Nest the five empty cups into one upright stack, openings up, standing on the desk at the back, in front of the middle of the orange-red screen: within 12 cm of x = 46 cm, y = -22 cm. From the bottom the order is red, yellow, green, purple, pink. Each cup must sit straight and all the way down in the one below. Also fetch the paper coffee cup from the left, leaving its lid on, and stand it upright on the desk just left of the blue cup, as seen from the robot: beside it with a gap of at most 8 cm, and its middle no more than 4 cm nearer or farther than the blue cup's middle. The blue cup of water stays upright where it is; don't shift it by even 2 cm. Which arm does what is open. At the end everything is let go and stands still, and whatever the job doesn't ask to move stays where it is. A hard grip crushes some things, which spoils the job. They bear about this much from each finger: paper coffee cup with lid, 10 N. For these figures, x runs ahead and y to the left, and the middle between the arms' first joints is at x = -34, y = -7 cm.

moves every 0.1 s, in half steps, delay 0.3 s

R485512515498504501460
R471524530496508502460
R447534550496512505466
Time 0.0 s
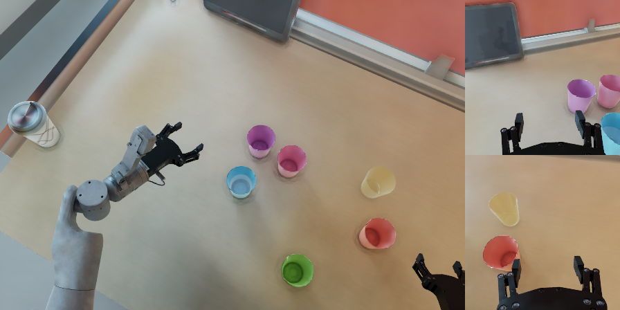C569 R612717270515558580598502480071e549709166 L477716344569527567570498429071e419708222

R440540556492518507485
R440532553495512507495
R452522545498508505500
R477514524
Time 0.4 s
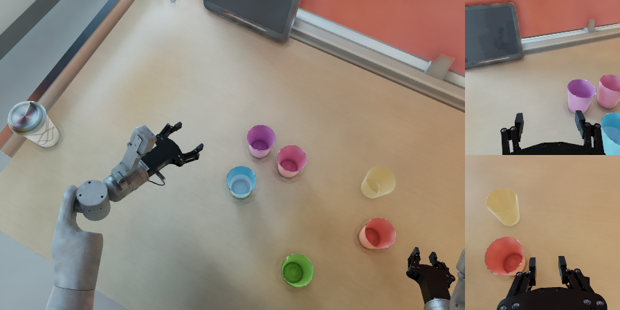C569 R606723276522562575596502471028e542711171 L477716344569527567570498429071e419708222

R488504511e498500501
Re508500493
hold
hold
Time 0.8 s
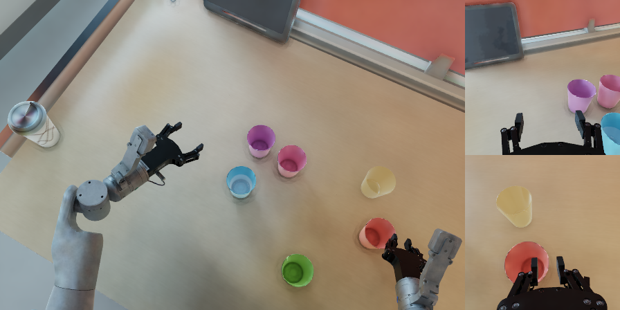C569 R598728283524564573594505466025e534711177 L477716344569527567570498429071e419708222

hold
R502516508
R506532519
R506542524
R505546522e509500500
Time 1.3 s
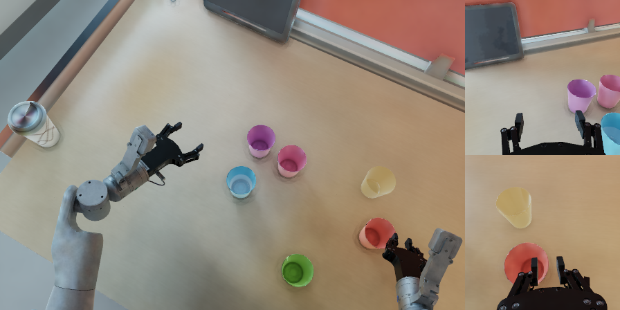C569 R599728283524564573594504466025e535711177 L477716344569527567570498429071e419708222

R502540512e514500488
R504532503
R502518499500498500476
R499506498500500500476
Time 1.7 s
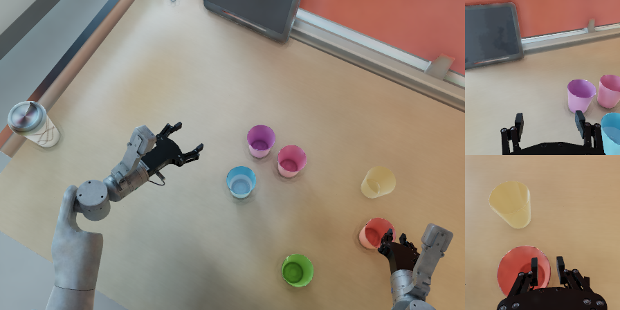C569 R599737287524564573594505466025e535711178 L477716344569527567570498429071e419708222

R502500499500500500487
hold
hold
hold
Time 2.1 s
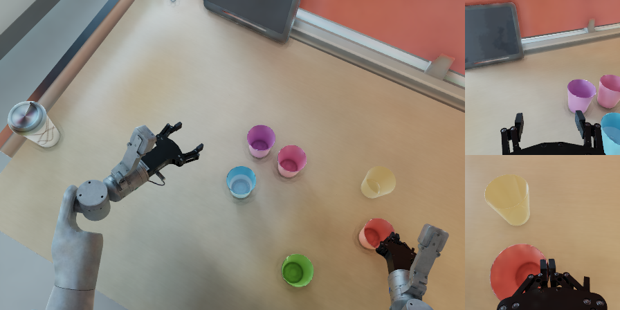C569 R600740288523564573594504466003e536711177 L477716344569527567570498429071e419708222

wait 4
R505478502
R509456504
R540452523
R566464537
R592478550e584486549
R601486563e590476560
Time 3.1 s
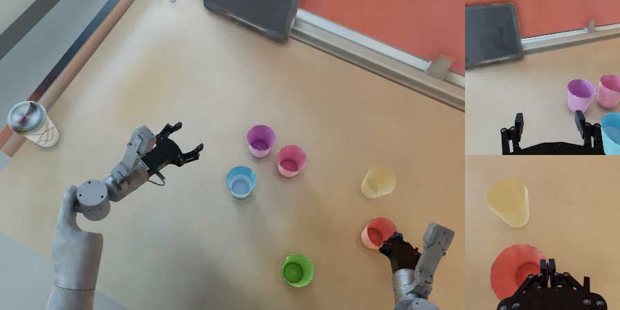C569 R601736288523565573594505466003e540711179 L477716344569527567570498429071e419708222

R602488577500502496499
R590486589
R562484608
R541484617504502498499
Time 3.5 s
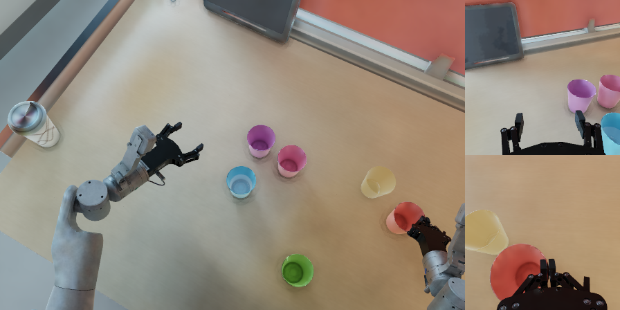C569 R619734298523565572594505466003e554707190 L477716344569527567570498429071e419708222

R495484624
R463486623
R447490616
R448492604
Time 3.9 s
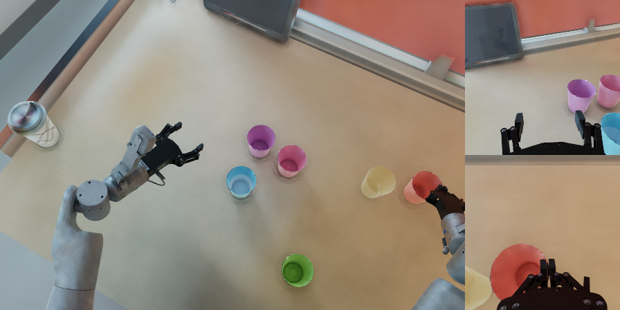C569 R631734318525565572593504464003e564698208 L477716344569527567570498429071e419708222

R459508579
R468522559
R484528529e512474518
R492522514e515486506
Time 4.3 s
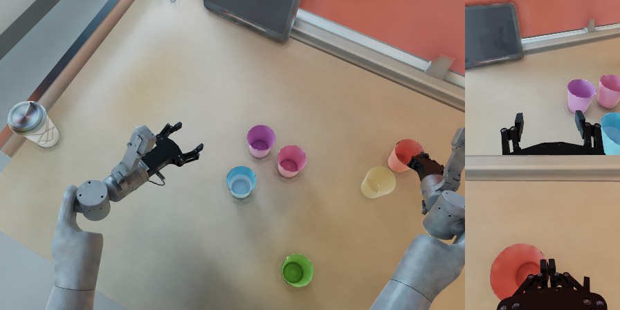C569 R622735339525564573593504464003e562689223 L477716344569527567570498429071e419708222

R505512502498502496523
R503500501499502498523
R496498502500500500516
R497496504
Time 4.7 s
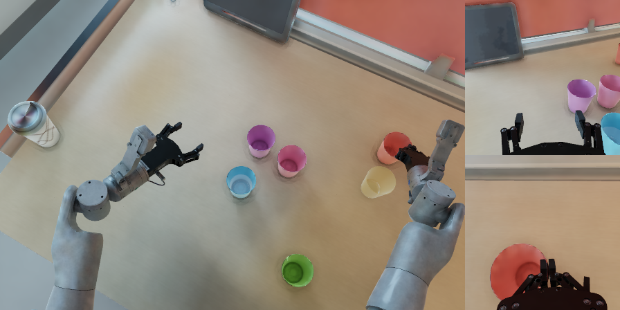C569 R619740345525564573593505464005e563684228 L477716344569527567570498429071e419708222

R497498504
R496498502
hold
hold
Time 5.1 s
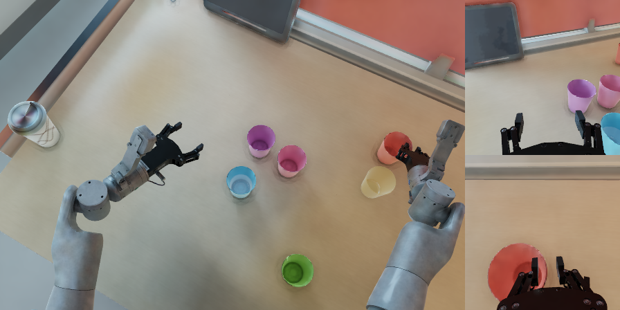C569 R620740345525564572593504464024e563683228 L477716344569527567570498429071e419708222

hold
hold
hold
hold
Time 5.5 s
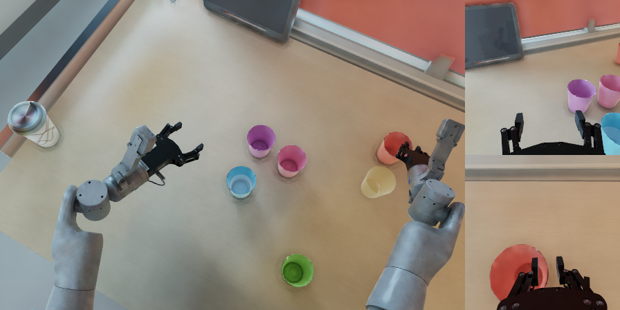C569 R619740345525564573593504464024e563683228 L477716344569527567570498429071e419708222

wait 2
R500478500
R500456500
R489440483
R477438462
R461470433
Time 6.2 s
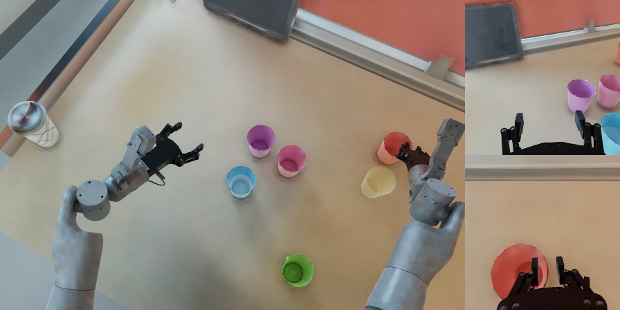C569 R619737344525565572593504464024e563685227 L477716344569527567570498429071e419708222

R449496412e467578411
R444514407497502499500e469570407
R455514410
R464510431
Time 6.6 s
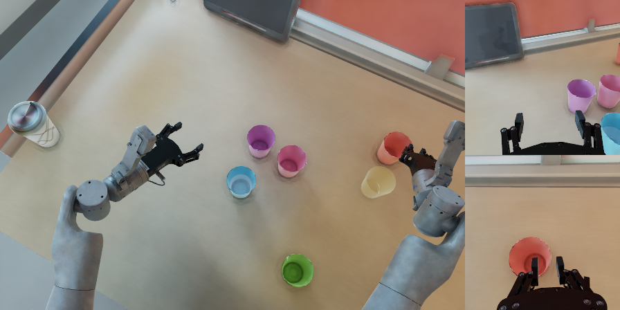C569 R613726336525564573593505464024e558694219 L477716344569527567570498429071e419708222

R473510446
R486506471
R497504490
hold
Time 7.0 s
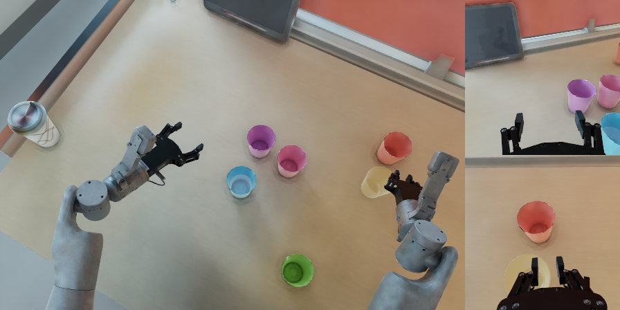C569 R604727320526564572593504463024e552704204 L477716344569527567570498429071e419708222

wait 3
R506514506
R509530513
R508544514
R507548512
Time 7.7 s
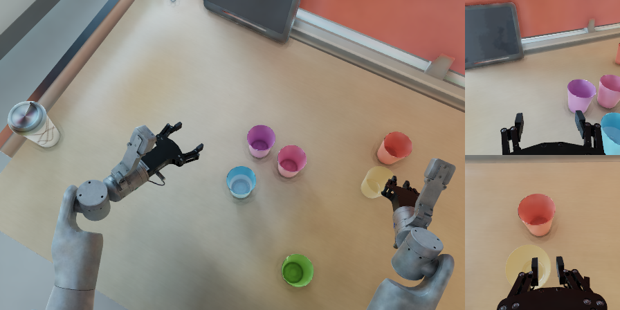C569 R603728318526564572593504463024e551706201 L477716344569527567570498429071e419708222

R501542506e514500492
R501530502e517500489
R505516497499500498476
R502508499500502500476
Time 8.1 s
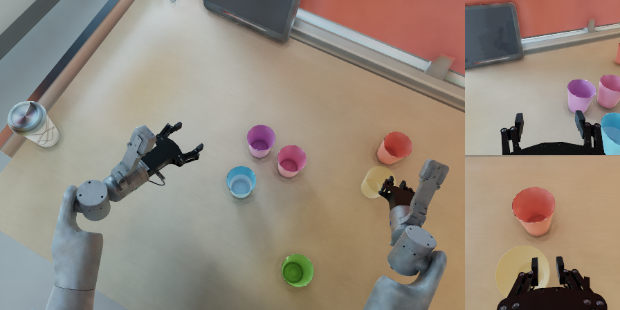C569 R604737320526564572593504463024e551705202 L477716344569527567570498429071e419708222

R500504500500500500488
hold
hold
hold
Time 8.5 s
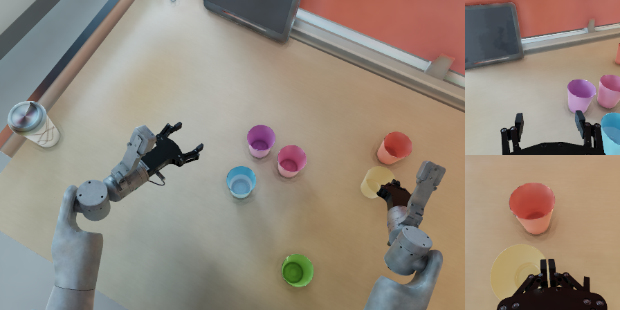C569 R605739321527564572593503463002e553705201 L477716344569527567570498429071e419708222

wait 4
R499476498
R499450498
R506408511
R513382520
R532382551506500499499
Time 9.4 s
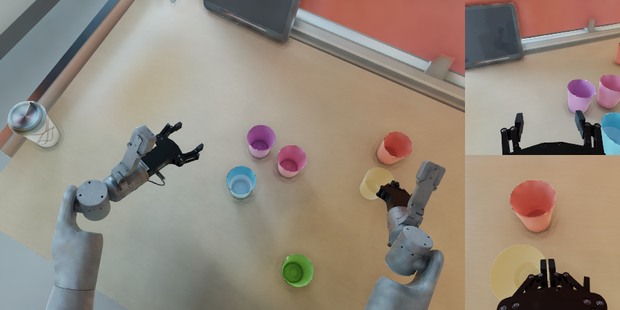C569 R604738320526566571593504463002e553705202 L477716344569527567570498429071e419708222

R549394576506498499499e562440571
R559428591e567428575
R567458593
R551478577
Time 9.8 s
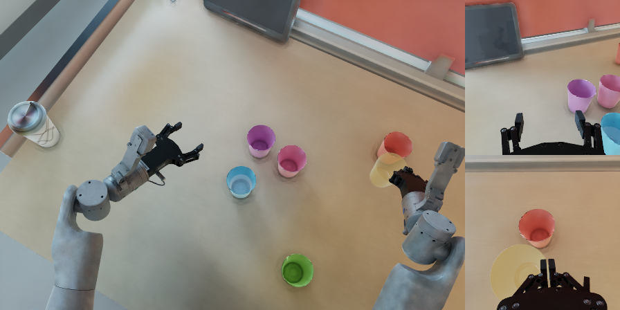C569 R607720326524566571593505464001e558700209 L477716344569527567570498429071e419708222

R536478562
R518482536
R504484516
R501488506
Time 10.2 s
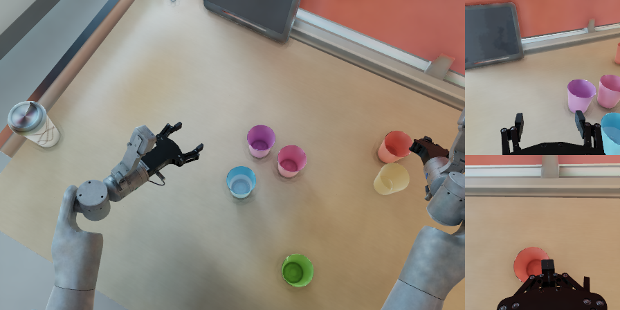C569 R618716342525565572593505464000e568687222 L477716344569527567570498429071e419708222

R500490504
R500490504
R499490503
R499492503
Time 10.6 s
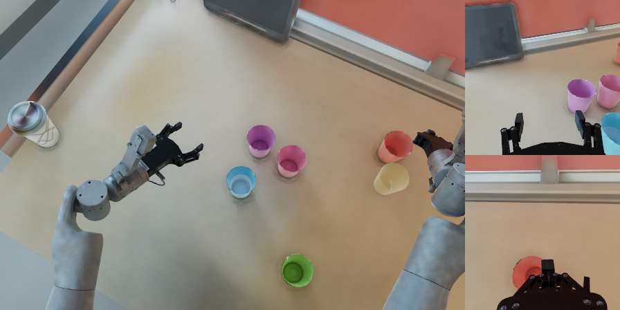C569 R619715344525565572593505464000e569683225 L477716344569527567570498429071e419708222

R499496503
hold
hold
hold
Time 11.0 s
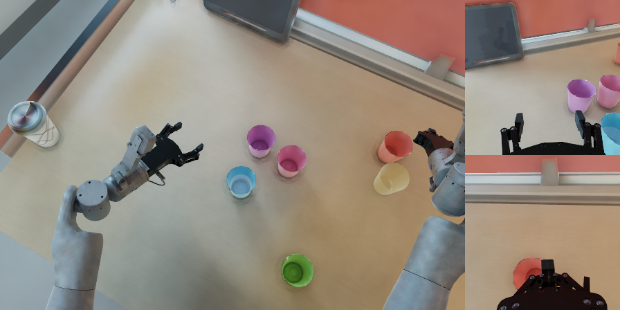C569 R619714345525564572593504464000e569683225 L477716344569527567570498429071e419708222

hold
R494510481500500500524
R489520463500500500524
R485542435498504501519
R482552418498506501500
R478560414498506501500
R480560413498506501500
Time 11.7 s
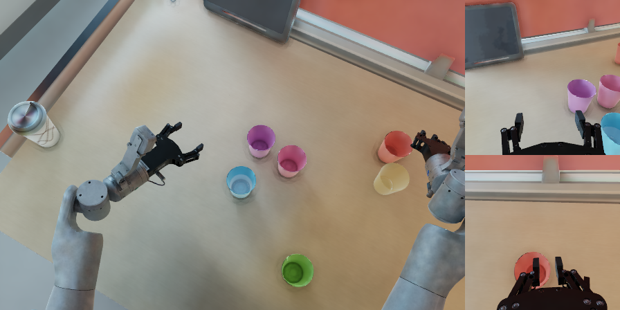C569 R617715340526564573593504464022e567688221 L477716344569527567570498429071e419708222

R481548428e484542429
R487540443e492528440
R496522468
R498510488
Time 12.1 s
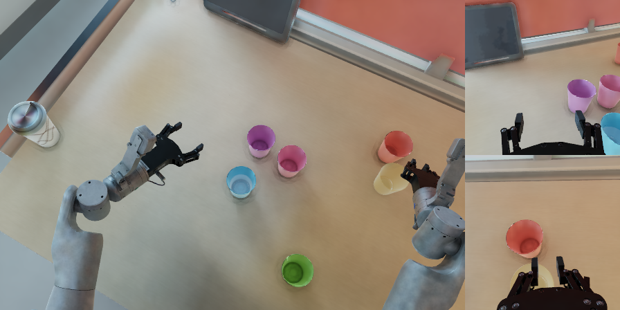C569 R613724325528563572592504461024e562699208 L477716344569527567570498429071e419708222

R500502496
R501502497
R501502497
hold
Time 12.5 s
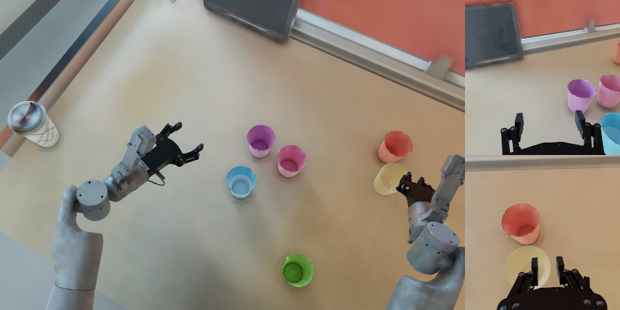C569 R612727320528564571592504460024e561702202 L477716344569527567570498429071e419708222

hold
R505518504
R508534514
R506548515
R504548516
R500542509
R496532505
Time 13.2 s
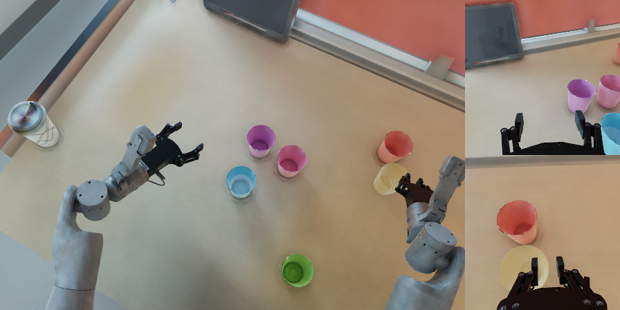C569 R613731320529564571591504460024e561702202 L477716344569527567570498429071e419708222

R495514503500500500476
R494506501500500500476
R498502501500500500488
Re508498498
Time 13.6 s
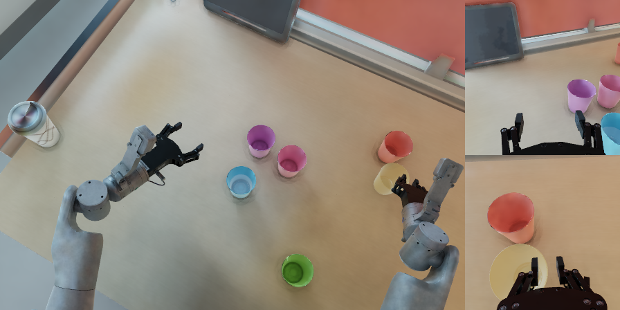C569 R614739322529564571591504460019e561702202 L477716344569527567570498429071e419708222

hold
hold
hold
hold
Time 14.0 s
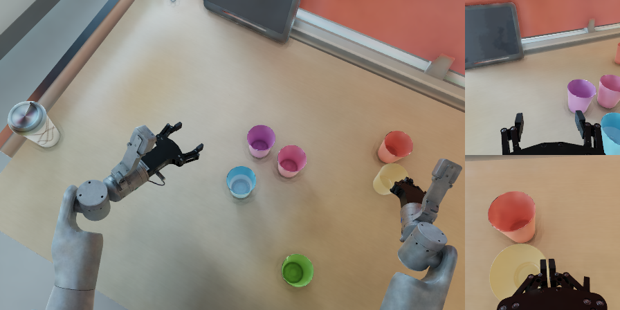C569 R613740322529564571591504459003e561702202 L477716344569527567570498429071e419708222

hold
hold
R498478501
R498454501
R503414505
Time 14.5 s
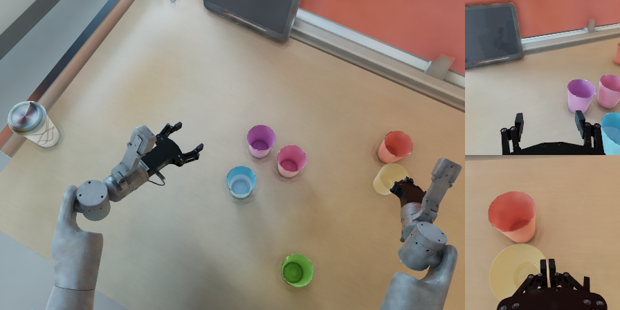C569 R614740322529564571591504460003e562702202 L477716344569527567570498429071e419708222

R506392506504498498499
R512388534504496498499
R519394560504494498499
R524426585504494500499
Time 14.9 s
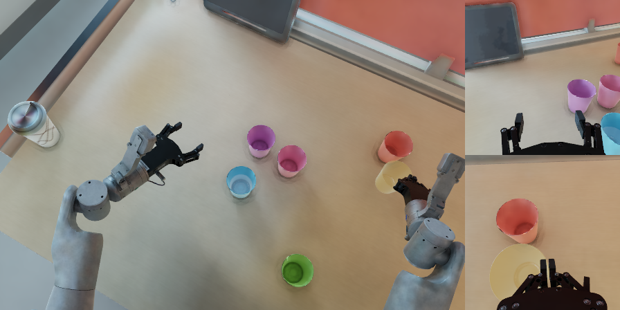C569 R613730322528565570592504460003e563700204 L477716344569527567570498429071e419708222

R528462596
R520484582
R512482567502498499499e518440549
R506486536e514466525
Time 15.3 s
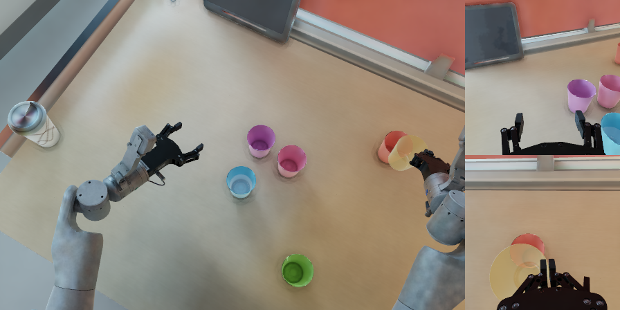C569 R617716334526565572593504463003e569692215 L477716344569527567570498429071e419708222

R508488510
R505492502
R503496501
R503494501
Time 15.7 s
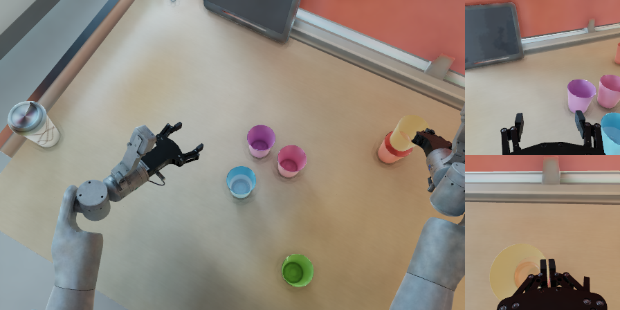C569 R619714345525565572593505464003e571682224 L477716344569527567570498429071e419708222

R501496502
R501496502
hold
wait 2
R502518504
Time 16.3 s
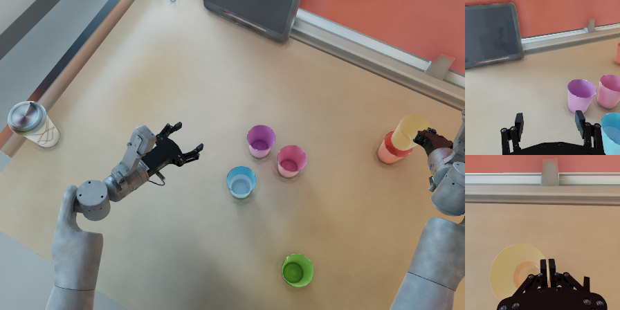C569 R619714345525564572593504464003e572682224 L477716344569527567570498429071e419708222

R504538507
R499564503
R496574500
R494574497
R495572496
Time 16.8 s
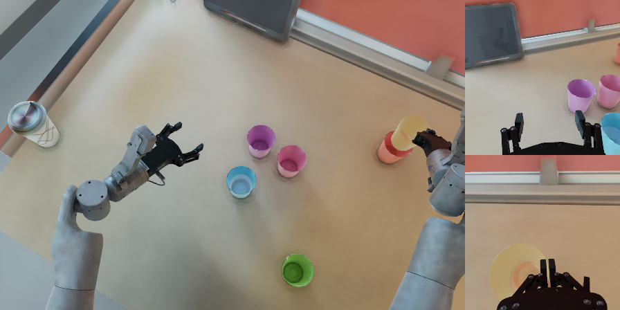C569 R620718346526563573593504464003e571682224 L477716344569527567570498429071e419708222

R495552498
R495538498
R496516500500498500523
R497508499500498500523
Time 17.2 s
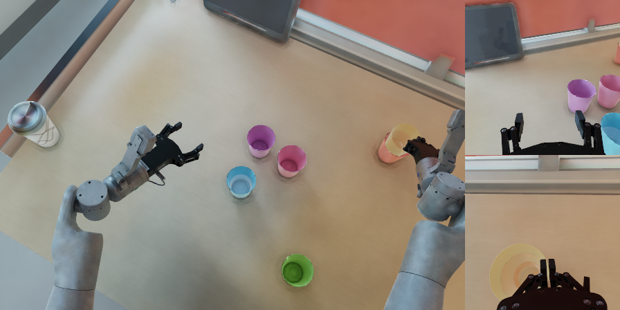C569 R620729346526563573593504464003e570682224 L477716344569527567570498429071e419708222

R499504498499500498516
R498506496
R496506497
R496506497
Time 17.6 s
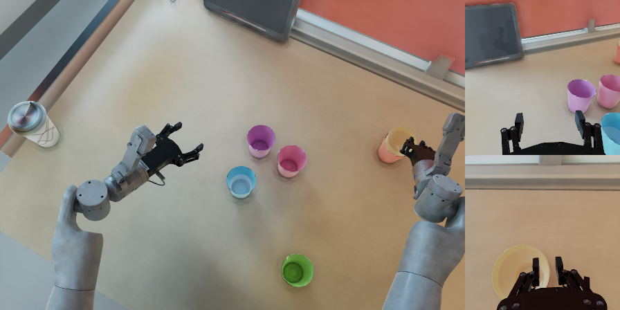C569 R620733346525563573593505464021e570682225 L477716344569527567570498429071e419708222

R497506499
hold
hold
hold
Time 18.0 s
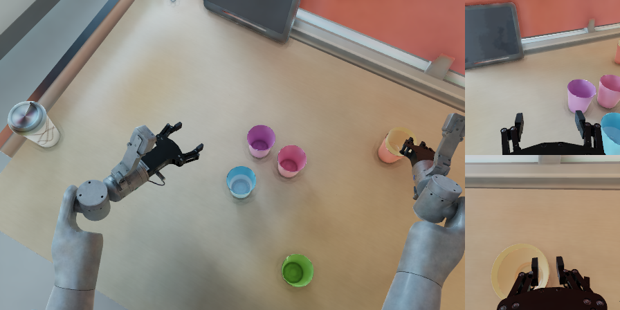C569 R620734346525564573593504464024e570682225 L477716344569527567570498429071e419708222

hold
R499474498
R498448496
R473448467503498501500
R445464434501496502500
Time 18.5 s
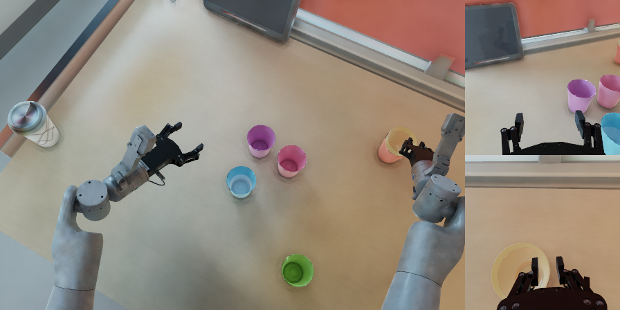C569 R620734346525564573593504464024e570682225 L477716344569527567570498429071e419708222

R425498409498490501500
R420510405500484500500
R417516399501480502500
R417516399498480501500
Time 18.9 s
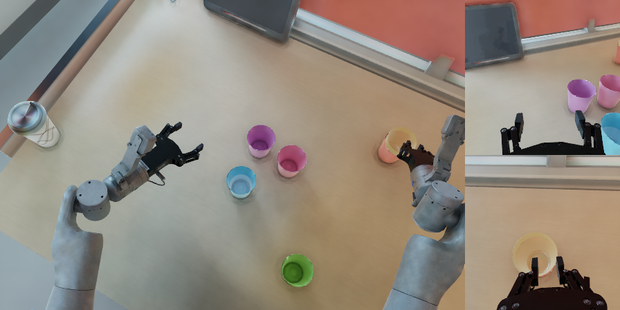C569 R611724337523564573594504467024e568692215 L477716344569527567570498429071e419708222

R417514399498478501500
R415512400498476501500
R419514398497476499500
R415512400497474499500
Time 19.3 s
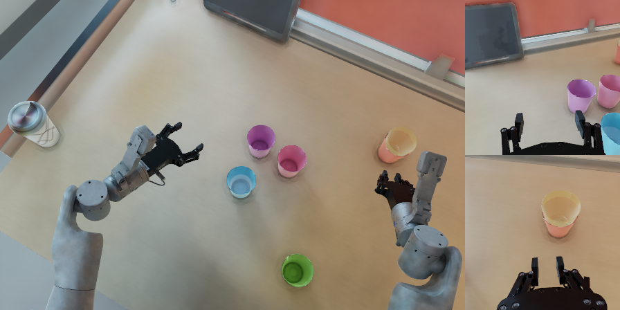C569 R597724321514564576598504478024e566702196 L477716344569527567570498429071e419708222

R415512399498476501500
R415512399498476501500
R415512400498478501500
R417510399497478499500
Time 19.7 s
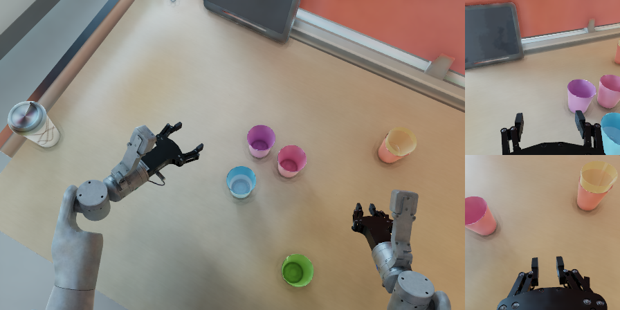C569 R577725299499564577600504498024e566704172 L477716344569527567570498429071e419708222

R419510403497482499500e500458400
R424512407498484501500
R438510425498488501500
R454510441496492500500
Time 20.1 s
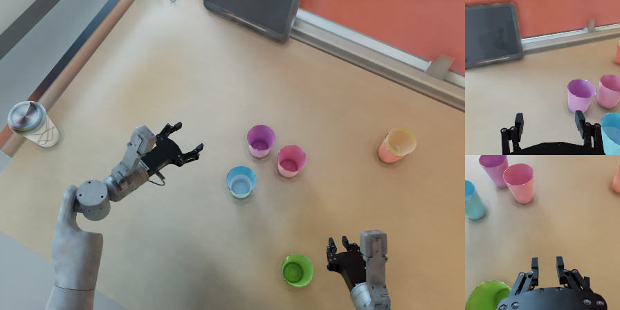C569 R559726280487563576599504514024e566699152 L477716344569527567570498429071e419708222

R476504470
R494502489
hold
hold
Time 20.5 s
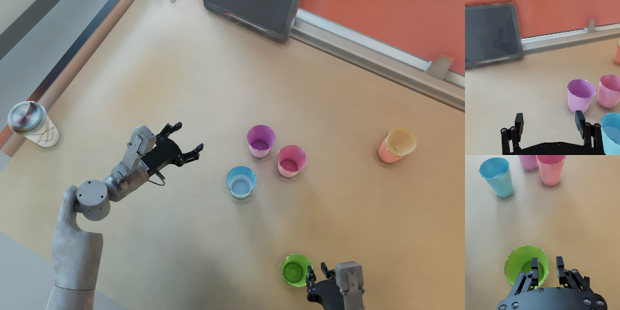C569 R548727267481564574598504521024e565693138 L477716344569527567570498429071e419708222

hold
R501514511
R500530521
R499544523
R501550522
R501544513
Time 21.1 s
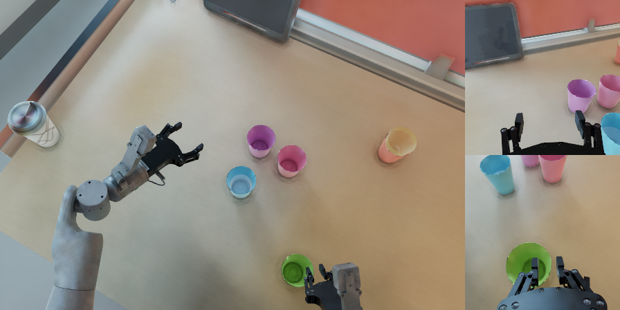C569 R548730267481565574598504522024e565693138 L477716344569527567570498429071e419708222

R501532506
R499516503501500502476
R498506501501500502476
R497502499500500500488
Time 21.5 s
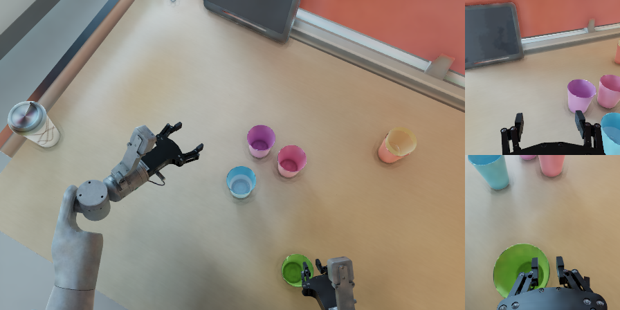C569 R548738271481564574598504522024e564695141 L477716344569527567570498429071e419708222

hold
hold
hold
hold
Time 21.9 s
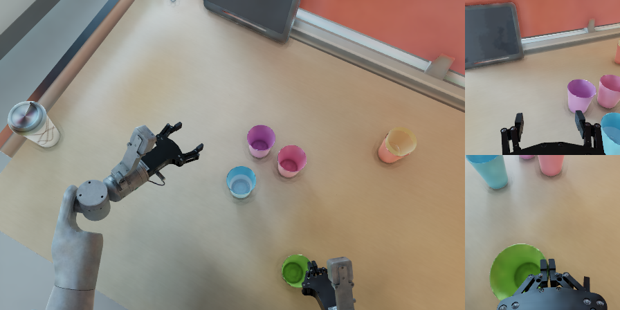C569 R548740271481564575598504521003e564695141 L477716344569527567570498429071e419708222

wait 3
R501474502
R503446505
R523408529504502500499
R538390545504504500499
R562392571508512498499
R576402588508516498499
R586420599506522499499
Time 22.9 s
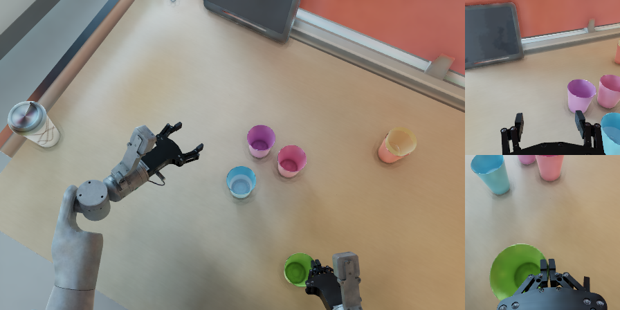C569 R550730272481566572598506520003e565697146 L477716344569527567570498429071e419708222

R592432605508526498499
R590446606506526499499
R597460602504526495499e550478598
R599466601504528495499
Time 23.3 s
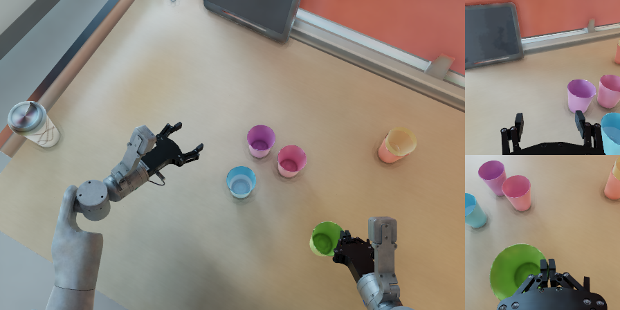C569 R565715288491566575600505507003e569702165 L477716344569527567570498429071e419708222

R593470602504528500499
R587476605505526502499
R589478604504526500499
R591482603504522500499e522452593
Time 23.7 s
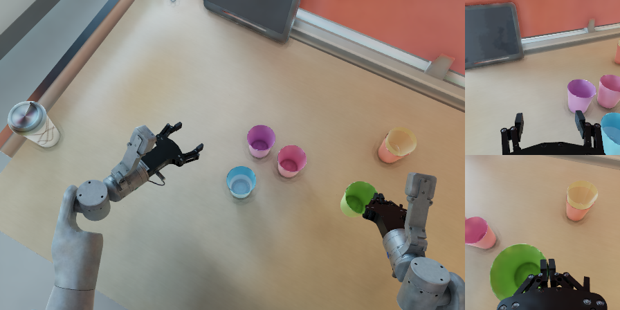C569 R584711307508566575599504487003e575699185 L477716344569527567570498429071e419708222

R589480604504520500499e527438590
R593480595504516498499
R583476593504510498499
R570476573
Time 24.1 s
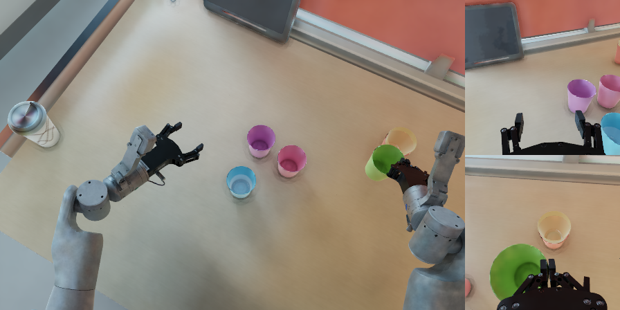C569 R602711327520565573595504470003e576693204 L477716344569527567570498429071e419708222

R553474560
R530478534
R512480514
R501486506
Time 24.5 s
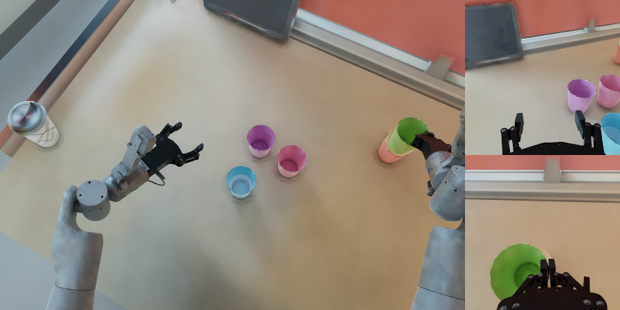C569 R617711343525565572593504464003e580680218 L477716344569527567570498429071e419708222

R500490504
R500490504
R500490504
R502490504
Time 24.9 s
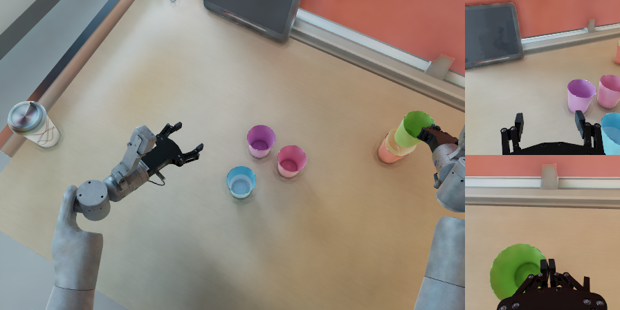C569 R620709345525565572593504464003e580676221 L477716344569527567570498429071e419708222

R502492504
R501494502
hold
hold
hold
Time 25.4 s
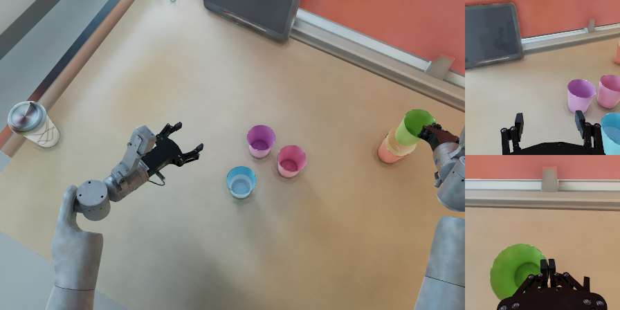C569 R620708346526564572593504464003e580676222 L477716344569527567570498429071e419708222

hold
R501520502
R501540502
R501566497
R498580496
R498578496
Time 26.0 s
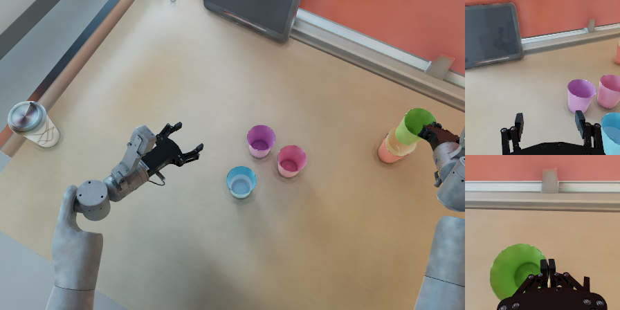C569 R620708346525563573593504464003e580676222 L477716344569527567570498429071e419708222

R498570496
R498550496
R498540496
R497522499498498501523
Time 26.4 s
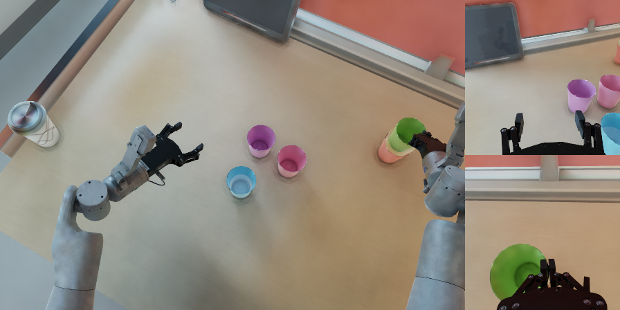C569 R620723346526563573593504464003e578678222 L477716344569527567570498429071e419708222

R498510496498498501523
R502500499499500498517
hold
hold
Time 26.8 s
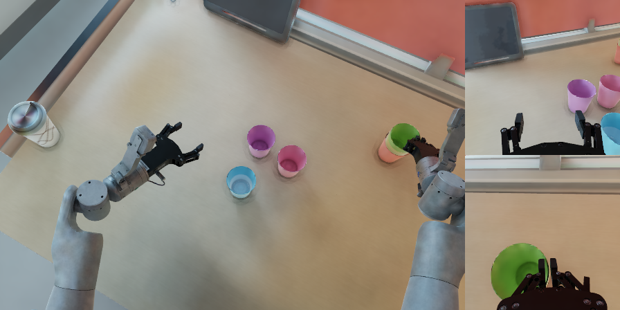C569 R620729346525564573593505464014e577679222 L477716344569527567570498429071e419708222

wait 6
R498476501
R496450500
R457448505503498501500
R419464506503496501500
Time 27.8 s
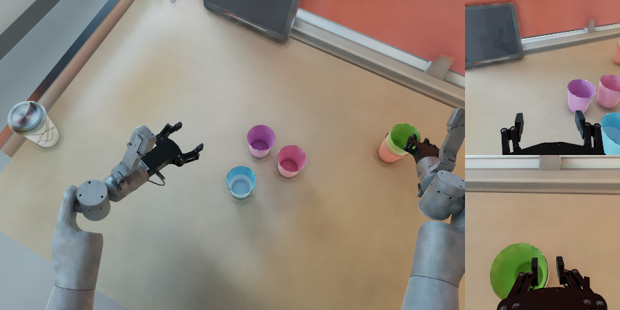C569 R620729346525565572593503464024e577679222 L477716344569527567570498429071e419708222

R382496506502488504500
R371512507502484504500
R372520504499484503500
R369518503499482503500
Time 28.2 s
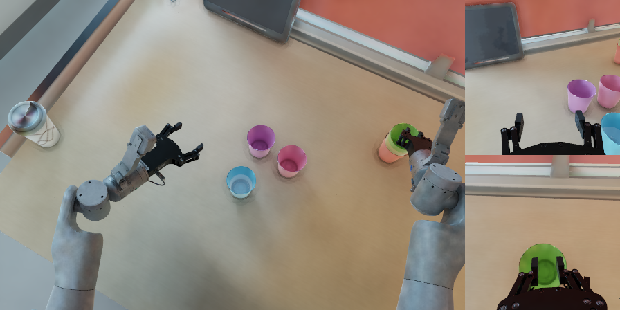C569 R609720347524564573594503466024e575682220 L477716344569527567570498429071e419708222

R370516505501480502500
R372516504500480500500
R372516504500480500500
R370514505501478502500
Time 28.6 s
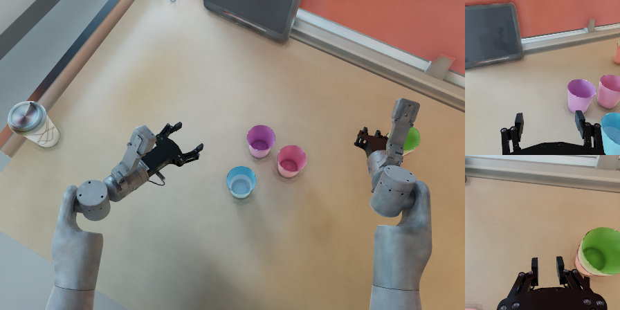C569 R584722348515564575597504478024e569689219 L477716344569527567570498429071e419708222

R372514504499480503500
R372512504498482501500
R377510504500484500500
R383510503501486502500
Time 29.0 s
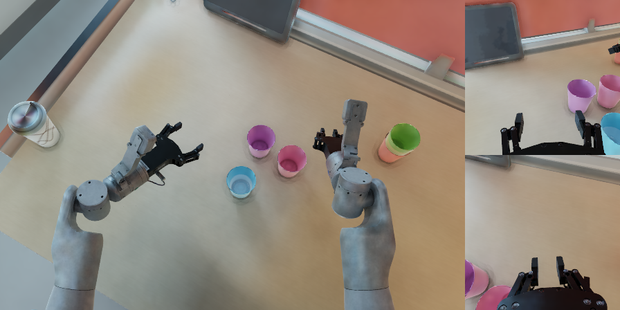C569 R559725349504564577600504492024e563692219 L477716344569527567570498429071e419708222

R410508502501490502500
R430508502499494503500
R466506500e499494507
R486504499e511494503
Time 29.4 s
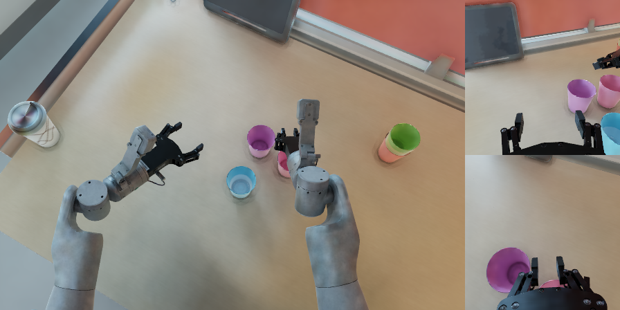C569 R535726350496564577600504503024e555693222 L477716344569527567570498429071e419708222

R509500500
R504500500
hold
hold
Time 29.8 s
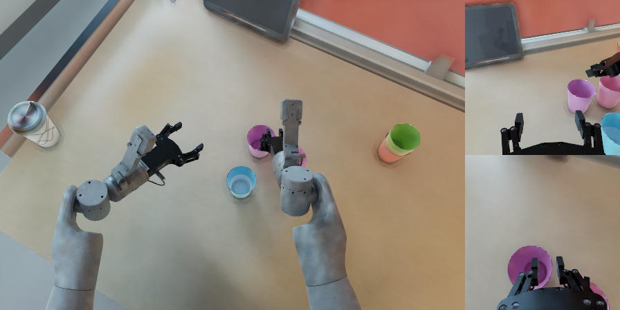C569 R528727350494564576600504504024e554693223 L477716344569527567570498429071e419708222

hold
R502516508
R501532515
R501548513
R500552512
R501546506e505490509
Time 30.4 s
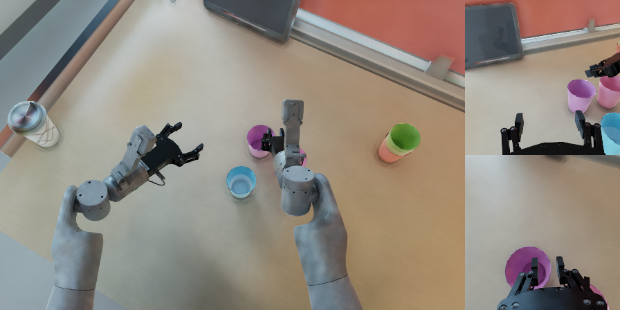C569 R529729351494564577600505504024e554692223 L477716344569527567570498429071e419708222

R499534503e508490507
R505514502500500496476
R504506498499500498476
R500500500500500500488
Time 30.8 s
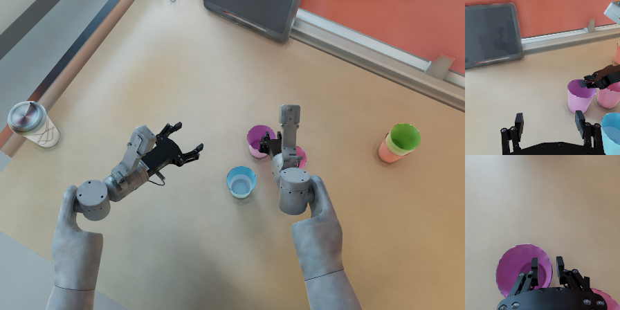C569 R529739353493564577600505504024e553691225 L477716344569527567570498429071e419708222

hold
hold
hold
hold
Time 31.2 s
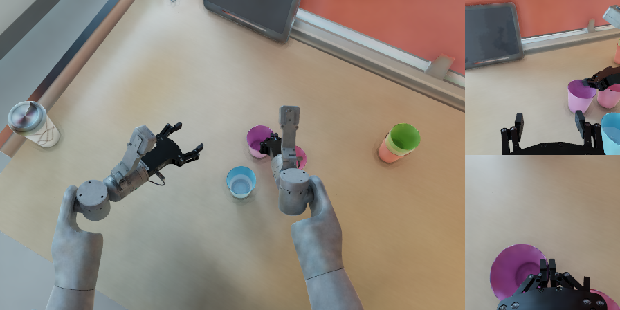C569 R529740353494564577600504504003e554690225 L477716344569527567570498429071e419708222

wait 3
R502474499
R502448499
R515412503
R524392503503504501498
R549384503504510500498
R563390498503512501498e533478507
R589410496502516499498e545474503
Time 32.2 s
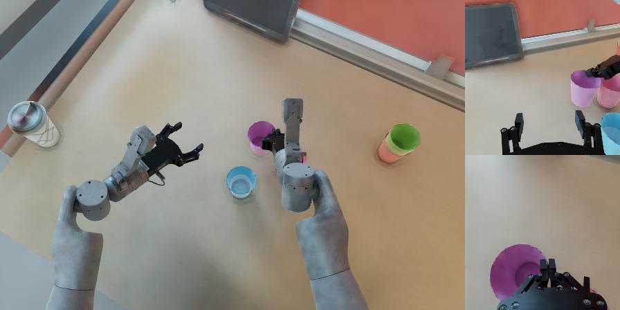C569 R531728353494565576600504504003e557689225 L477716344569527567570498429071e419708222

R610422497503516496498
R622450494502518499498
R627466494502522499498
R629486490500522500498
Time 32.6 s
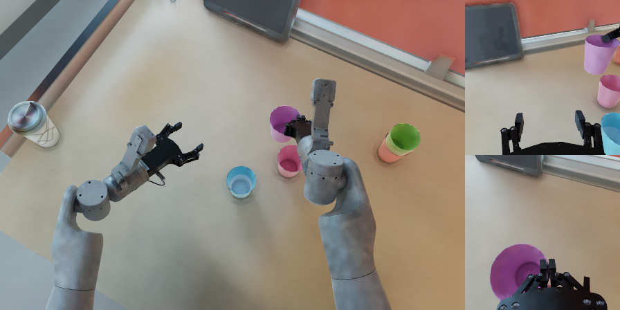C569 R545709352501565576600504495003e563686226 L477716344569527567570498429071e419708222

R628494489500520500498e548480483
R633500488500520500498e550476484
R637498488501520497498
R633498488500518500498
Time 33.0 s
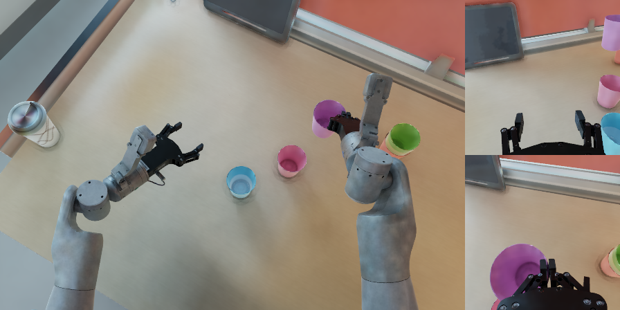C569 R567703351511564576598504483003e569683224 L477716344569527567570498429071e419708222

R633496488499516498498
R628494489501512497498
R620494491502508499498
R598498492
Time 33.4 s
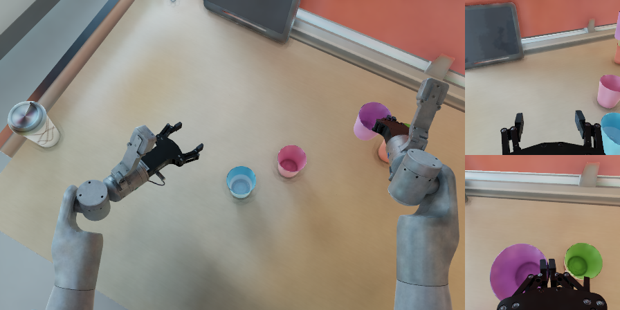C569 R596704348521564574595505469003e579678221 L477716344569527567570498429071e419708222

R578494492
R539496497
R517496498
hold
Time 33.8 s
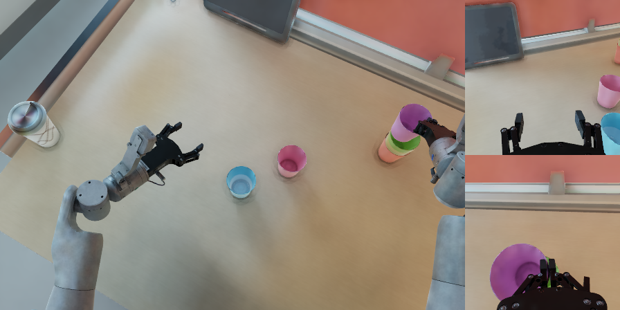C569 R617704346524564573594505465003e585672220 L477716344569527567570498429071e419708222

hold
R501518502
R501538502
R499564498
R497578499
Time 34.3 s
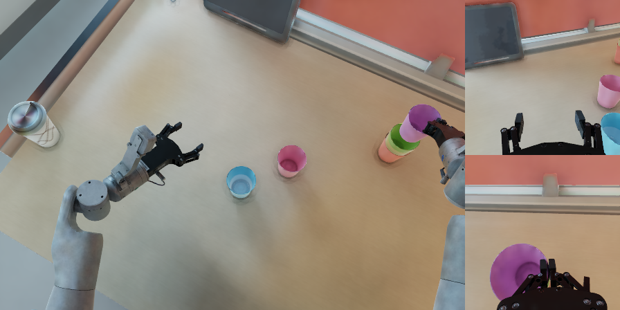C569 R620703346525564573593505464003e586670220 L477716344569527567570498429071e419708222

R496578497
R496568497
R498552496
R498538496
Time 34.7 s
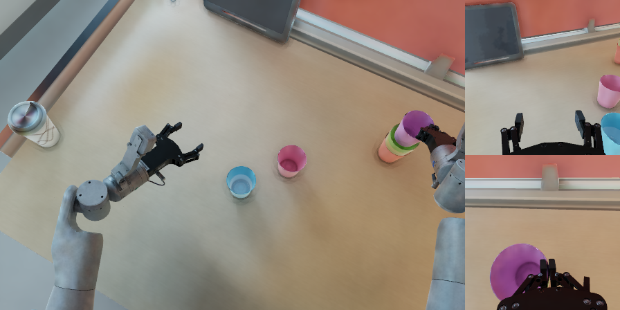C569 R621714347525563573593504464003e584672220 L477716344569527567570498429071e419708222

R499522498497500499522
R497510499497500499522
R497502499500500500516
hold
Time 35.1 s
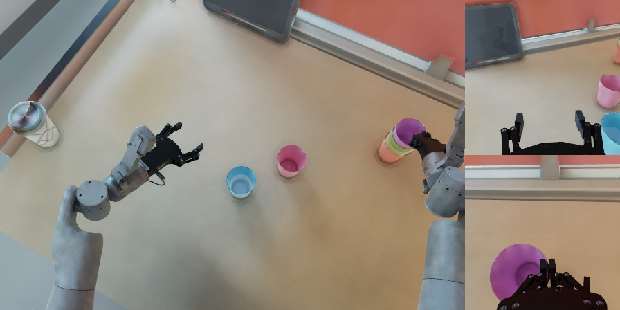C569 R621723346525564573593504464005e583674221 L477716344569527567570498429071e419708222

hold
R502504499
hold
hold
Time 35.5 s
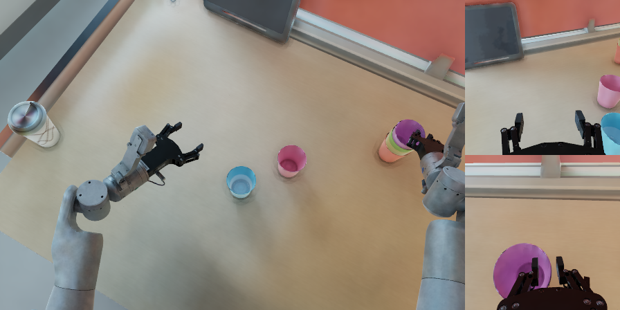C569 R620724346525564573593504465023e582674221 L477716344569527567570498429071e419708222

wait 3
R497472499
R495444498
R450446493502496499500
R408464487502494499500
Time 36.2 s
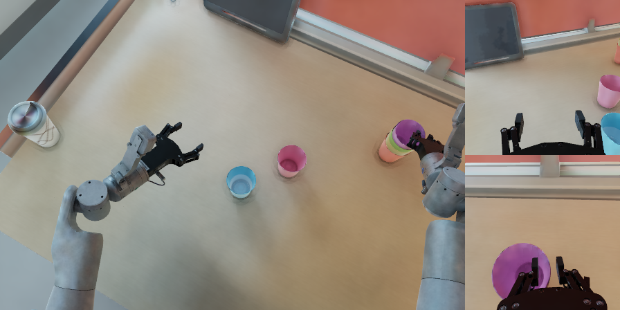C569 R620723346525564572593504464023e582675221 L477716344569527567570498429071e419708222

R375504480501488502500
R368524477499486503500
R366534473498484501500
R364532477500484500500e459556475
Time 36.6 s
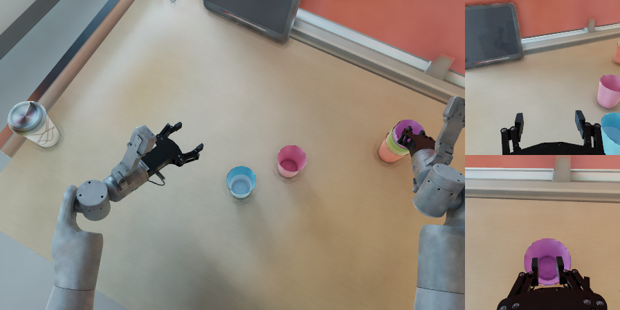C569 R608715344524564574594504467023e582679216 L477716344569527567570498429071e419708222

R363536475498484501500e453552478
R359536477499484503500
R371532477500486500500
R374530478498486501500
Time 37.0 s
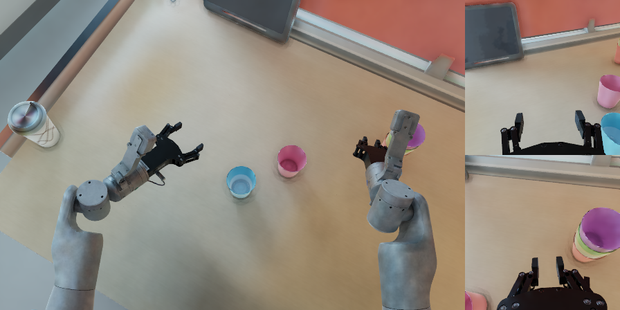C569 R585719340518563575597503475023e577688211 L477716344569527567570498429071e419708222

R399524483499490503500
R422518486501494502500
R459510493
R482504496
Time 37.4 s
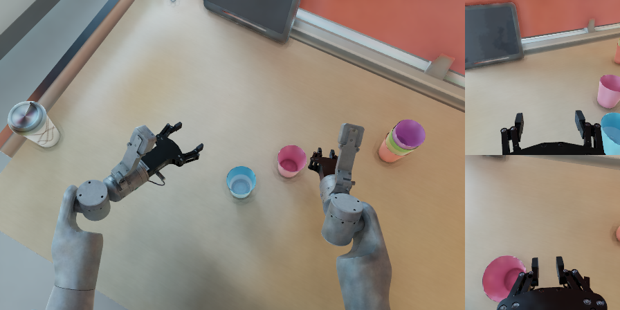C569 R557726335509564576599504485023e568696208 L477716344569527567570498429071e419708222

hold
hold
hold
hold
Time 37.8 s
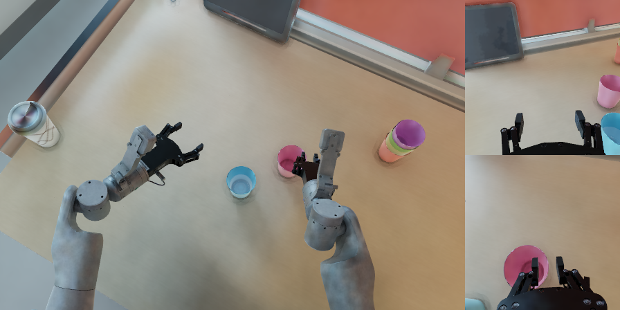C569 R549728334507564577599504487023e565698207 L477716344569527567570498429071e419708222

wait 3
R499516507
R500534516
R500548516
R500548516
R499542510
R497530504
R498514501500500500477
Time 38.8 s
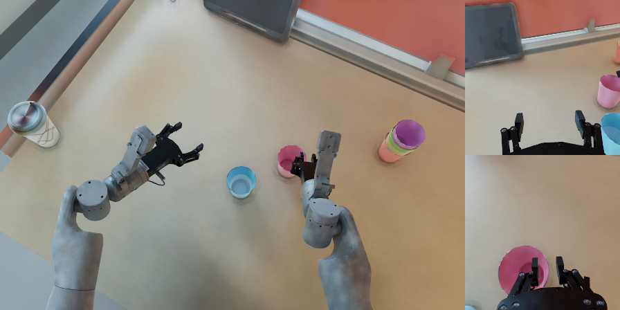C569 R549735337507564577599504487023e565698208 L477716344569527567570498429071e419708222

R498506501498500501477
R498502501498500501488
hold
hold
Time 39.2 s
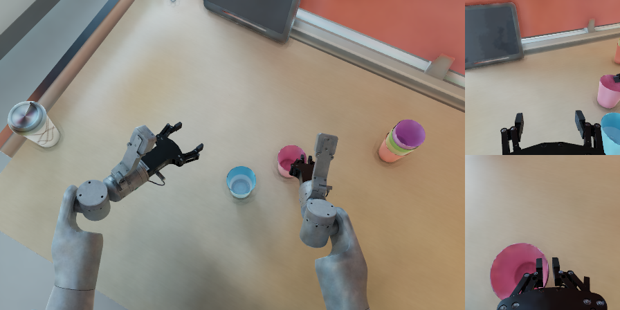C569 R549740337508564577599504487008e564698209 L477716344569527567570498429071e419708222

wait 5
R502474499
R503444501
R518402508
R533378509504504500499
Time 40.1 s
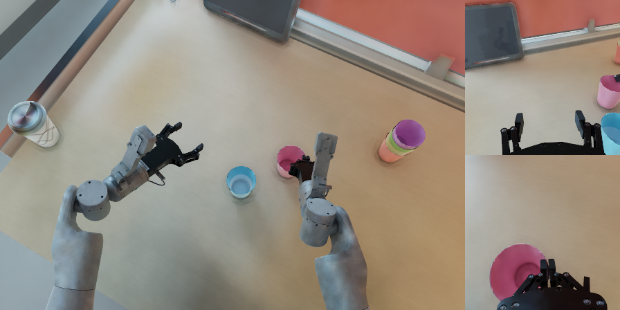C569 R549740337507565576599504487003e564698209 L477716344569527567570498429071e419708222

R562374514506510499499
R576382518504510500499
R599400518504512498499
R614412520505516497499
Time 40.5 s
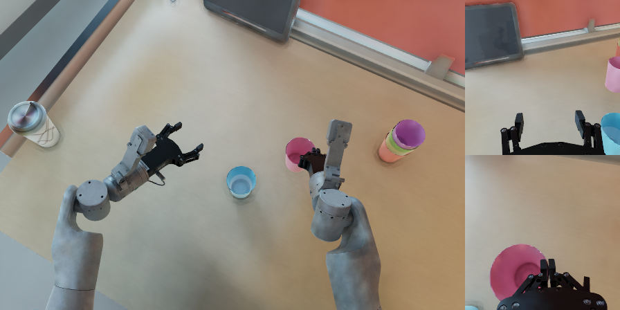C569 R554722337509566575599504485003e566695211 L477716344569527567570498429071e419708222

R629438518504516498499
R631448519502516499499e558444514
R639462517502516499499e560438510
R643466519503514496499
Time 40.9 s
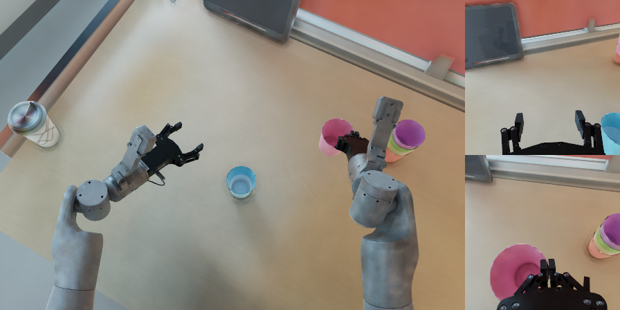C569 R571706340515565575597504477003e570690216 L477716344569527567570498429071e419708222

R637478516501512497499
R630480517501508497499
R605486513501504497499
R584486508
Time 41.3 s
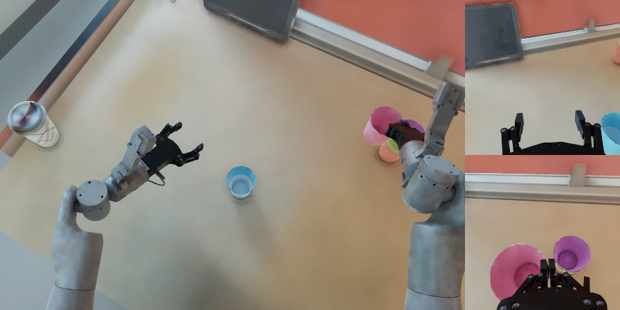C569 R601700344522565573594505467003e581678219 L477716344569527567570498429071e419708222

R544488505
R519490501
R501492502
R501496502
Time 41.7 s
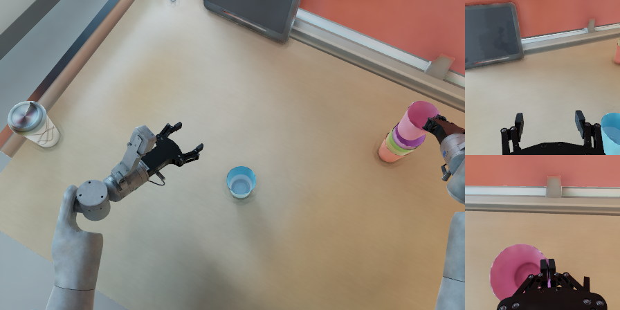C569 R619699346524565572593505465003e586668221 L477716344569527567570498429071e419708222

R501496502
R501496502
R501496502
R500496500
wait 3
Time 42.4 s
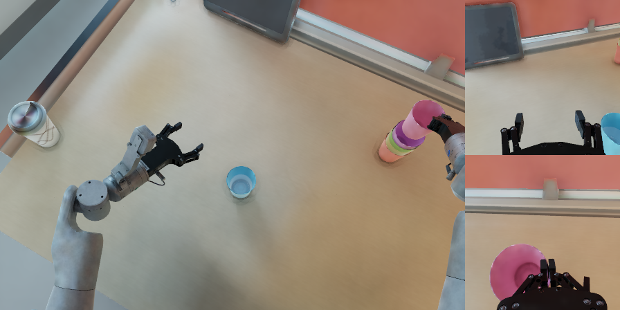C569 R620698346524565572593504465003e587667221 L477716344569527567570498429071e419708222

hold
R501520502
R503540501
R499568498
R497578499
R496576497
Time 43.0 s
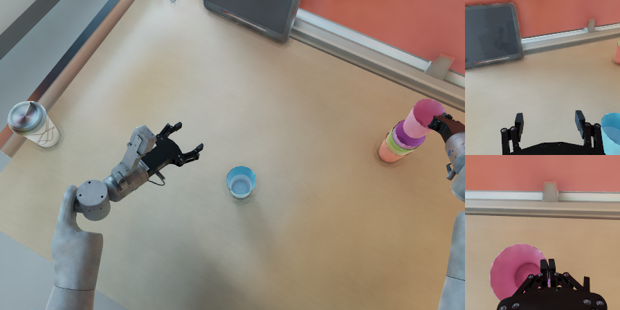C569 R621699347525564573593504465003e586668221 L477716344569527567570498429071e419708222

R495568496
R495552498
R495540498
R496522500500500500523
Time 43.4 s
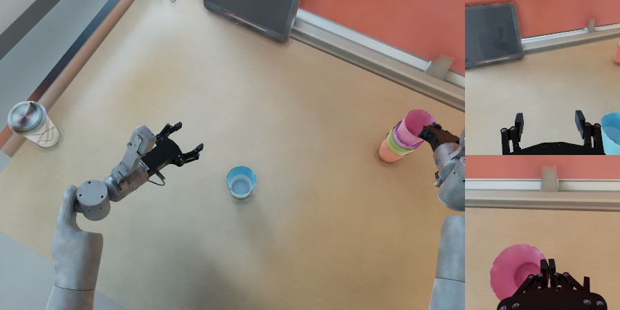C569 R621712347525564573593504464003e585671221 L477716344569527567570498429071e419708222

R497512499500500500523
R497506499500500500517
R497504499
R497504499
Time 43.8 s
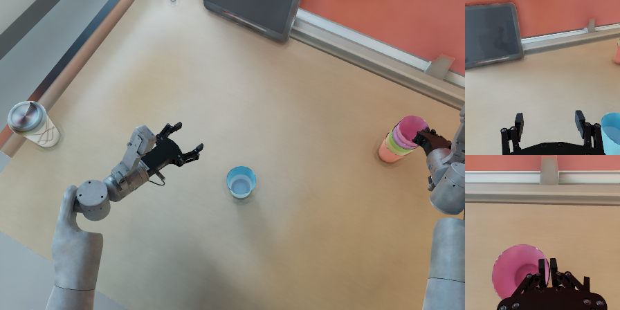C569 R621718347525564573593504464014e584673221 L477716344569527567570498429071e419708222

R497504499
hold
hold
hold
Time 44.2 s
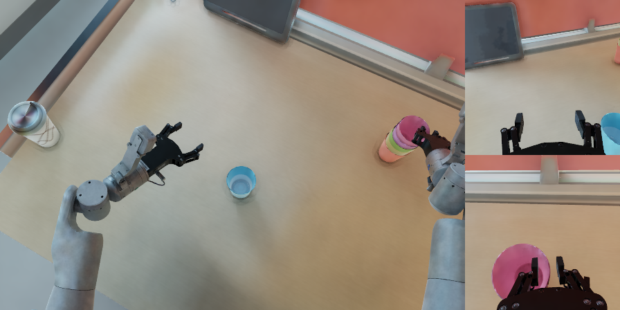C569 R621719347525564573593504464024e584673221 L477716344569527567570498429071e419708222

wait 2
R499476498 L476506497
R500452496 L450514493
R505448463 L416526489
R507454434 L397532488
R509486413 L383538487
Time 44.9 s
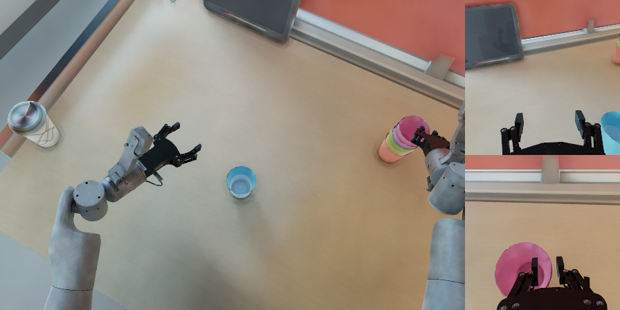C569 R620717346525564572593504465024e584673219 L474716344570526567570498428071e418707221

R507502409 L379538487
R505510422 L376538486498494501500
R506508437 L377538488498492501500
R504506466 L377540488495480503500
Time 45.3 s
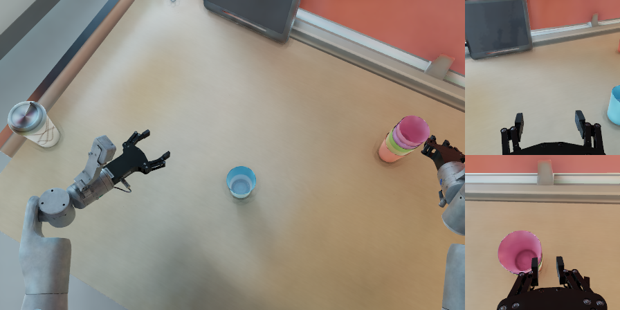C569 R620708334525563573593504465024e590677208 L453722341570526567569498428071e411704218

R504504486 L375538489494470506500
L379538484495462503500
L379538487495458503500
L380540486493456504500
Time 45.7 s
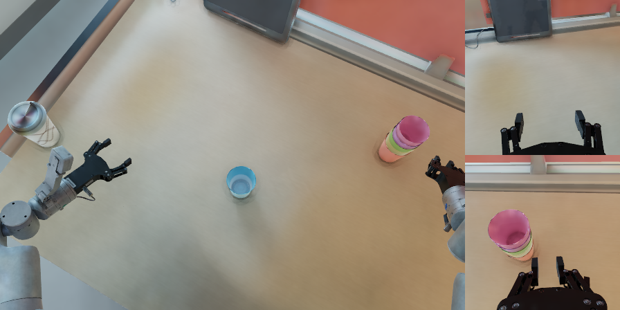C569 R621709324525564573593504464024e592681198 L428729339562528573577498436071e407701215

L379538487493454504500
L383540487494456501500
L381540488495458503500
Re510488497 L390538492495464503500
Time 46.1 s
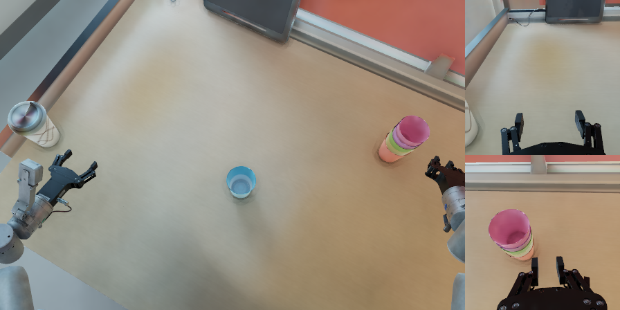C569 R621709324525564573593504464024e592681197 L402737337536532588593499463071e410701208

Re511486499 L399536494496470500500
R505496502 L423528497498480501500e483498514
L442518498498488501500e479496512
L471514498
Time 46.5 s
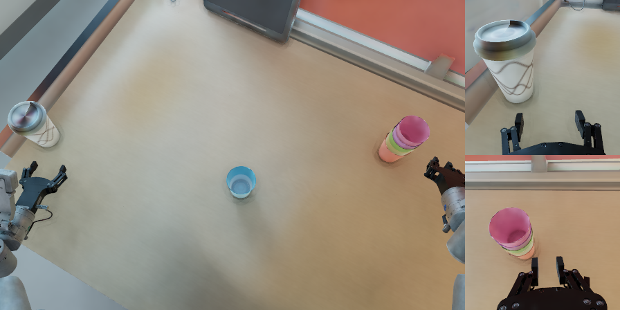C569 R620710323525564573593505464024e593680197 L379745334509537593600499490071e413702208

L490504499
hold
hold
hold
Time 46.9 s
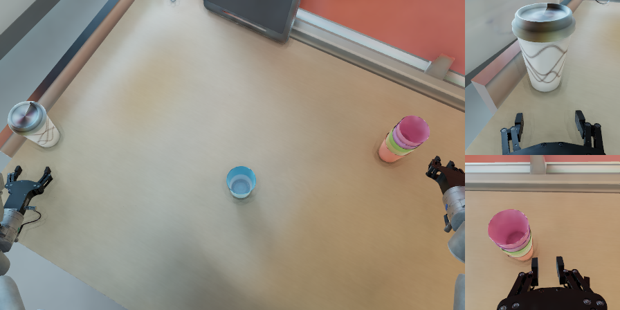C569 R621709324525564573593504464024e593679197 L369749334502538593600500498071e411702210

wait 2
L499506519
L500514537
L504518557
L504522566
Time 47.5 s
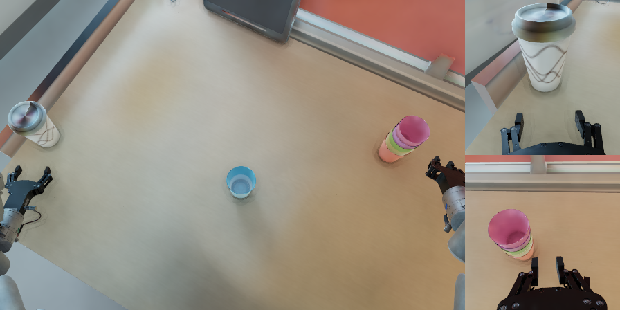C569 R621709324525564573593504464024e593679197 L369749334502538593600500498071e411702211

L504520573
L501520577
L502510570
L503502560
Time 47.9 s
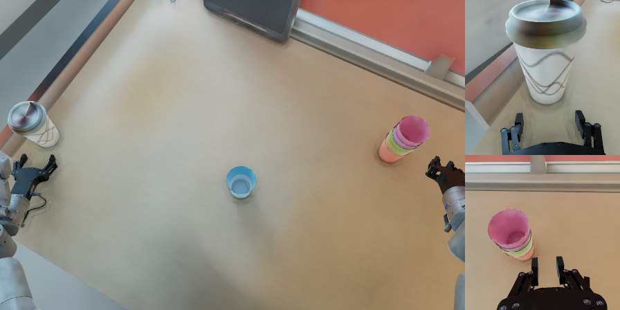C569 R621709324525564573593504464024e593679197 L369753346502538593600500498071e409704221

L502500545
L501498536
L501500518501500502495
L501500506501500502495
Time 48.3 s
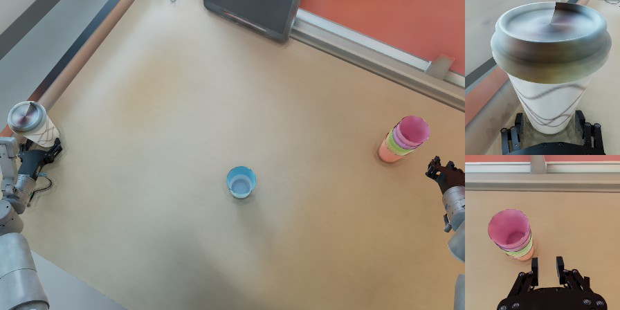C569 R621710324525564573593504464024e593679197 L369755358502538593600499498071e407704233

L500504500500500500495
L500502500500500500495
hold
hold
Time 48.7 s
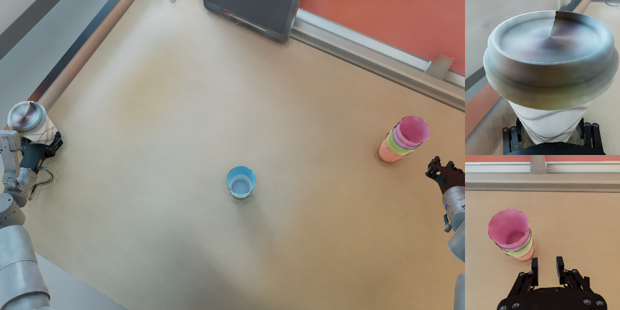C569 R621710324525564573593504464024e593679197 L369755362502537593600500498067e407703237

L500500500498500501508
hold
hold
hold
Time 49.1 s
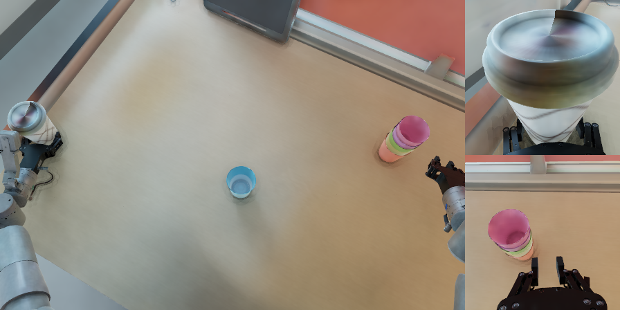C569 R621710324525564573593504464024e593679197 L369755362502537593600500498066e407703237

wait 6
L502486499
L506470499
L529460495502502499500
L552460490504506498500
L580474483504512498500
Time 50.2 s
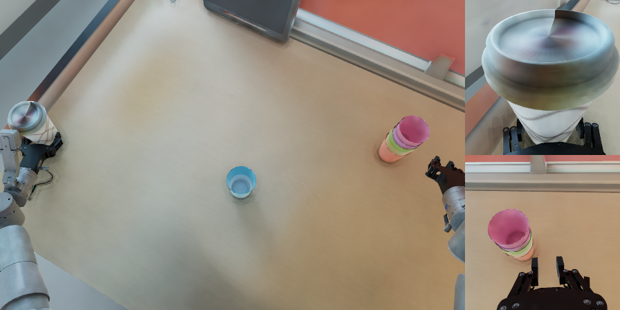C569 R621710324525564573593504464024e593679197 L370754361502539592600500498066e407704235

L596484479503516501500
L608492477500522500500
L610494476500526500500
L610494476502528499500
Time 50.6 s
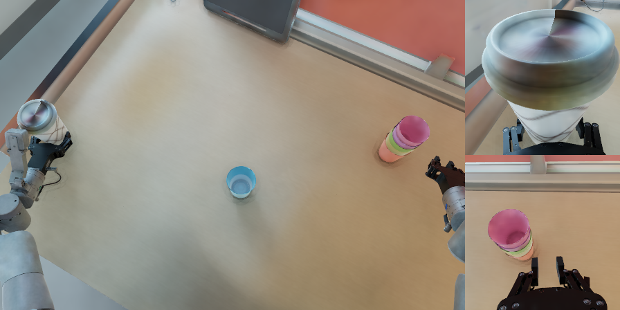C569 R621710324525564573593504464024e593679197 L382748359508538592600500492066e410705228

L610496476502530499500
L610496476503530501500
L611496478502532499500
L613496477502532499500
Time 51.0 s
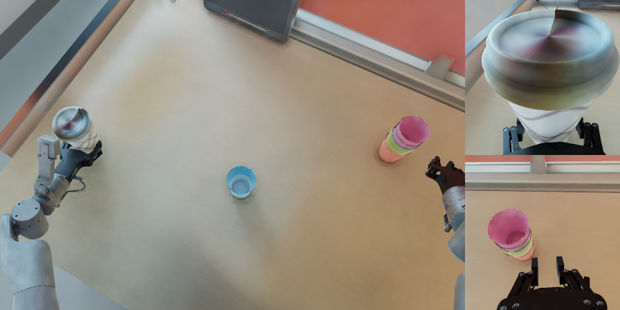C569 R621710324525564573593504464024e593679197 L405748353525538589596500473066e412705221

L610494476503532501500
L612494475502532499500
L611494478502532499500
L612492479502530499500
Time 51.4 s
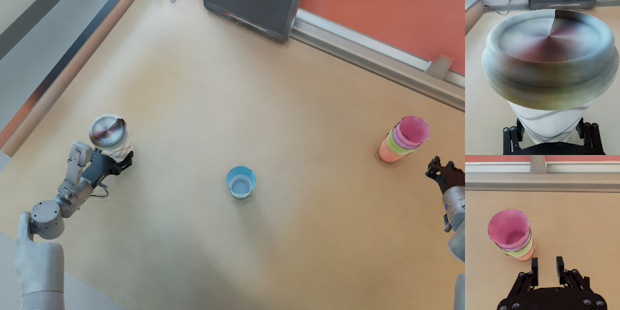C569 R621710324525564573593504464024e593679197 L428748348545538581588500452066e412705219

L612490479502528499500
L611492478502526499500
L612492479502524499500
L606498481501518497500
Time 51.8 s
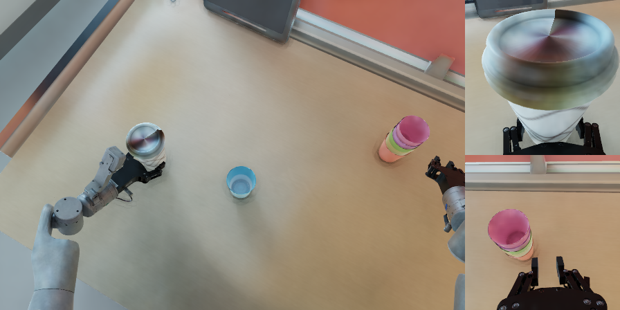C569 R621710324525564573593504464024e593679197 L451748342562538569575500433066e413705220

L598504483503514496500
L573518487502508499500
L554526491
L529526495
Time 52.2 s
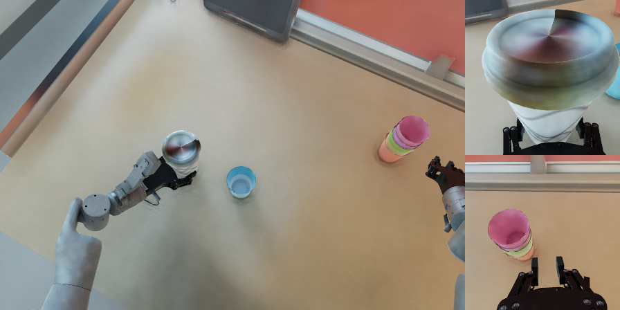C569 R621710324525564573593504464024e593679197 L473749337571538559563500423066e416707222

L513522499
L503510505
L502502504
hold
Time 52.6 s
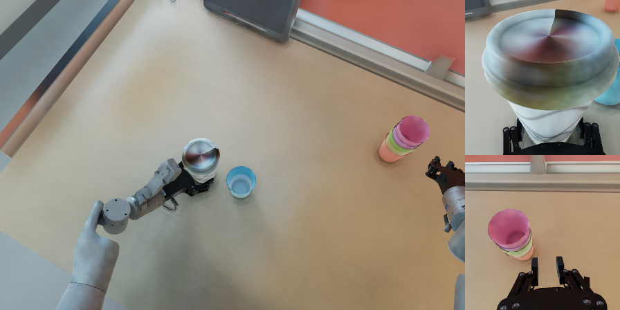C569 R621710324525564573593504464024e593679197 L482755335573538557561500421066e419708223

hold
L500502500499498498514
L500502500499498498505
hold
hold
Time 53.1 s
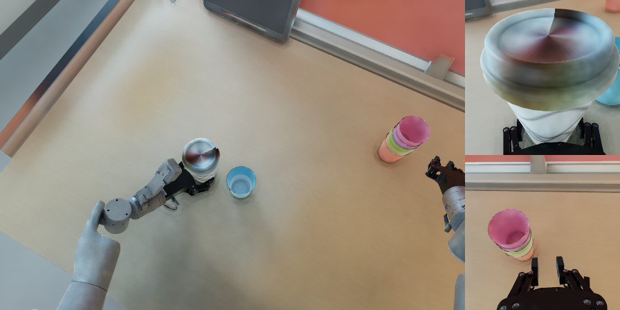C569 R621710324525564573593504464024e593679197 L482755336573538557562500421066e420708223

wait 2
L488500491
L476500481
L459496468
L448492460
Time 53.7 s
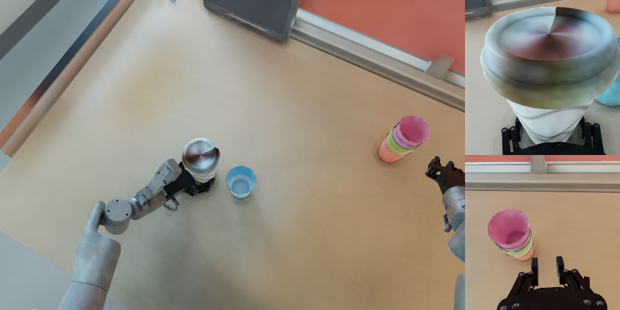C569 R621710324525564573593504464024e593679197 L482755336573537558562500422069e420708222

L445478457
L447464458
L458462466
L467468473
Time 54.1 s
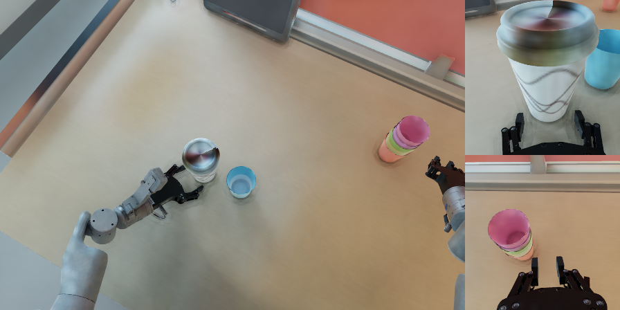C569 R621710324525564573593504464024e593679197 L474754329573537558562499422069e416706216

L483482486e479486487
L495496496e487494498
hold
hold
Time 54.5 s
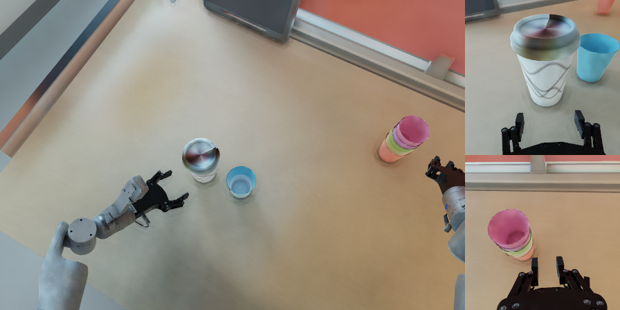C569 R621710324525564573593504464024e593679197 L466747323573537558563499422069e411702209

hold
hold
hold
hold
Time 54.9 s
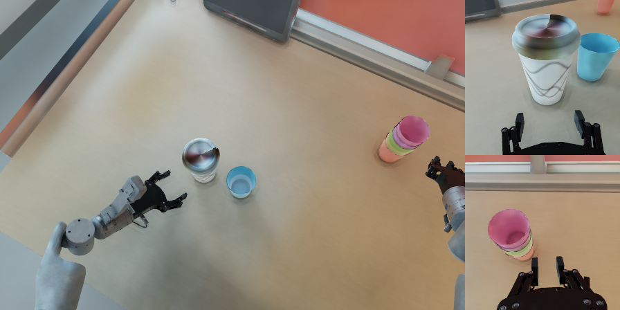C569 R621710324525564573593504464024e593679197 L465747323573537558563499422069e410701209

hold
hold
hold
hold
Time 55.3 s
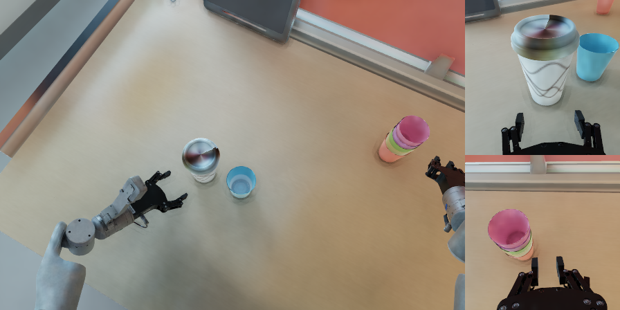C569 R621710324525564573593504464024e593679197 L466747323573537558562500422069e410701209

hold
hold
hold
hold
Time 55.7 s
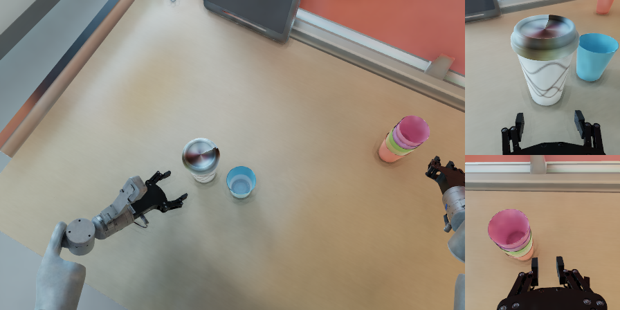C569 R621710324525564573593504464024e593679197 L466747323573537558562500422069e410701209

done
